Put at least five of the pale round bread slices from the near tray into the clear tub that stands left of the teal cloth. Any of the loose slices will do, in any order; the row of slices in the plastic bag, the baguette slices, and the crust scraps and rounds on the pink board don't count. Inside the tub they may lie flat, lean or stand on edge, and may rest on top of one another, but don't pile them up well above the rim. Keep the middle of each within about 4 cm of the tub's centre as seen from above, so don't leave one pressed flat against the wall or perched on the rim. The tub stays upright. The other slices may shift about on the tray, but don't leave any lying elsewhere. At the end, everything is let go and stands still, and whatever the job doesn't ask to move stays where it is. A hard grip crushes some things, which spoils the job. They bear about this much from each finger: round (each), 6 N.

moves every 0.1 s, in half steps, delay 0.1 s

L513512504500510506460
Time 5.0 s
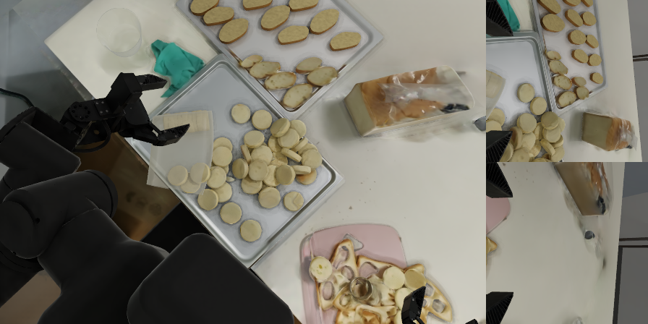C580 R604713220544558569584501446108e510702140 L468717319570561537548499412108e382677226

L525522509500520511460
L548538517501536521460e455506657
L561552525500548528475e461498706
L566560525500556531490
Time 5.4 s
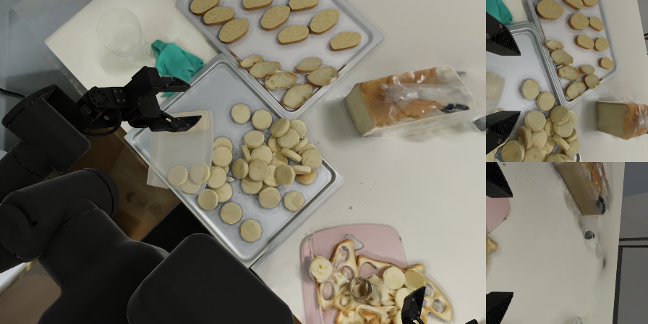C580 R604713220544558569584501446108e510702140 L474723322568569524530503405068e377677247

L568564526501556533500
L563570525501556533500
L561572525501556533500
L551570517500550531500
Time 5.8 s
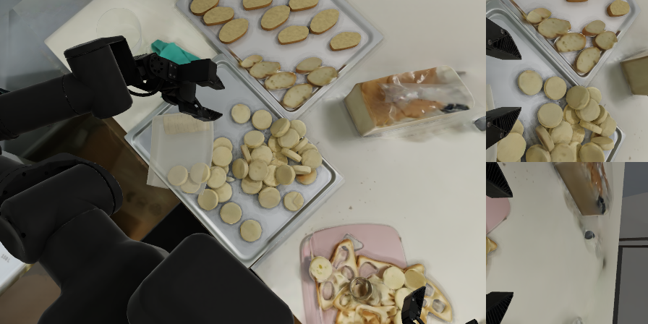C580 R604713220544558569584501446108e510702140 L489739327552585495483505402062e383670292

L538562516501544527500
L523536512503528517500
L518526507503520511500
L516530502501520510500
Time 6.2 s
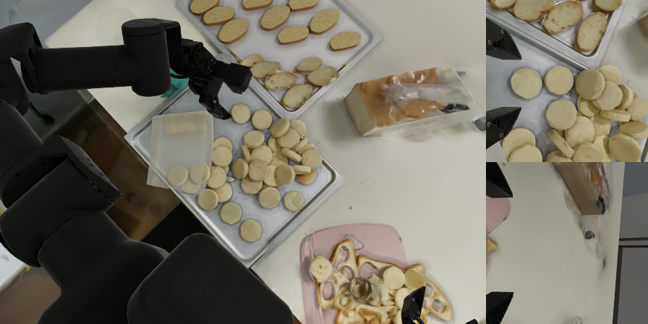C580 R604713220544558569584501446108e510702140 L494748329538591486462502407062e395666309

L513522496500512506500
L507504499
hold
hold
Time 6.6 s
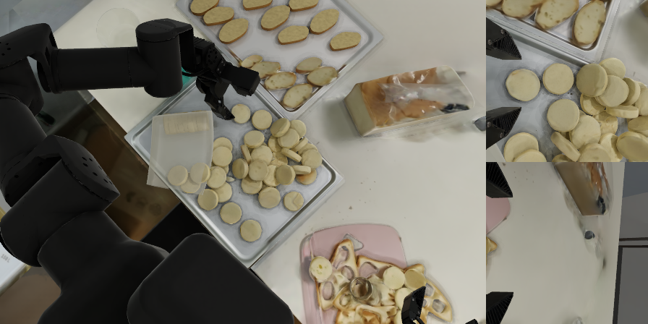C580 R604713220544558569584501446108e510702140 L495751329534593484456501410062e400669311

hold
L507522493
L514544489
L516548485
L516540490
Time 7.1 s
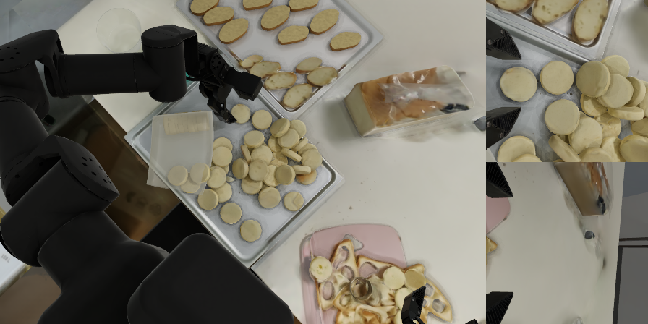C580 R604713220544558569584501446108e510702140 L497757328534593484456501410062e401672310

L511524494500500500484
L506510497500500500484
L504502501500500500488
L501502501500500500495
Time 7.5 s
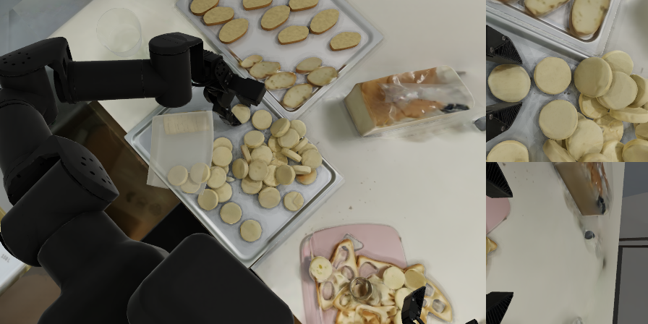C580 R604713220544558569584501446108e510702140 L499761327534593484456500410049e403675309

L500482500
L500462500
L503442503
L503434503
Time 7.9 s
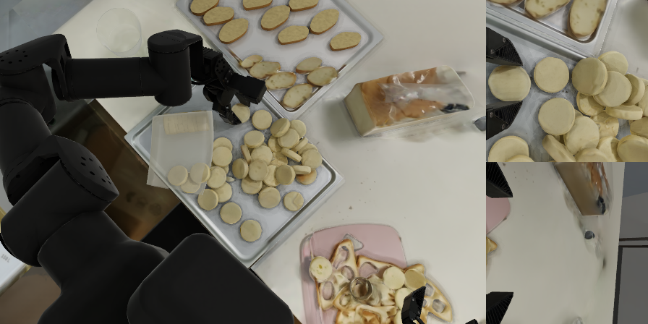C580 R604713220544558569584501446108e510702140 L498756326533593483456500410047e403674310

L504458504
L503484506
hold
hold
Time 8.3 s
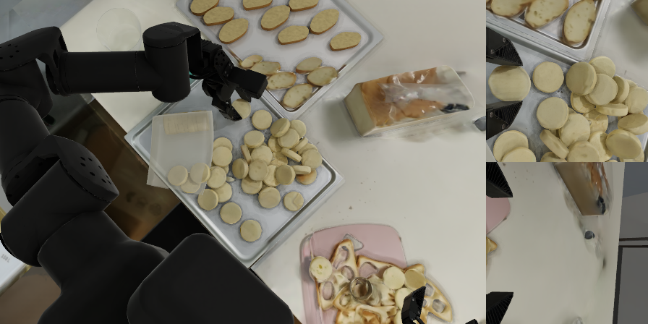C580 R604713220544558569584501446108e510702140 L499749327533593484456500410047e400669311

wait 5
L480480511
L462460524
L427456552503488500500
L399466566501476501500
L396486566501474504500
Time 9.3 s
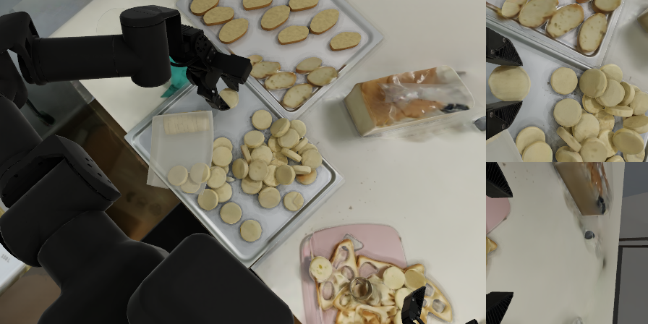C580 R604713220544558569584501446108e510702140 L486741335536592486464500407047e393660310

L425500546501482504500
L412508547499478504500e455528446
L391508563499470501500e447552426
L378508572500462503500
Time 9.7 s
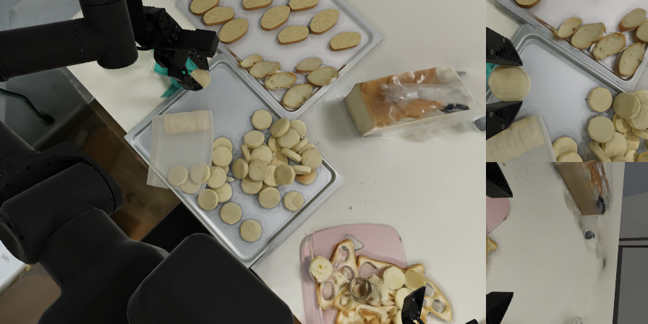C580 R604713220544558569584501446108e510702140 L470741345535593491476500403047e384653305

L379506574500464503500
L379504574501464501500
L379504574501464501500
L379504574501466501500
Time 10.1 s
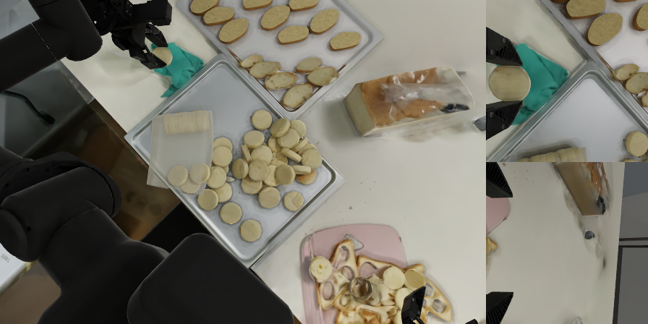C580 R604713220544558569584501446108e510702140 L446742360535594501502500400047e377659294

L383504575501468501500
L385504571499468501500
L410502557500482500500
L435500545
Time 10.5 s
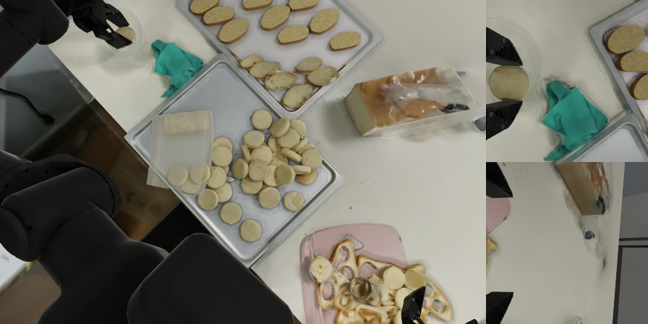C580 R604713220544558569584501446108e510702140 L423742374533594507523500403047e376660292

L466500522
L487502507
hold
hold
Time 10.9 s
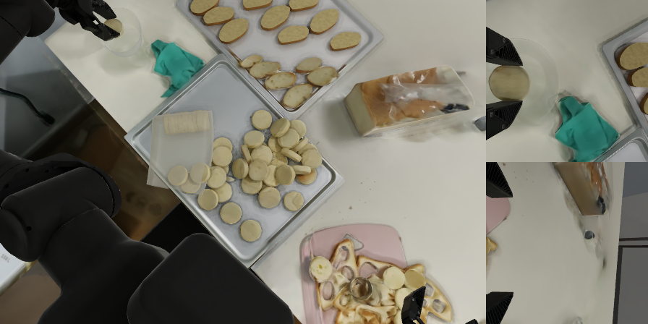C580 R604713220544558569584501446108e510702140 L417742378533594508524500403047e377659293

L504520504
L511540506
L516554504
L517554503
L514544503
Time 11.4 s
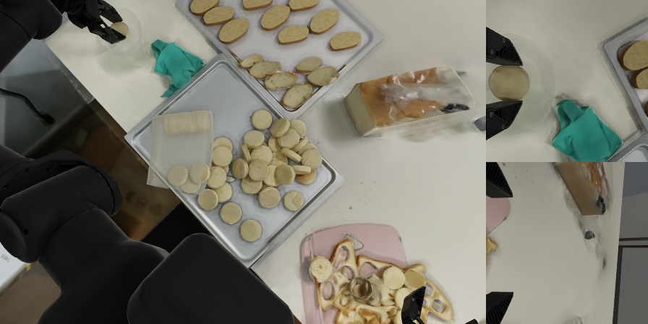C580 R604713220544558569584501446108e510702140 L419750379533594509524501403047e379661295

L513536502
L508522503500500500506
L503512500499500501506
L501504501500500500505
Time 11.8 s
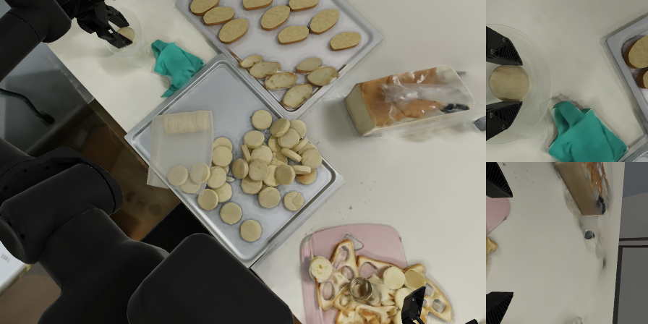C580 R604713220544558569584501446108e510702140 L421756379533594508524500403049e381662298

hold
hold
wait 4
L497472497
L494442497
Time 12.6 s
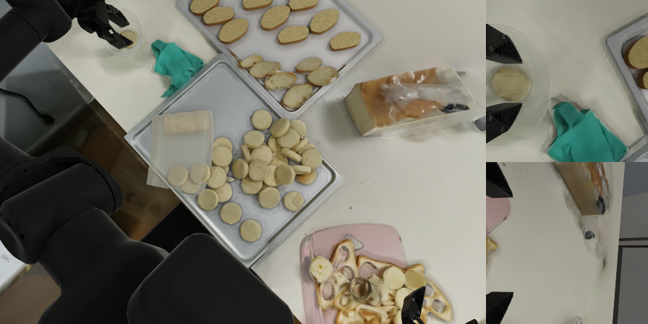C580 R604713220544558569584501446108e510702140 L421756379534594508524500403052e381662297

L512422472501506501500
L527422439501512501500
L550450409500526500509
L563478393500534500509
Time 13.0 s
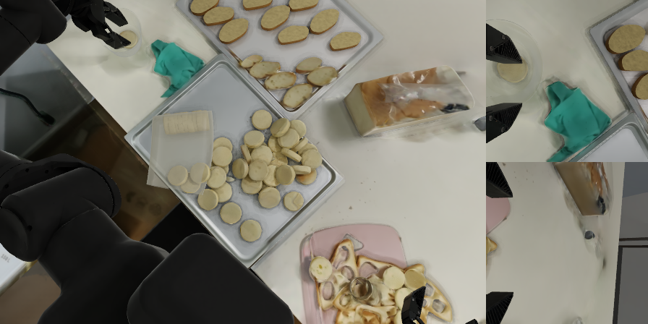C580 R604713220544558569584501446108e510702140 L426742371534594506517500401053e376659291

L569496382499536499507
L568498383499536499500
L568500383499536499500
L569500382499538499500
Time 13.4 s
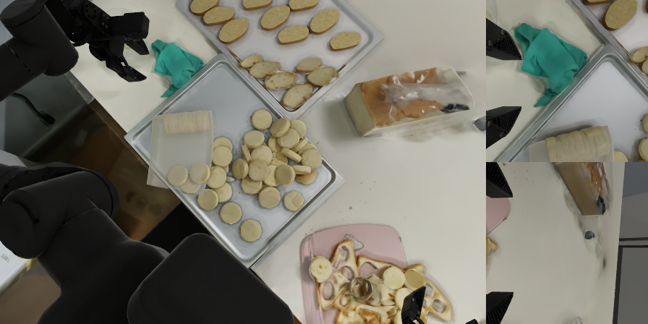C580 R604713220544558569584501446108e510702140 L440740348535594497492500400061e371659283

L569502379499538499500
L568502380500538500500
L568502380500538500500
L569500379497536500500
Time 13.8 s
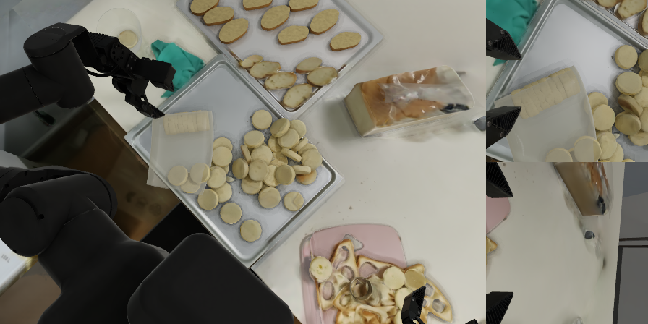C580 R604713220544558569584501446108e510702140 L454740324534593488465501406061e370656281

L569500379497536500500
L568500380499538499500
L568502380499538499500
L568500380500538500500
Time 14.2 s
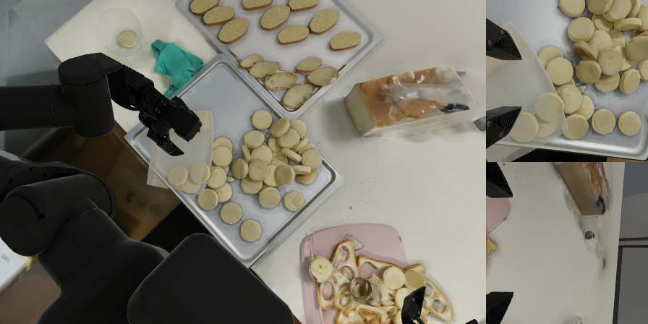C580 R604713220544558569584501446108e510702140 L469741300530593479443501418061e375652292

L568500380499540501500
L565500383499540501500
L553522406506526506500e764368658
L566542387503518503500e769460606
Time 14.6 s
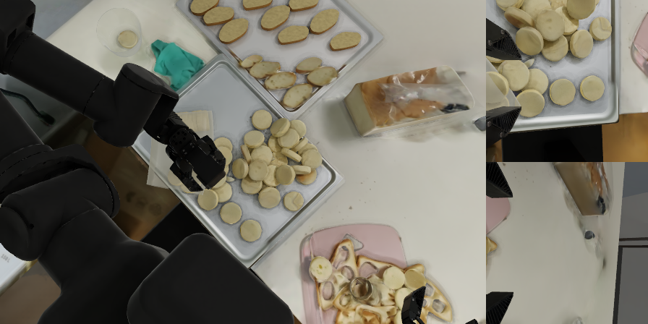C580 R604713220544558569584501446108e510702140 L483741279526593474426501433061e404638320

L550556394499514501500e695528553
L525556434496508501500
L504534479
L500510492
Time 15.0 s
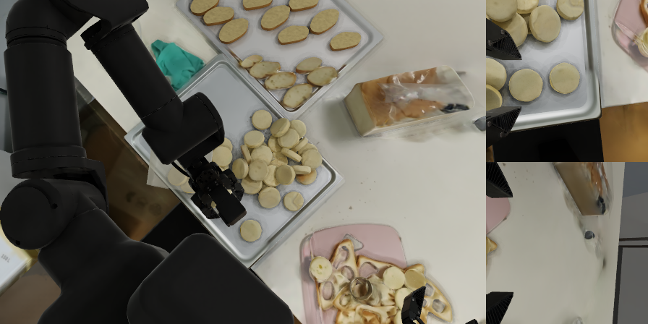C580 R604713220544558569584501446108e510702140 L490751265524593472422501437061e433637331

hold
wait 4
L506522492
L511544486
L509548483
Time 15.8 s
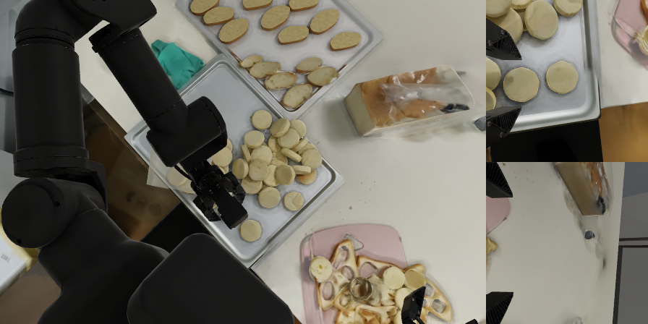C580 R604713220544558569584501446108e510702140 L491754264524593471422501437061e436640331

L507544485
L504526490500500500486
L501510496500500500486
L501502499500500500489
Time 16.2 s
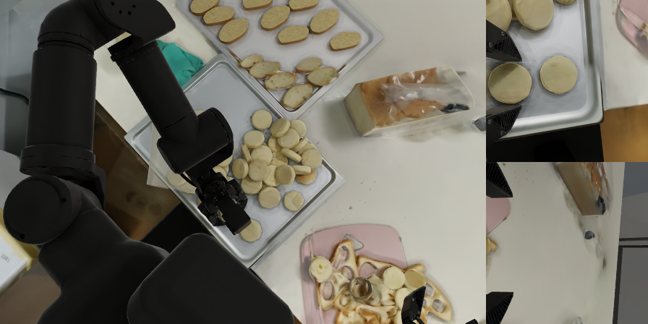C580 R604713220544558569584501446108e510702140 L493761261523593471422500437055e442645330

hold
L499482501
L499462501
L503444503
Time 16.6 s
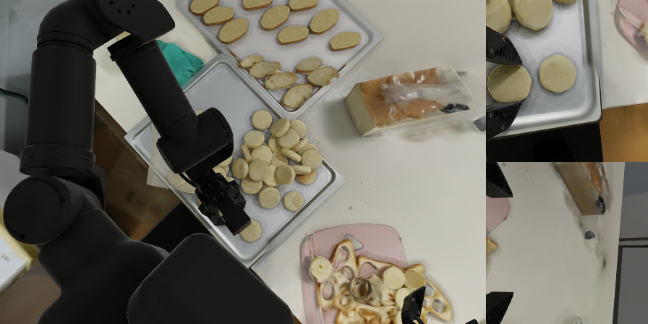C580 R604713220544558569584501446108e510702140 L492758261523593471422500437048e441643330

L504436501
L506460503
L504486504
hold
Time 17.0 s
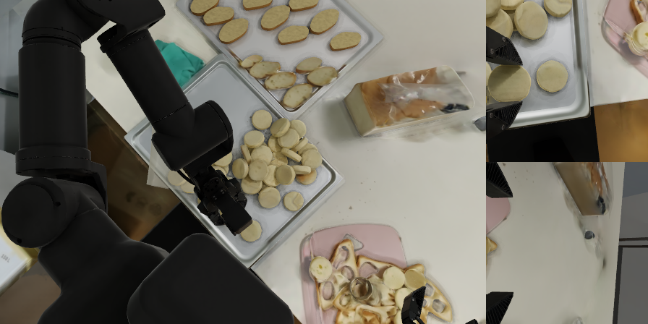C580 R604713220544558569584501446108e510702140 L493750261524593471422500437048e438638331

hold
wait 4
L489476514
L480450528
L461454569501490499500
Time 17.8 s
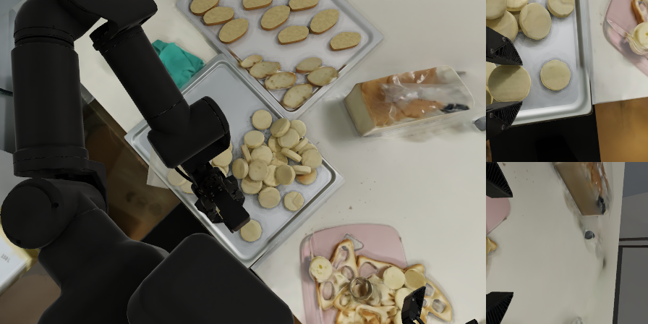C580 R604713220544558569584501446108e510702140 L490745264523593471422499437048e427637328

L441468603501482499500
L425488615500470500500
L430496614500460500500
L430498608499456499500e317624305
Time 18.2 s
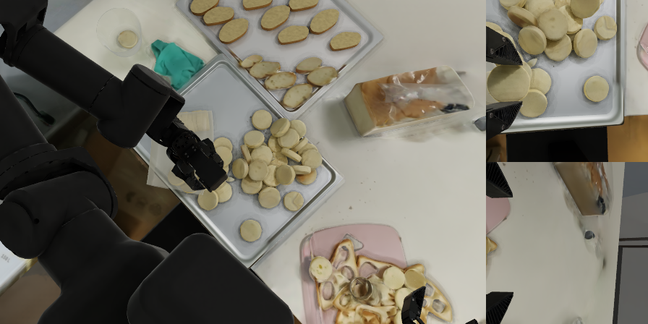C580 R604713220544558569584501446108e510702140 L479741283526593475430500429048e395638316

L417500624499450499500e374570323
L408508626500452503500
L420504621501460501500
L422502624501460501500
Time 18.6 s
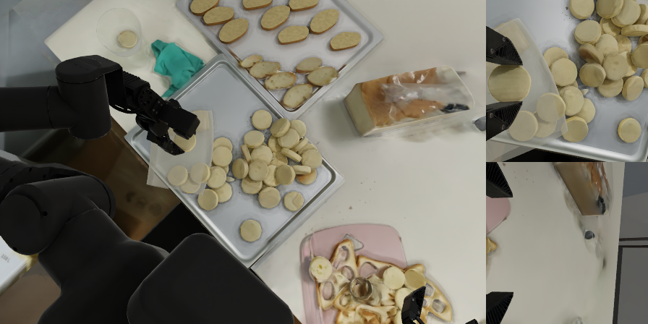C580 R604713220544558569584501446108e510702140 L463741306532593483455499411048e371653286

L422502624501460501500
L424500625504462501500
L424498622501462501500
L424498622501462501500
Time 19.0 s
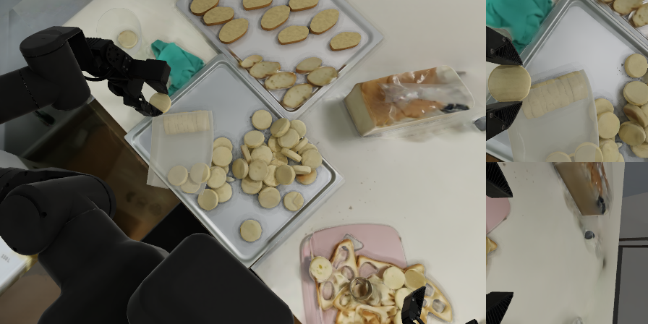C580 R604713220544558569584501446108e510702140 L447742330534594493481499402048e369655279

L424498625503462500500
L424498622503460500500
L425498624503460500500
L427498622501468501500
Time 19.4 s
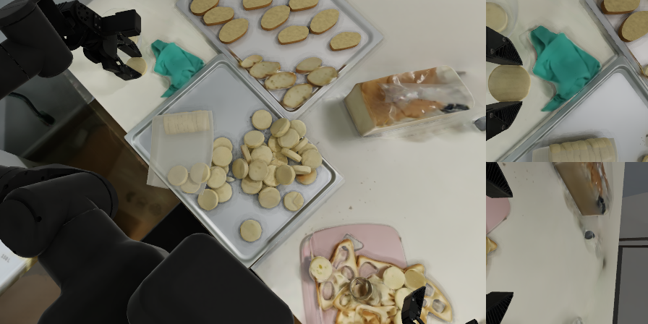C580 R604713220544558569584501446108e510702140 L431743355534594503509499400048e371657283

L427500617501474501500
L443500590501486501500
L458500566
L480500534
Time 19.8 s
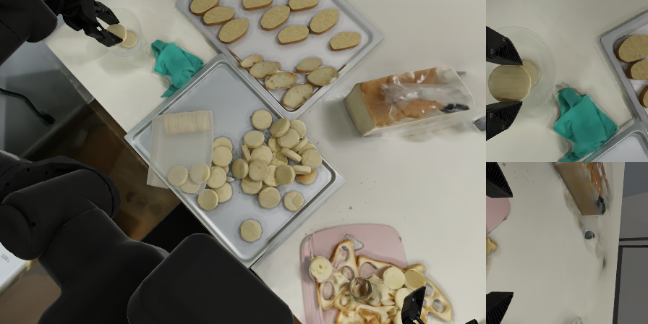C580 R604713220544558569584501446108e510702140 L418743375533594508524500403048e375657292

L491500511
hold
hold
hold
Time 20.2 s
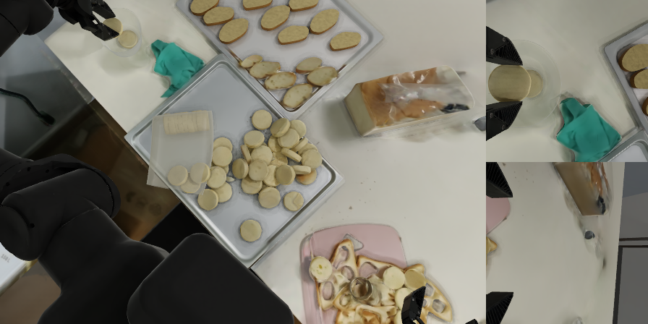C580 R604713220544558569584501446108e510702140 L416743378532594509524500403048e377656294

L508520503
L516540504
L517550503
L518550504
L516542504
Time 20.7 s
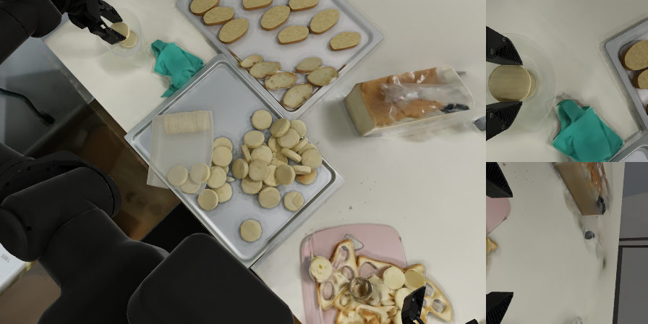C580 R604713220544558569584501446108e510702140 L420752379533594509524500403048e379657297

L511534503
L507520501500500500506
L504510501500500500506
L501502504501500499505
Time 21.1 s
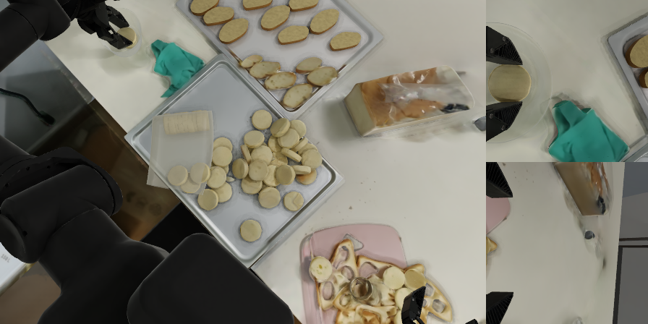C580 R604713220544558569584501446108e510702140 L421757379533594508524500403052e381658300

hold
hold
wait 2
L497470500
L494440500
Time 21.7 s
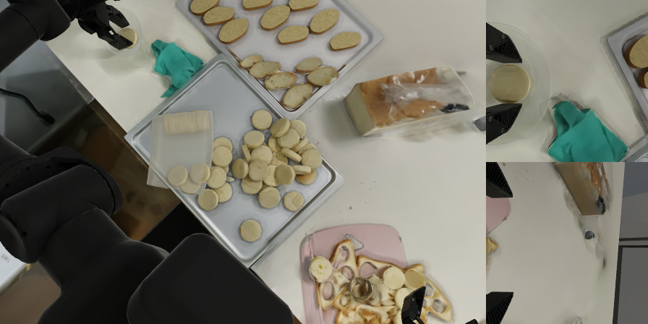C580 R604713220544558569584501446108e510702140 L421756379533594508524500403054e380658299

L514424469500504500500
L533422437500510500500
L557450407500522500508
L570480395501530499508
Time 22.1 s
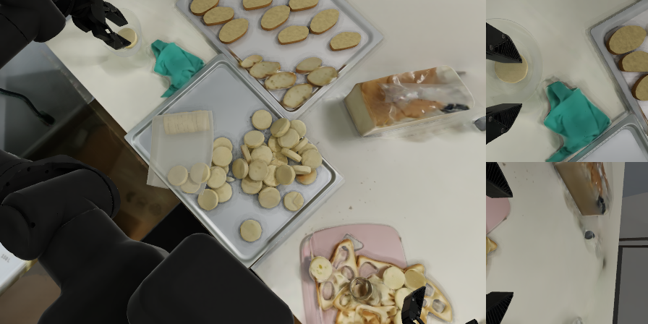C580 R604713220544558569584501446108e510702140 L426742371534594507519500402055e375656292

L575498382499534499506
L572500382499534499500
L573500383499534499500
L573500383500534500500
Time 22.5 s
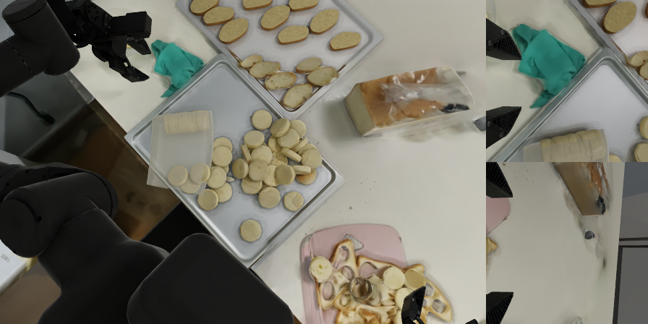C580 R604713220544558569584501446108e510702140 L443740345535593498492501400061e371656284

L573502380499534501500
L575504379497534500500
L575504379497534500500
L572502379497534500500
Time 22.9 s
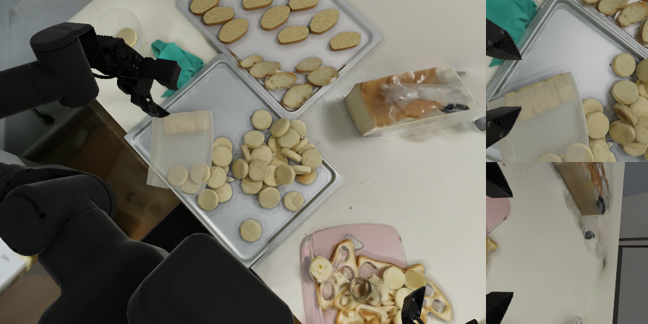C580 R604713220544558569584501446108e510702140 L457740325534593491472501404061e371654285

L573502380499534499500
L573502380499534499500
L573500378497536500500
L573498380497536500500
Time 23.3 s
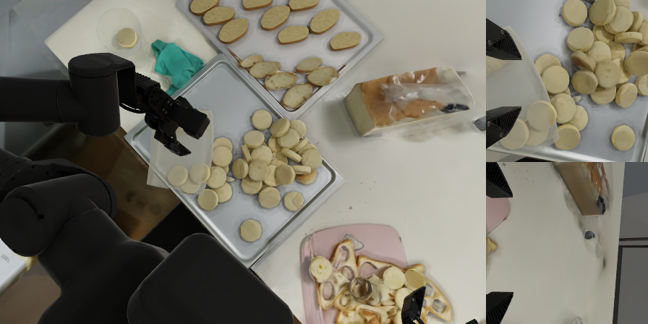C580 R604713220544558569584501446108e510702140 L472741301532593482450500413061e379650297

L572498385500536500500
L565498397504536501500
L573504383503538503500e756412610
L579506364499542501500e743480559
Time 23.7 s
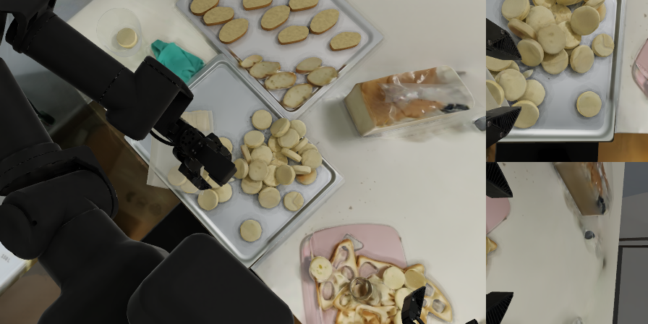C580 R604713220544558569584501446108e510702140 L487740280528593476432501427061e410632324

L570524375497526500500
L566540396499508499500
L542552425
L524554454
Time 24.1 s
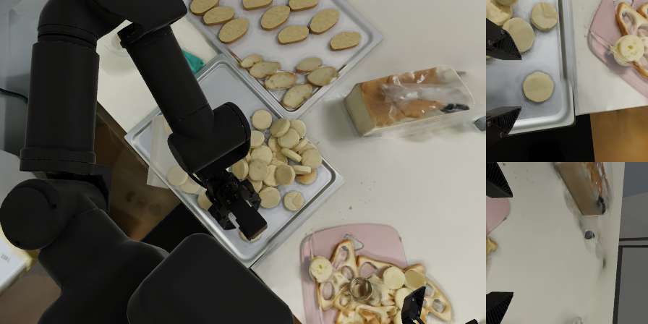C580 R604713220544558569584501446108e510702140 L501746258524593472423501437061e449634330

L506534480
L500510492
hold
hold
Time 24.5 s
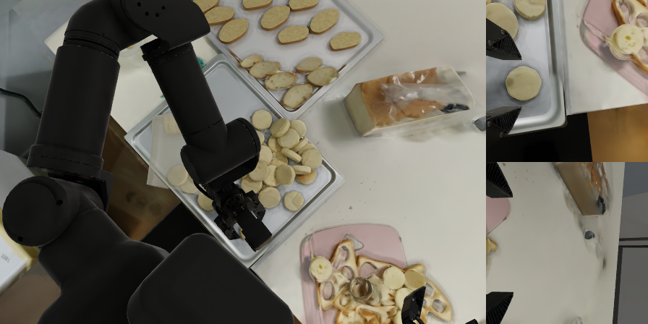C580 R604713220544558569584501446108e510702140 L503751254524593471422500437061e457641328

L507522493
L511544486
L509548483
L504544484
L502528490500500503486
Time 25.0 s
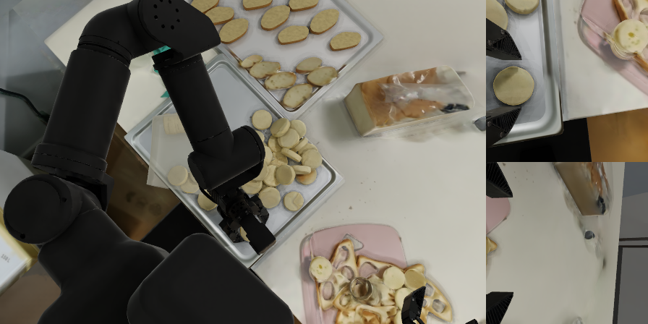C580 R604713220544558569584501446108e510702140 L506759251524593471422501437061e460645327

L497514494500500503486
L499504499500500500490
hold
L497482500
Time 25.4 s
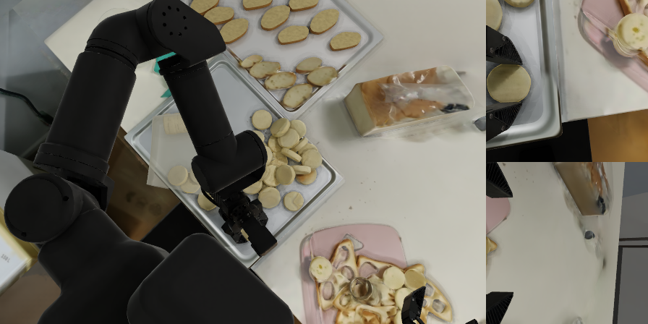C580 R604713220544558569584501446108e510702140 L506761250524593471422500437050e462647326

L496462499
L501444501
L504436501
L506460503
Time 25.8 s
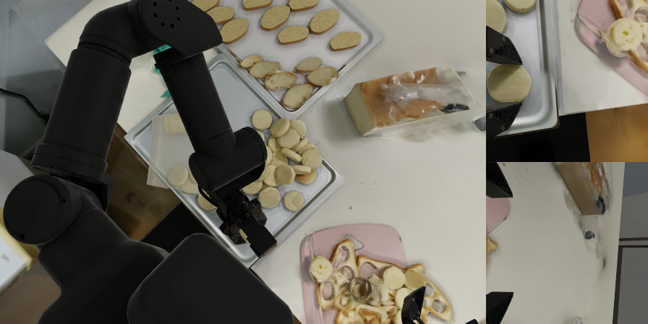C580 R604713220544558569584501446108e510702140 L505753250523593471423499437049e461643327

L506486503
hold
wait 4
L489474514
L480450528
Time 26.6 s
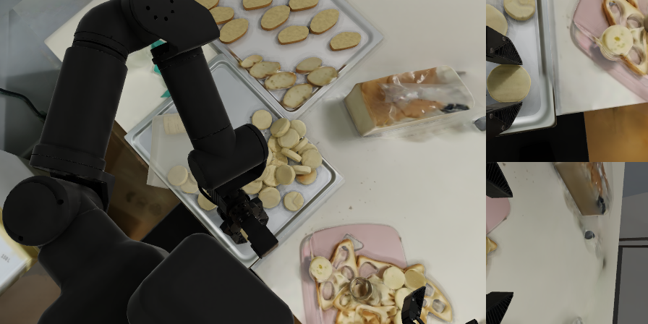C580 R604713220544558569584501446108e510702140 L505749251524593471422500437049e457639328

L456454569500494500500
L434470601500488500500
L418490617501474501500
L418498614501466501500
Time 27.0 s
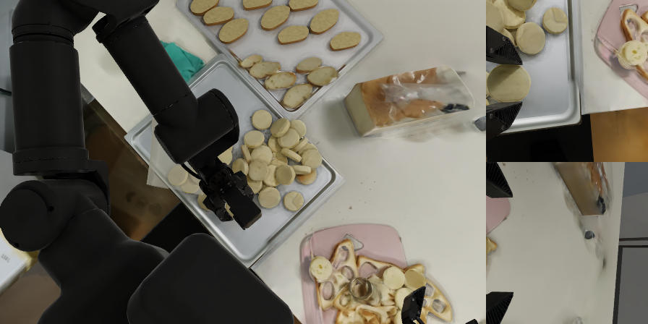C580 R604713220544558569584501446108e510702140 L495741266526593472426500433049e433633329

L416502611500464503500
L420502612500462500500
L423502610500462500500
L421500611497458500500e356596328
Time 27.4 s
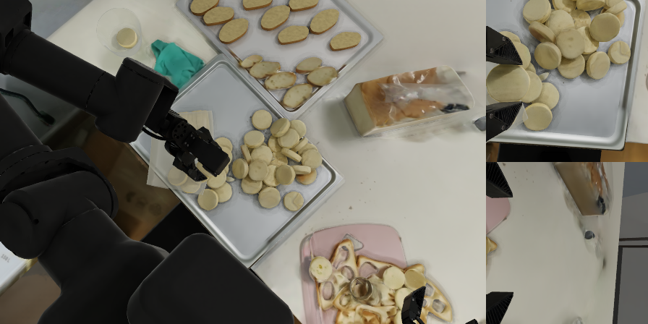C580 R604713220544558569584501446108e510702140 L479742290529593480442501418049e391641313

L410502622499456501500e405542358
L408506624501460501500
L415504617501464501500
L415504619501464501500
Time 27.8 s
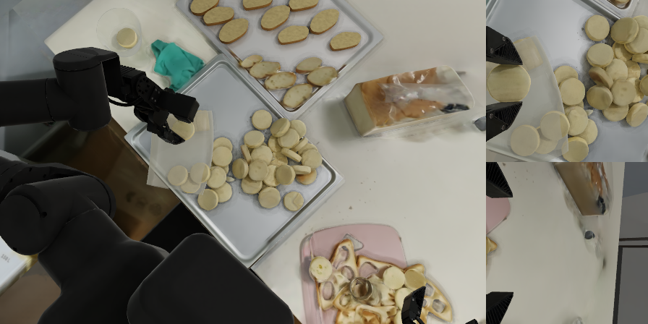C580 R604713220544558569584501446108e510702140 L460742316534593489471499404049e371653286

L418502619501464501500
L418502619501464501500
L420500621501464501500
L418500619501464501500
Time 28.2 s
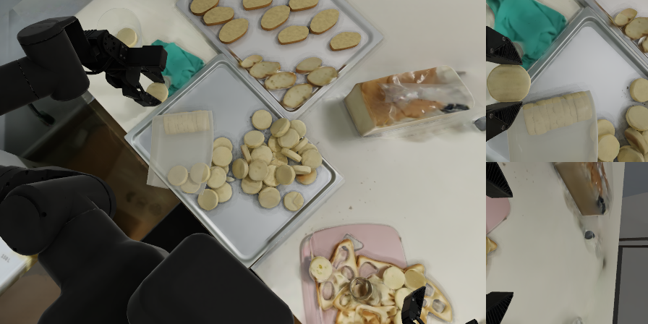C580 R604713220544558569584501446108e510702140 L445742337535594497493499400049e370654282

L420500621501466501500
L421500619501466501500
L423500618503472500500
L423500612503480500500
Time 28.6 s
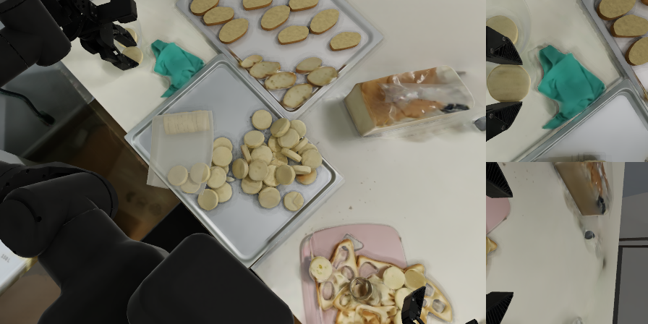C580 R604713220544558569584501446108e510702140 L429742361534594506517500401049e372655286

L437504587500488500500
L454504565
L476504532
L491502508
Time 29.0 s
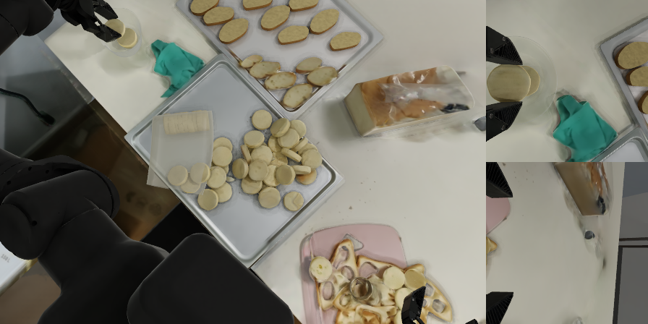C580 R604713220544558569584501446108e510702140 L417743378534594509525501403049e376654294

hold
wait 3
L506518500
L510534502
L511542503
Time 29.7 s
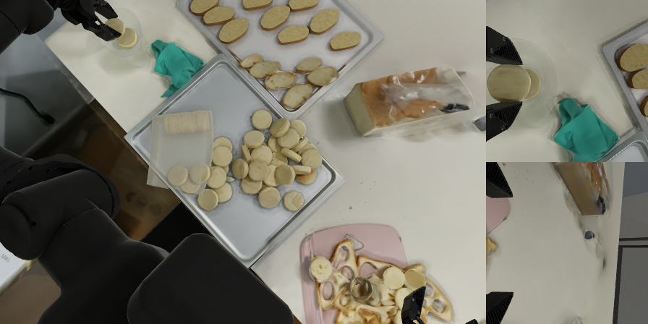C580 R604713220544558569584501446108e510702140 L418745378534594509524500403049e377654296

L513542504
L511536503
L508528503
L506516503500500500507
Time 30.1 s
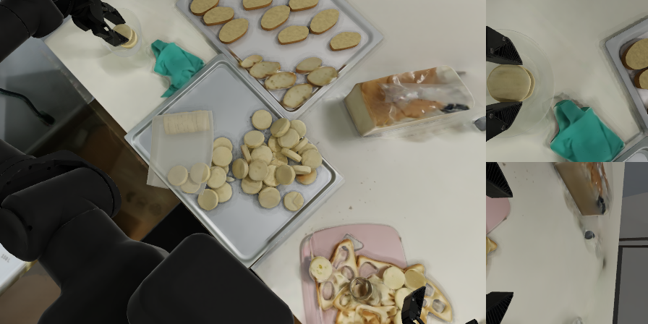C580 R604713220544558569584501446108e510702140 L420753379533594509524500403049e379655299

L503508503501500501507
L501502504501500501506
hold
hold
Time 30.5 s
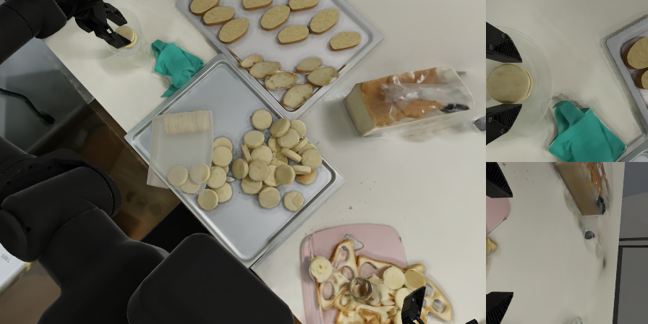C580 R604713220544558569584501446108e510702140 L421754379533594509524501403055e380655300

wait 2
L496470499
L493440499
L530432471501506499500
L564440434501510499500
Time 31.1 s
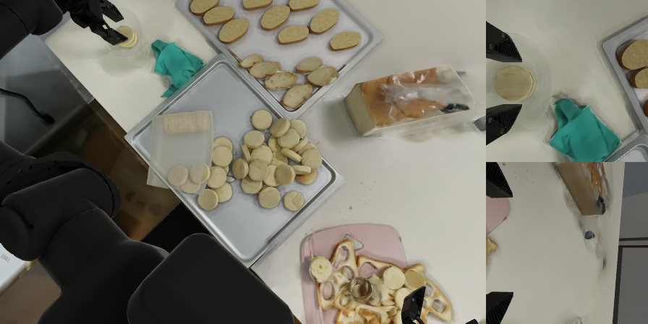C580 R604713220544558569584501446108e510702140 L422746377533594508524500403056e377654297

L590464412500524497506
L598484409500534497506
L598496403500536500500
L597500405500536500500
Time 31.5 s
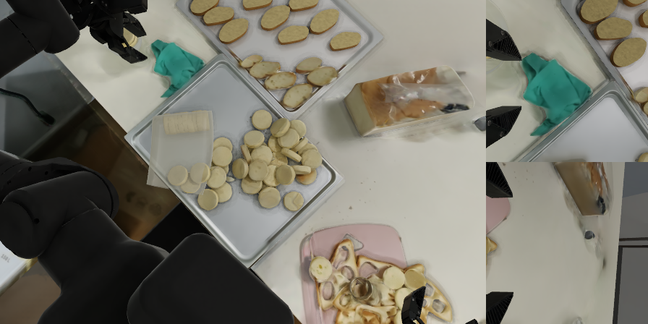C580 R604713220544558569584501446108e510702140 L439741361535594503507500400060e375654292

L597502402499538499500
L597502402499538499500
L597502402500536500500
L600500402500536500500
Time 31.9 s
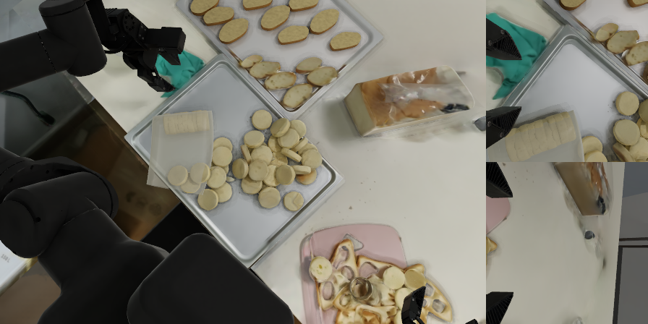C580 R604713220544558569584501446108e510702140 L459741341535594493481500402061e377652297

L600498402499538499500
L597500405499538499500
L596500406500538500500
L594500405500538500500
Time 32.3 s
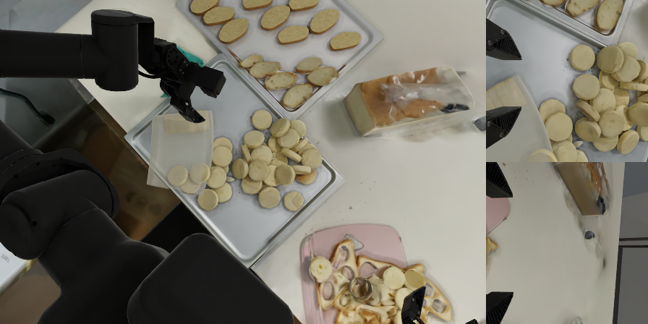C580 R604713220544558569584501446108e510702140 L480741322533593484456500410061e389644311

L593500406500538500500
L590504403500538503500
L596502403500538500500
L598500403499540499500
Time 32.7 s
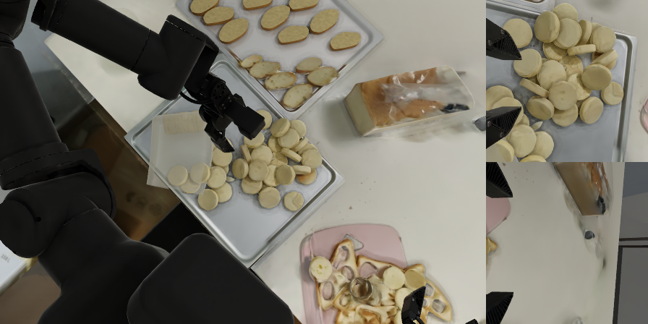C580 R604713220544558569584501446108e510702140 L500741303528593476434500424061e418628327

L598502403499538499500
L601502403500536497500
L596520406499522499500
L590538412499506499500
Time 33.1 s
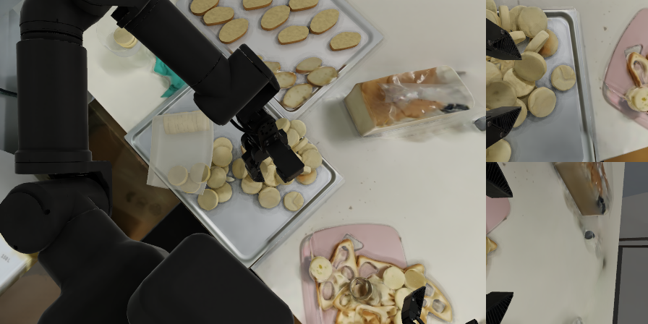C580 R604713220544558569584501446108e510702140 L520742284521593470418500443061e447627329

L557552438
L530554459
L511534483
L504508490
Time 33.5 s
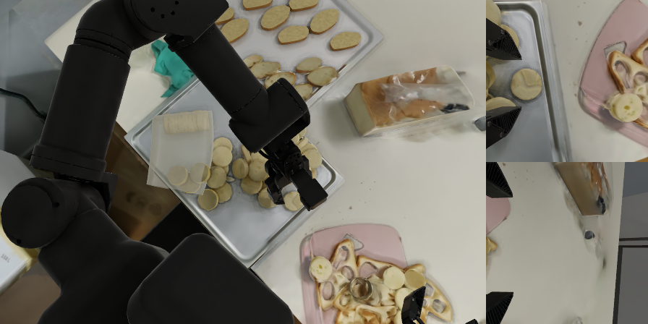C580 R604713220544558569584501446108e510702140 L530751273521593470417500444061e463635326

L506498497
L504498499
L504498499
L503498497
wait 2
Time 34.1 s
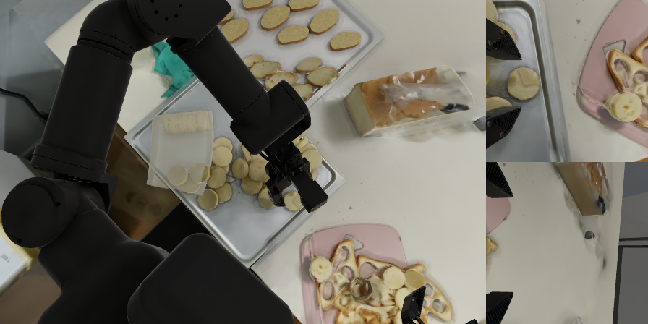C580 R604713220544558569584501446108e510702140 L530752272521593469417500444061e465637326

hold
L506520492
L510542485
L507548482
L504544484
L503526492500500500484
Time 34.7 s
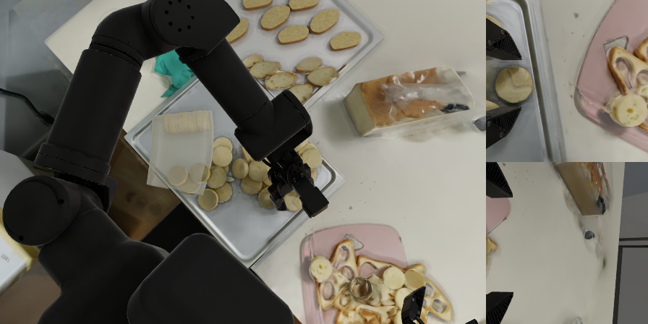C580 R604713220544558569584501446108e510702140 L532759270522593469417501444061e467641324

L499512496500500500484
L500504500501500501488
hold
L499482501
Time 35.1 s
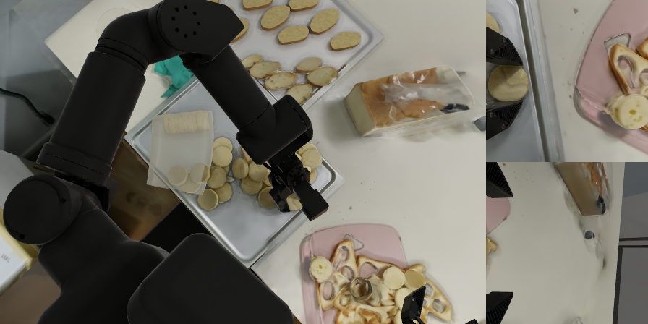C580 R604713220544558569584501446108e510702140 L533761269522593469417501444047e468643324

L499462501
L503444503
L503436503
L504458501
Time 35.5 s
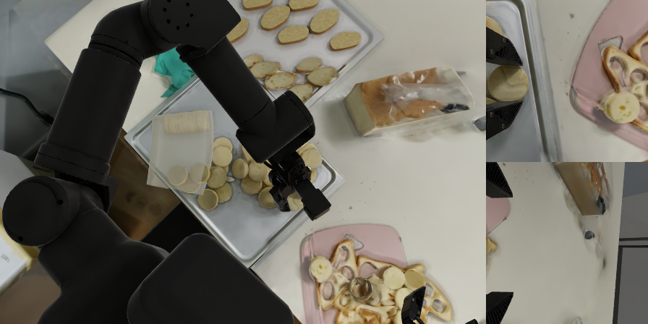C580 R604713220544558569584501446108e510702140 L532753269521593469417500444047e467639325

L504484501
hold
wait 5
L489476508
L480450517
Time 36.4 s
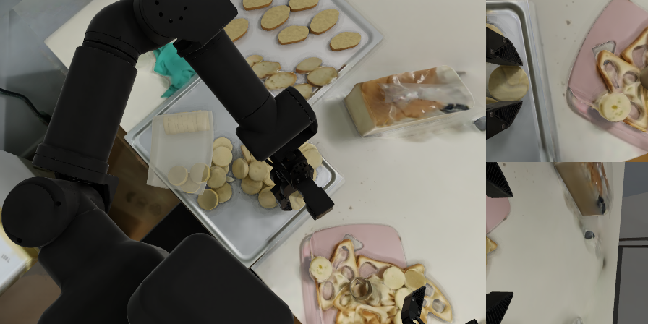C580 R604713220544558569584501446108e510702140 L532749269521593469417500444047e465635326

L453448552499496499500
L427458577500490497500
L407484591501476501500
L404496588501470501500
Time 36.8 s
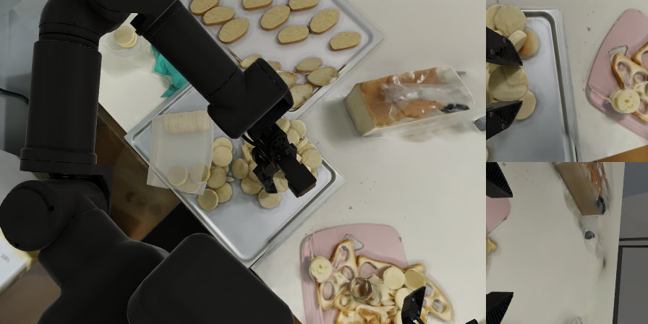C580 R604713220544558569584501446108e510702140 L518740283524593471422500438047e443629329

L403504590501466501500
L402504588499466501500
L403504590499466501500
L404504591500464500500
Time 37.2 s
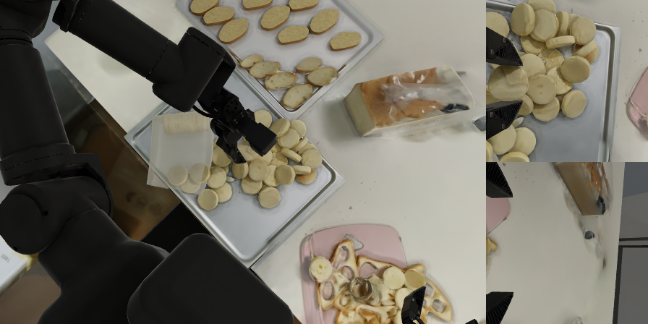C580 R604713220544558569584501446108e510702140 L498741302529593478439500421047e414633325

L406502590500464500500
L406502587500464500500
L410502588500464500500
L409502587500464500500
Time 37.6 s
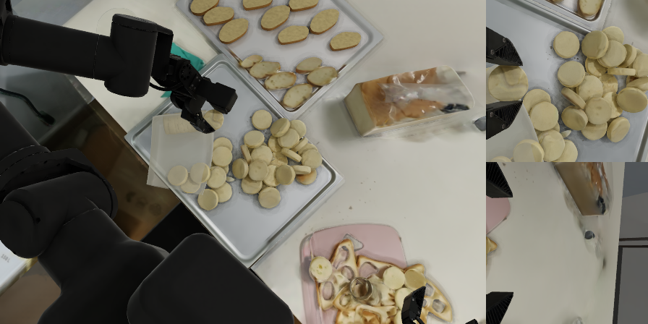C580 R604713220544558569584501446108e510702140 L480741318532594485457500410047e389642313

L409500595501464499500
L404502594500464500500
L403504595501464501500
L403504595501464501500
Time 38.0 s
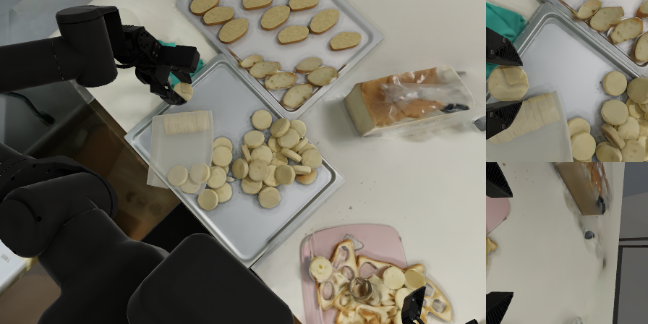C580 R604713220544558569584501446108e510702140 L461742337534594493481499402047e377651297

L403502595501464501500
L403502595503464500500
L403502595503466500500
L402500597501466501500
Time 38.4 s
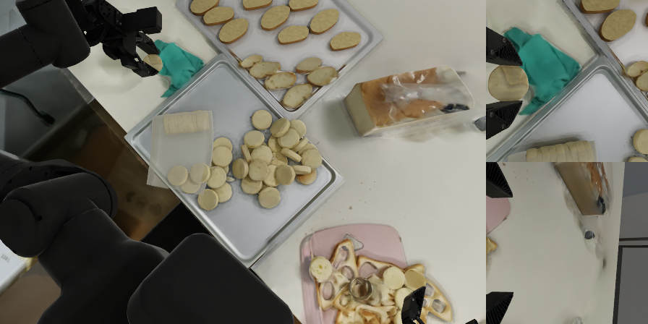C580 R604713220544558569584501446108e510702140 L441742356534594502507500400047e374653291

L406500592501472501500
L410500591501482499500
L427500571501490499500
L442502552
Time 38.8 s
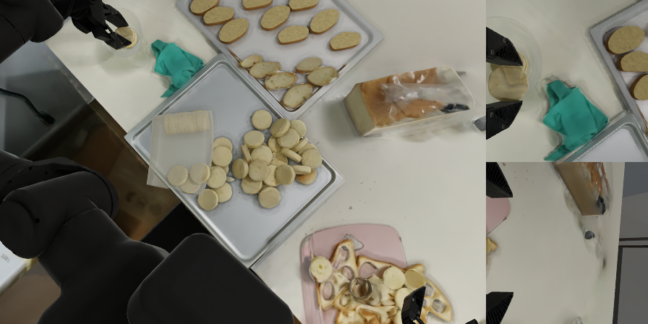C580 R604713220544558569584501446108e510702140 L423742374534594508523500403047e375653293

L471502525
L491502508
hold
hold
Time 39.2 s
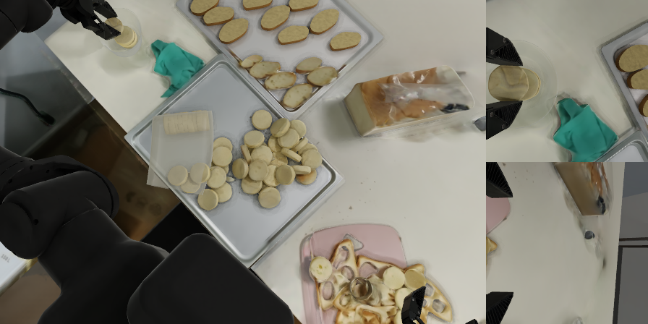C580 R604713220544558569584501446108e510702140 L417743378533594509525500403047e376653296

hold
L507520501
L516538504
L513542502
L510536502
L504522501499500501515
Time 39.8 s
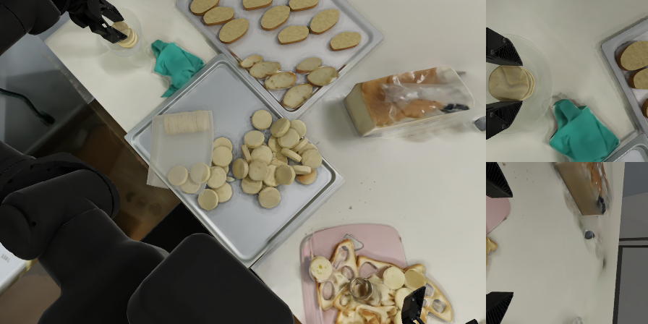C580 R604713220544558569584501446108e510702140 L420749379534594509524500403047e378653299

L501510501499500501515
L500502503501500501511
hold
hold
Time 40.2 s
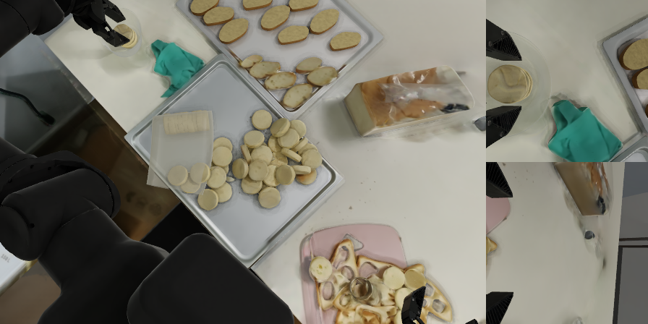C580 R604713220544558569584501446108e510702140 L421751379533594508524500403060e379653300

hold
hold
L499472496
L500442489
L541442454501510499500
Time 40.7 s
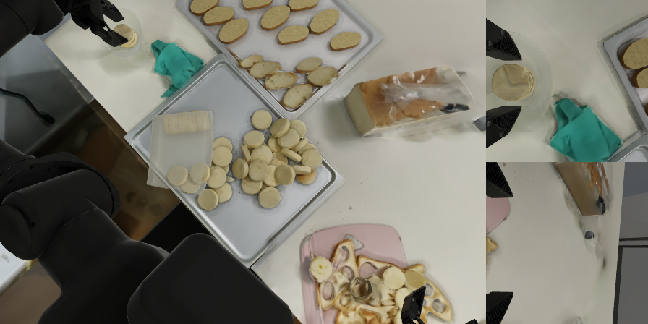C580 R604713220544558569584501446108e510702140 L420748378532594508524500403061e378653298

L574460419501520501500
L591482396503536506506
L594492396504546510506
L594500393503550511505
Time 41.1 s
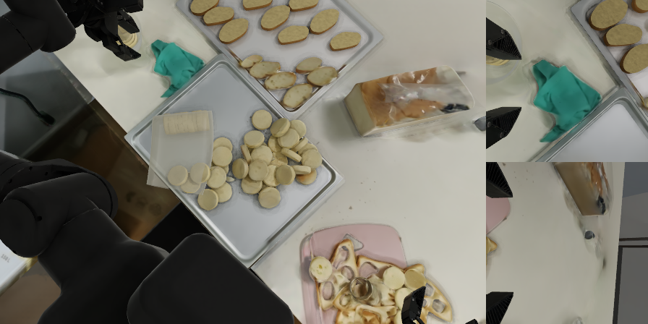C580 R604713220544558569584501446108e510702140 L434741362530595505506503400063e374652292

L596500395503552509500
L593502392503552509500
L592504391503550511500
L593504392503550511500
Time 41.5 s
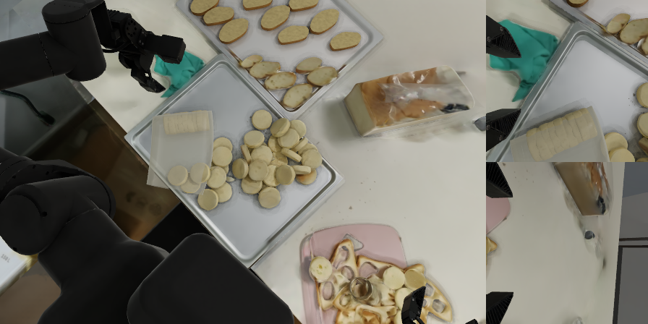C580 R604713220544558569584501446108e510702140 L454740342524597498470506405067e377648298

L593504392503552511500
L590502392503552511500
L589502391501552510500
L590500395503552511500
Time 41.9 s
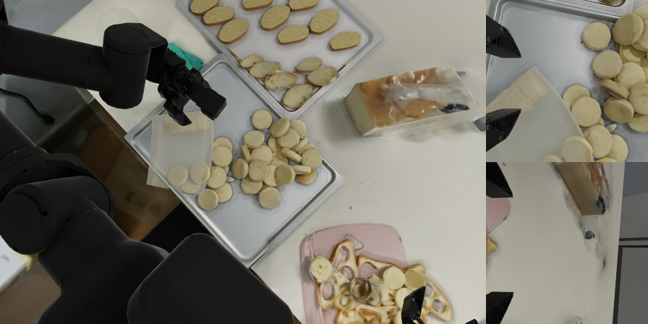C580 R604713220544558569584501446108e510702140 L473741320515599494438504421067e393641314

L589502396504552513500
L591500399504552510500
L591500396504552510500
L593500398504552510500
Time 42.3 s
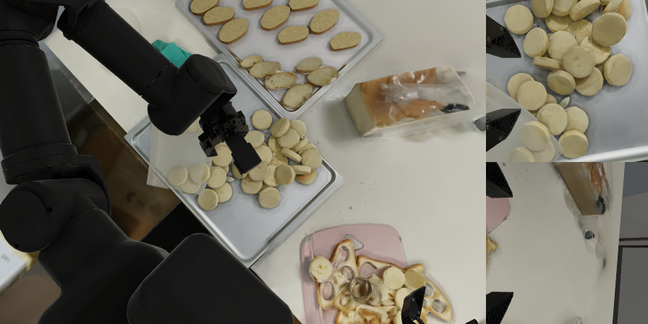C580 R604713220544558569584501446108e510702140 L494741297503600493412499453067e432633329

L594500396504552510500
L590506400503530506500
L590512403501512501500
L560532430
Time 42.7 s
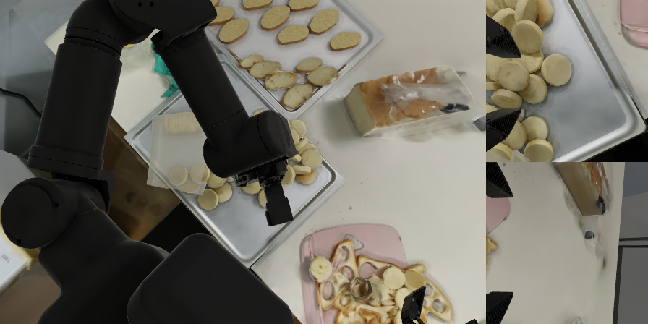C580 R604713220544558569584501446108e510702140 L510742280497600496404496474067e461635327

L533548456
L507534485
L500512494
hold
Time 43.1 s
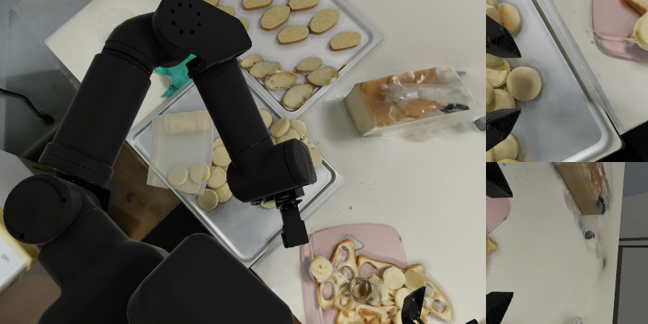C580 R604713220544558569584501446108e510702140 L517748272497600496403496475067e473642322

hold
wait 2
L496518499501500499500
L496536499504500496500
L492546497
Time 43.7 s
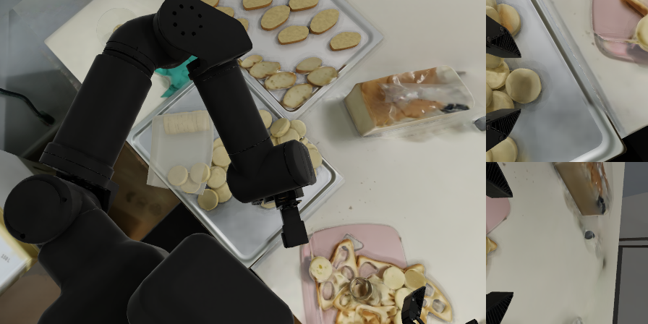C580 R604713220544558569584501446108e510702140 L517750272499600497403498475067e473644321

L493546496
L497538497
L497532497
L499518499500502500483
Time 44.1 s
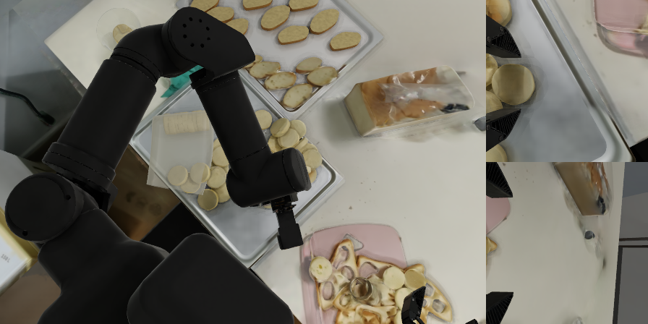C580 R604713220544558569584501446108e510702140 L517758272499600498403498475067e474649320

L499510499500502500483
L501502499500500500487
L500500500500500500495
L499482499
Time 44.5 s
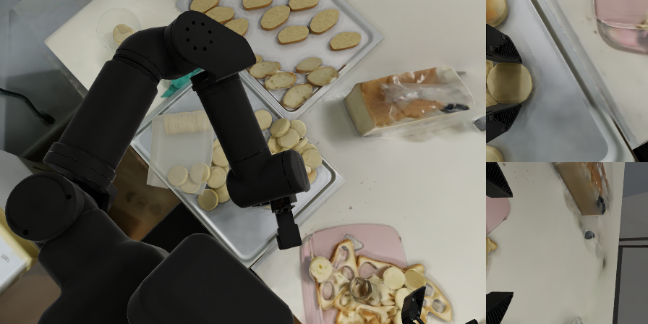C580 R604713220544558569584501446108e510702140 L516760272499600498403498476052e474650320

L500462500
L506442500
L507434501
L507458501
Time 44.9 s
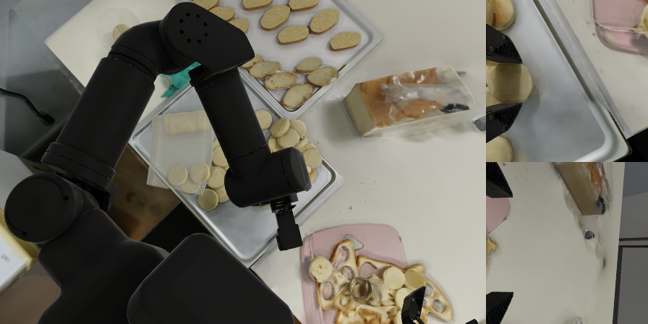C580 R604713220544558569584501446108e510702140 L516750271498600498403498476052e473646321

L506484503
hold
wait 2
L490474513
L480452522
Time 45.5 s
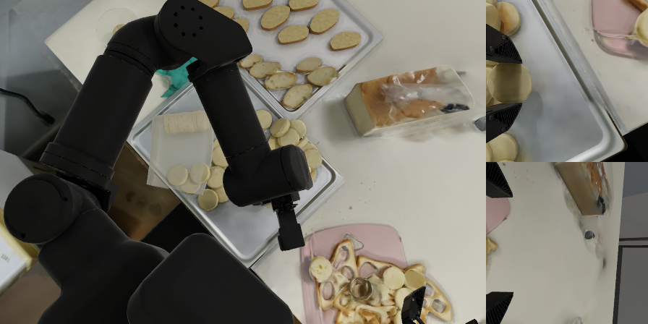C580 R604713220544558569584501446108e510702140 L516748272499600498403498476052e471643322

L456454558500490497500
L430466583497482494500
L411486595496468493500
L409498595496458490500
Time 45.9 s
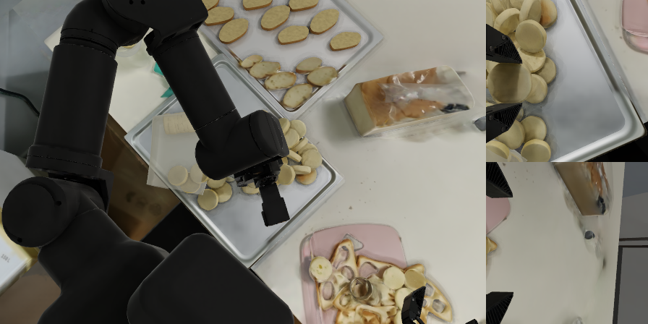C580 R604713220544558569584501446108e510702140 L505740285502600496406500467052e452636328

L407504594494454489500
L407504594493452490500
L407504594493452490500
L409504595493452490500
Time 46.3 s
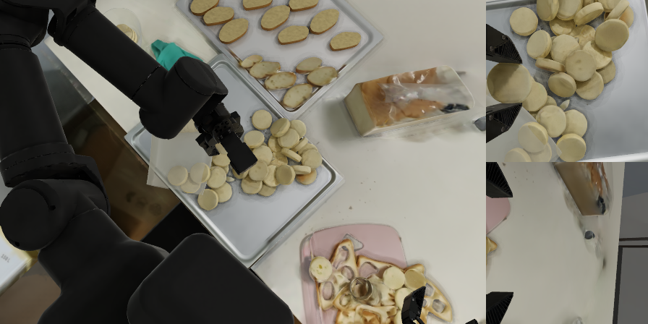C580 R604713220544558569584501446108e510702140 L487740305511599495422506438052e414636326

L407504594492450489500
L411504595493450487500
L411506595494452489500
L411504598494452489500
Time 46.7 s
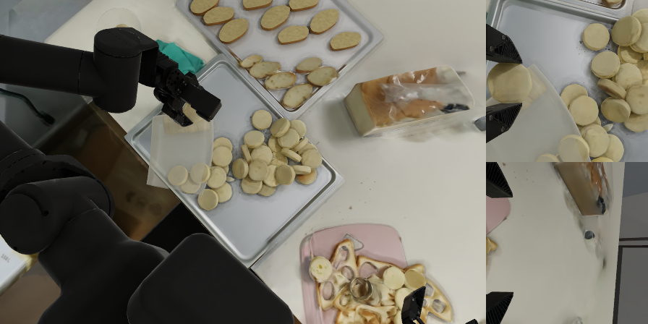C580 R604713220544558569584501446108e510702140 L468741324521598495448507415052e383644306

L410502602494450489500
L411502604496450487500
L411500604497452489500
L410500602494452489500
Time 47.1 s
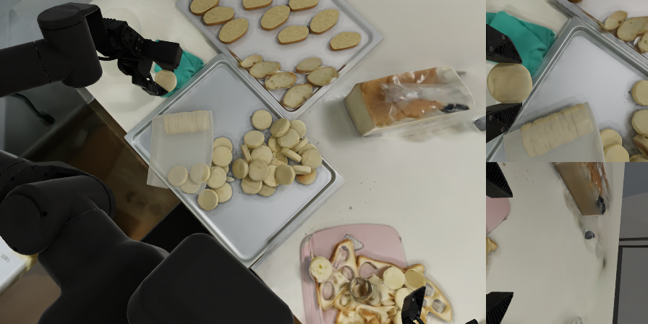C580 R604713220544558569584501446108e510702140 L447742346531595500486505401052e373651291

L411500604494452489500
L410500605497452489500
L414500601499462490500
L416500597499472493500
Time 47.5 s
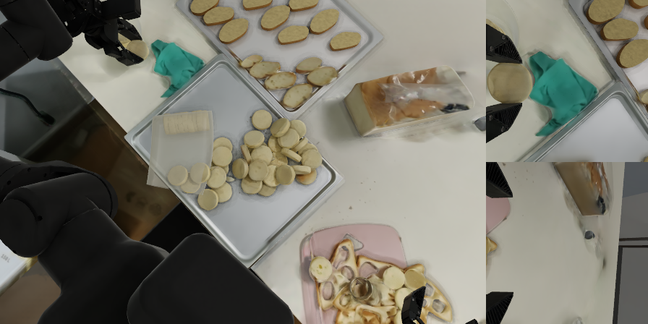C580 R604713220544558569584501446108e510702140 L429742367537592508518501402052e373654290

L433502574497486497500
L449502556
L474502528
L491502508
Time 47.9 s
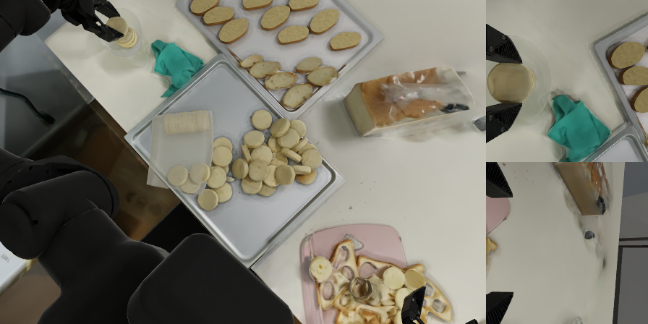C580 R604713220544558569584501446108e510702140 L419743378538592509524500403052e376654294

hold
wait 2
L506514500
L510526502
L507528501
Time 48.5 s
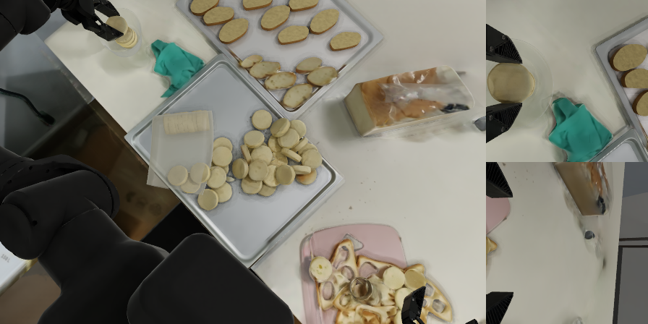C580 R604713220544558569584501446108e510702140 L419744379538592509524500403052e376654296

L506522503
L504512501501500501510
L504506501501500501510
L501504501500500500508
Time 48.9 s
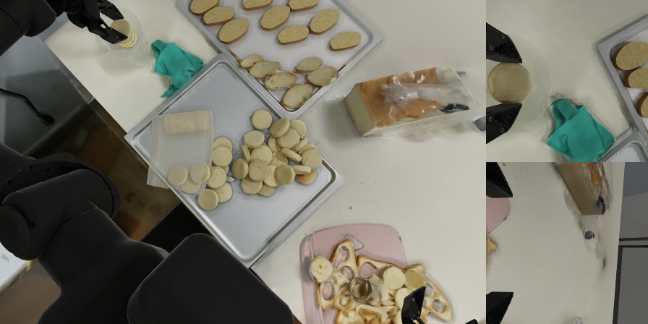C580 R604713220544558569584501446108e510702140 L421748379538592510524500403056e378654297

L500502500
hold
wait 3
L490480498
L482460496
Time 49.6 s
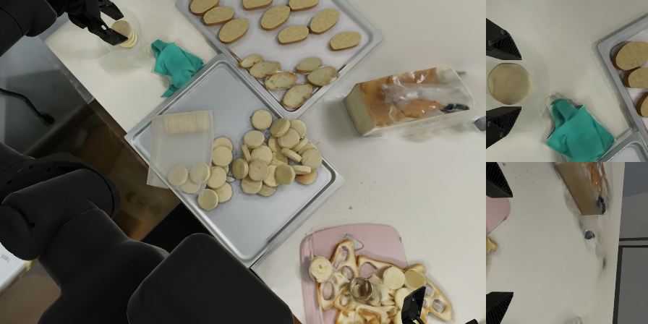C580 R604713220544558569584501446108e510702140 L420748379538592509523500403061e377654297

L475440497501498499524
L470428495501498499524
L473436498503500500518
L479448498501500501507
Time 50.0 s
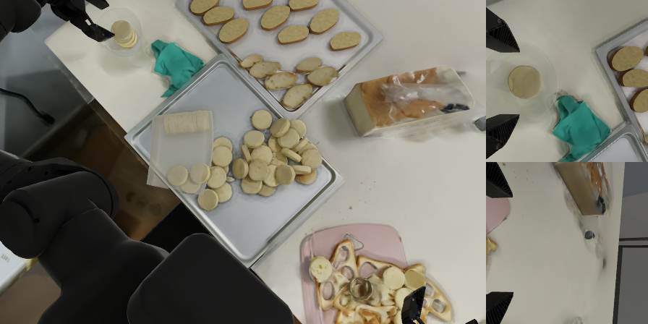C580 R604713220544558569584501446108e510702140 L416736378538592509524500403081e374653292

L489474497
L496492501
hold
hold
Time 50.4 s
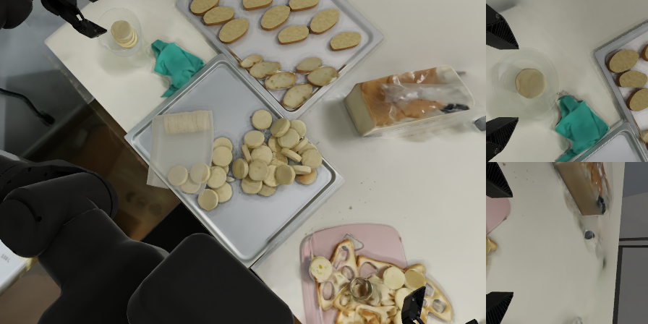C580 R604713220544558569584501446108e510702140 L414731377538592509524500403085e373652290

hold
hold
hold
hold
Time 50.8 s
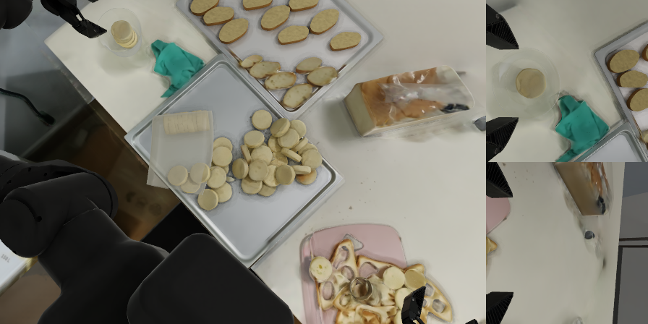C580 R604713220544558569584501446108e510702140 L414731377537592509524500403085e373652290

hold
hold
hold
hold
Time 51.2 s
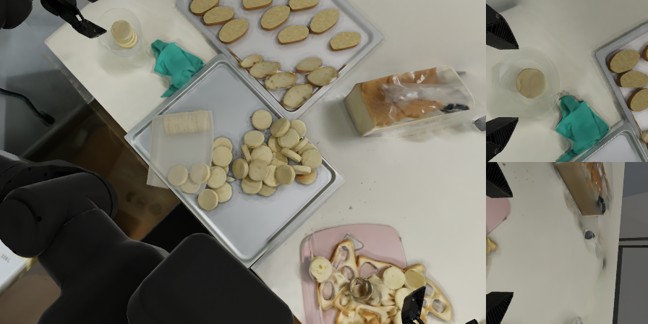C580 R604713220544558569584501446108e510702140 L413731377537592509524500403085e373652290

hold
hold
hold
hold
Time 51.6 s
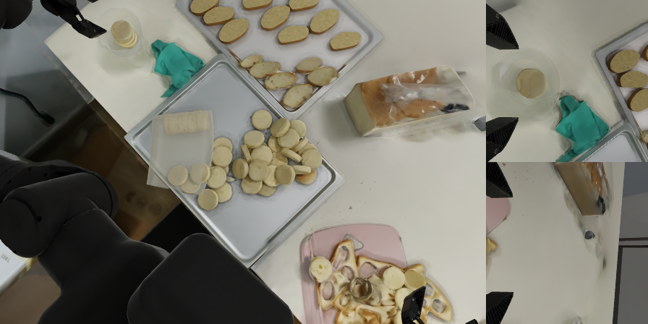C580 R604713220544558569584501446108e510702140 L413731377537592509524500403085e373652290

done
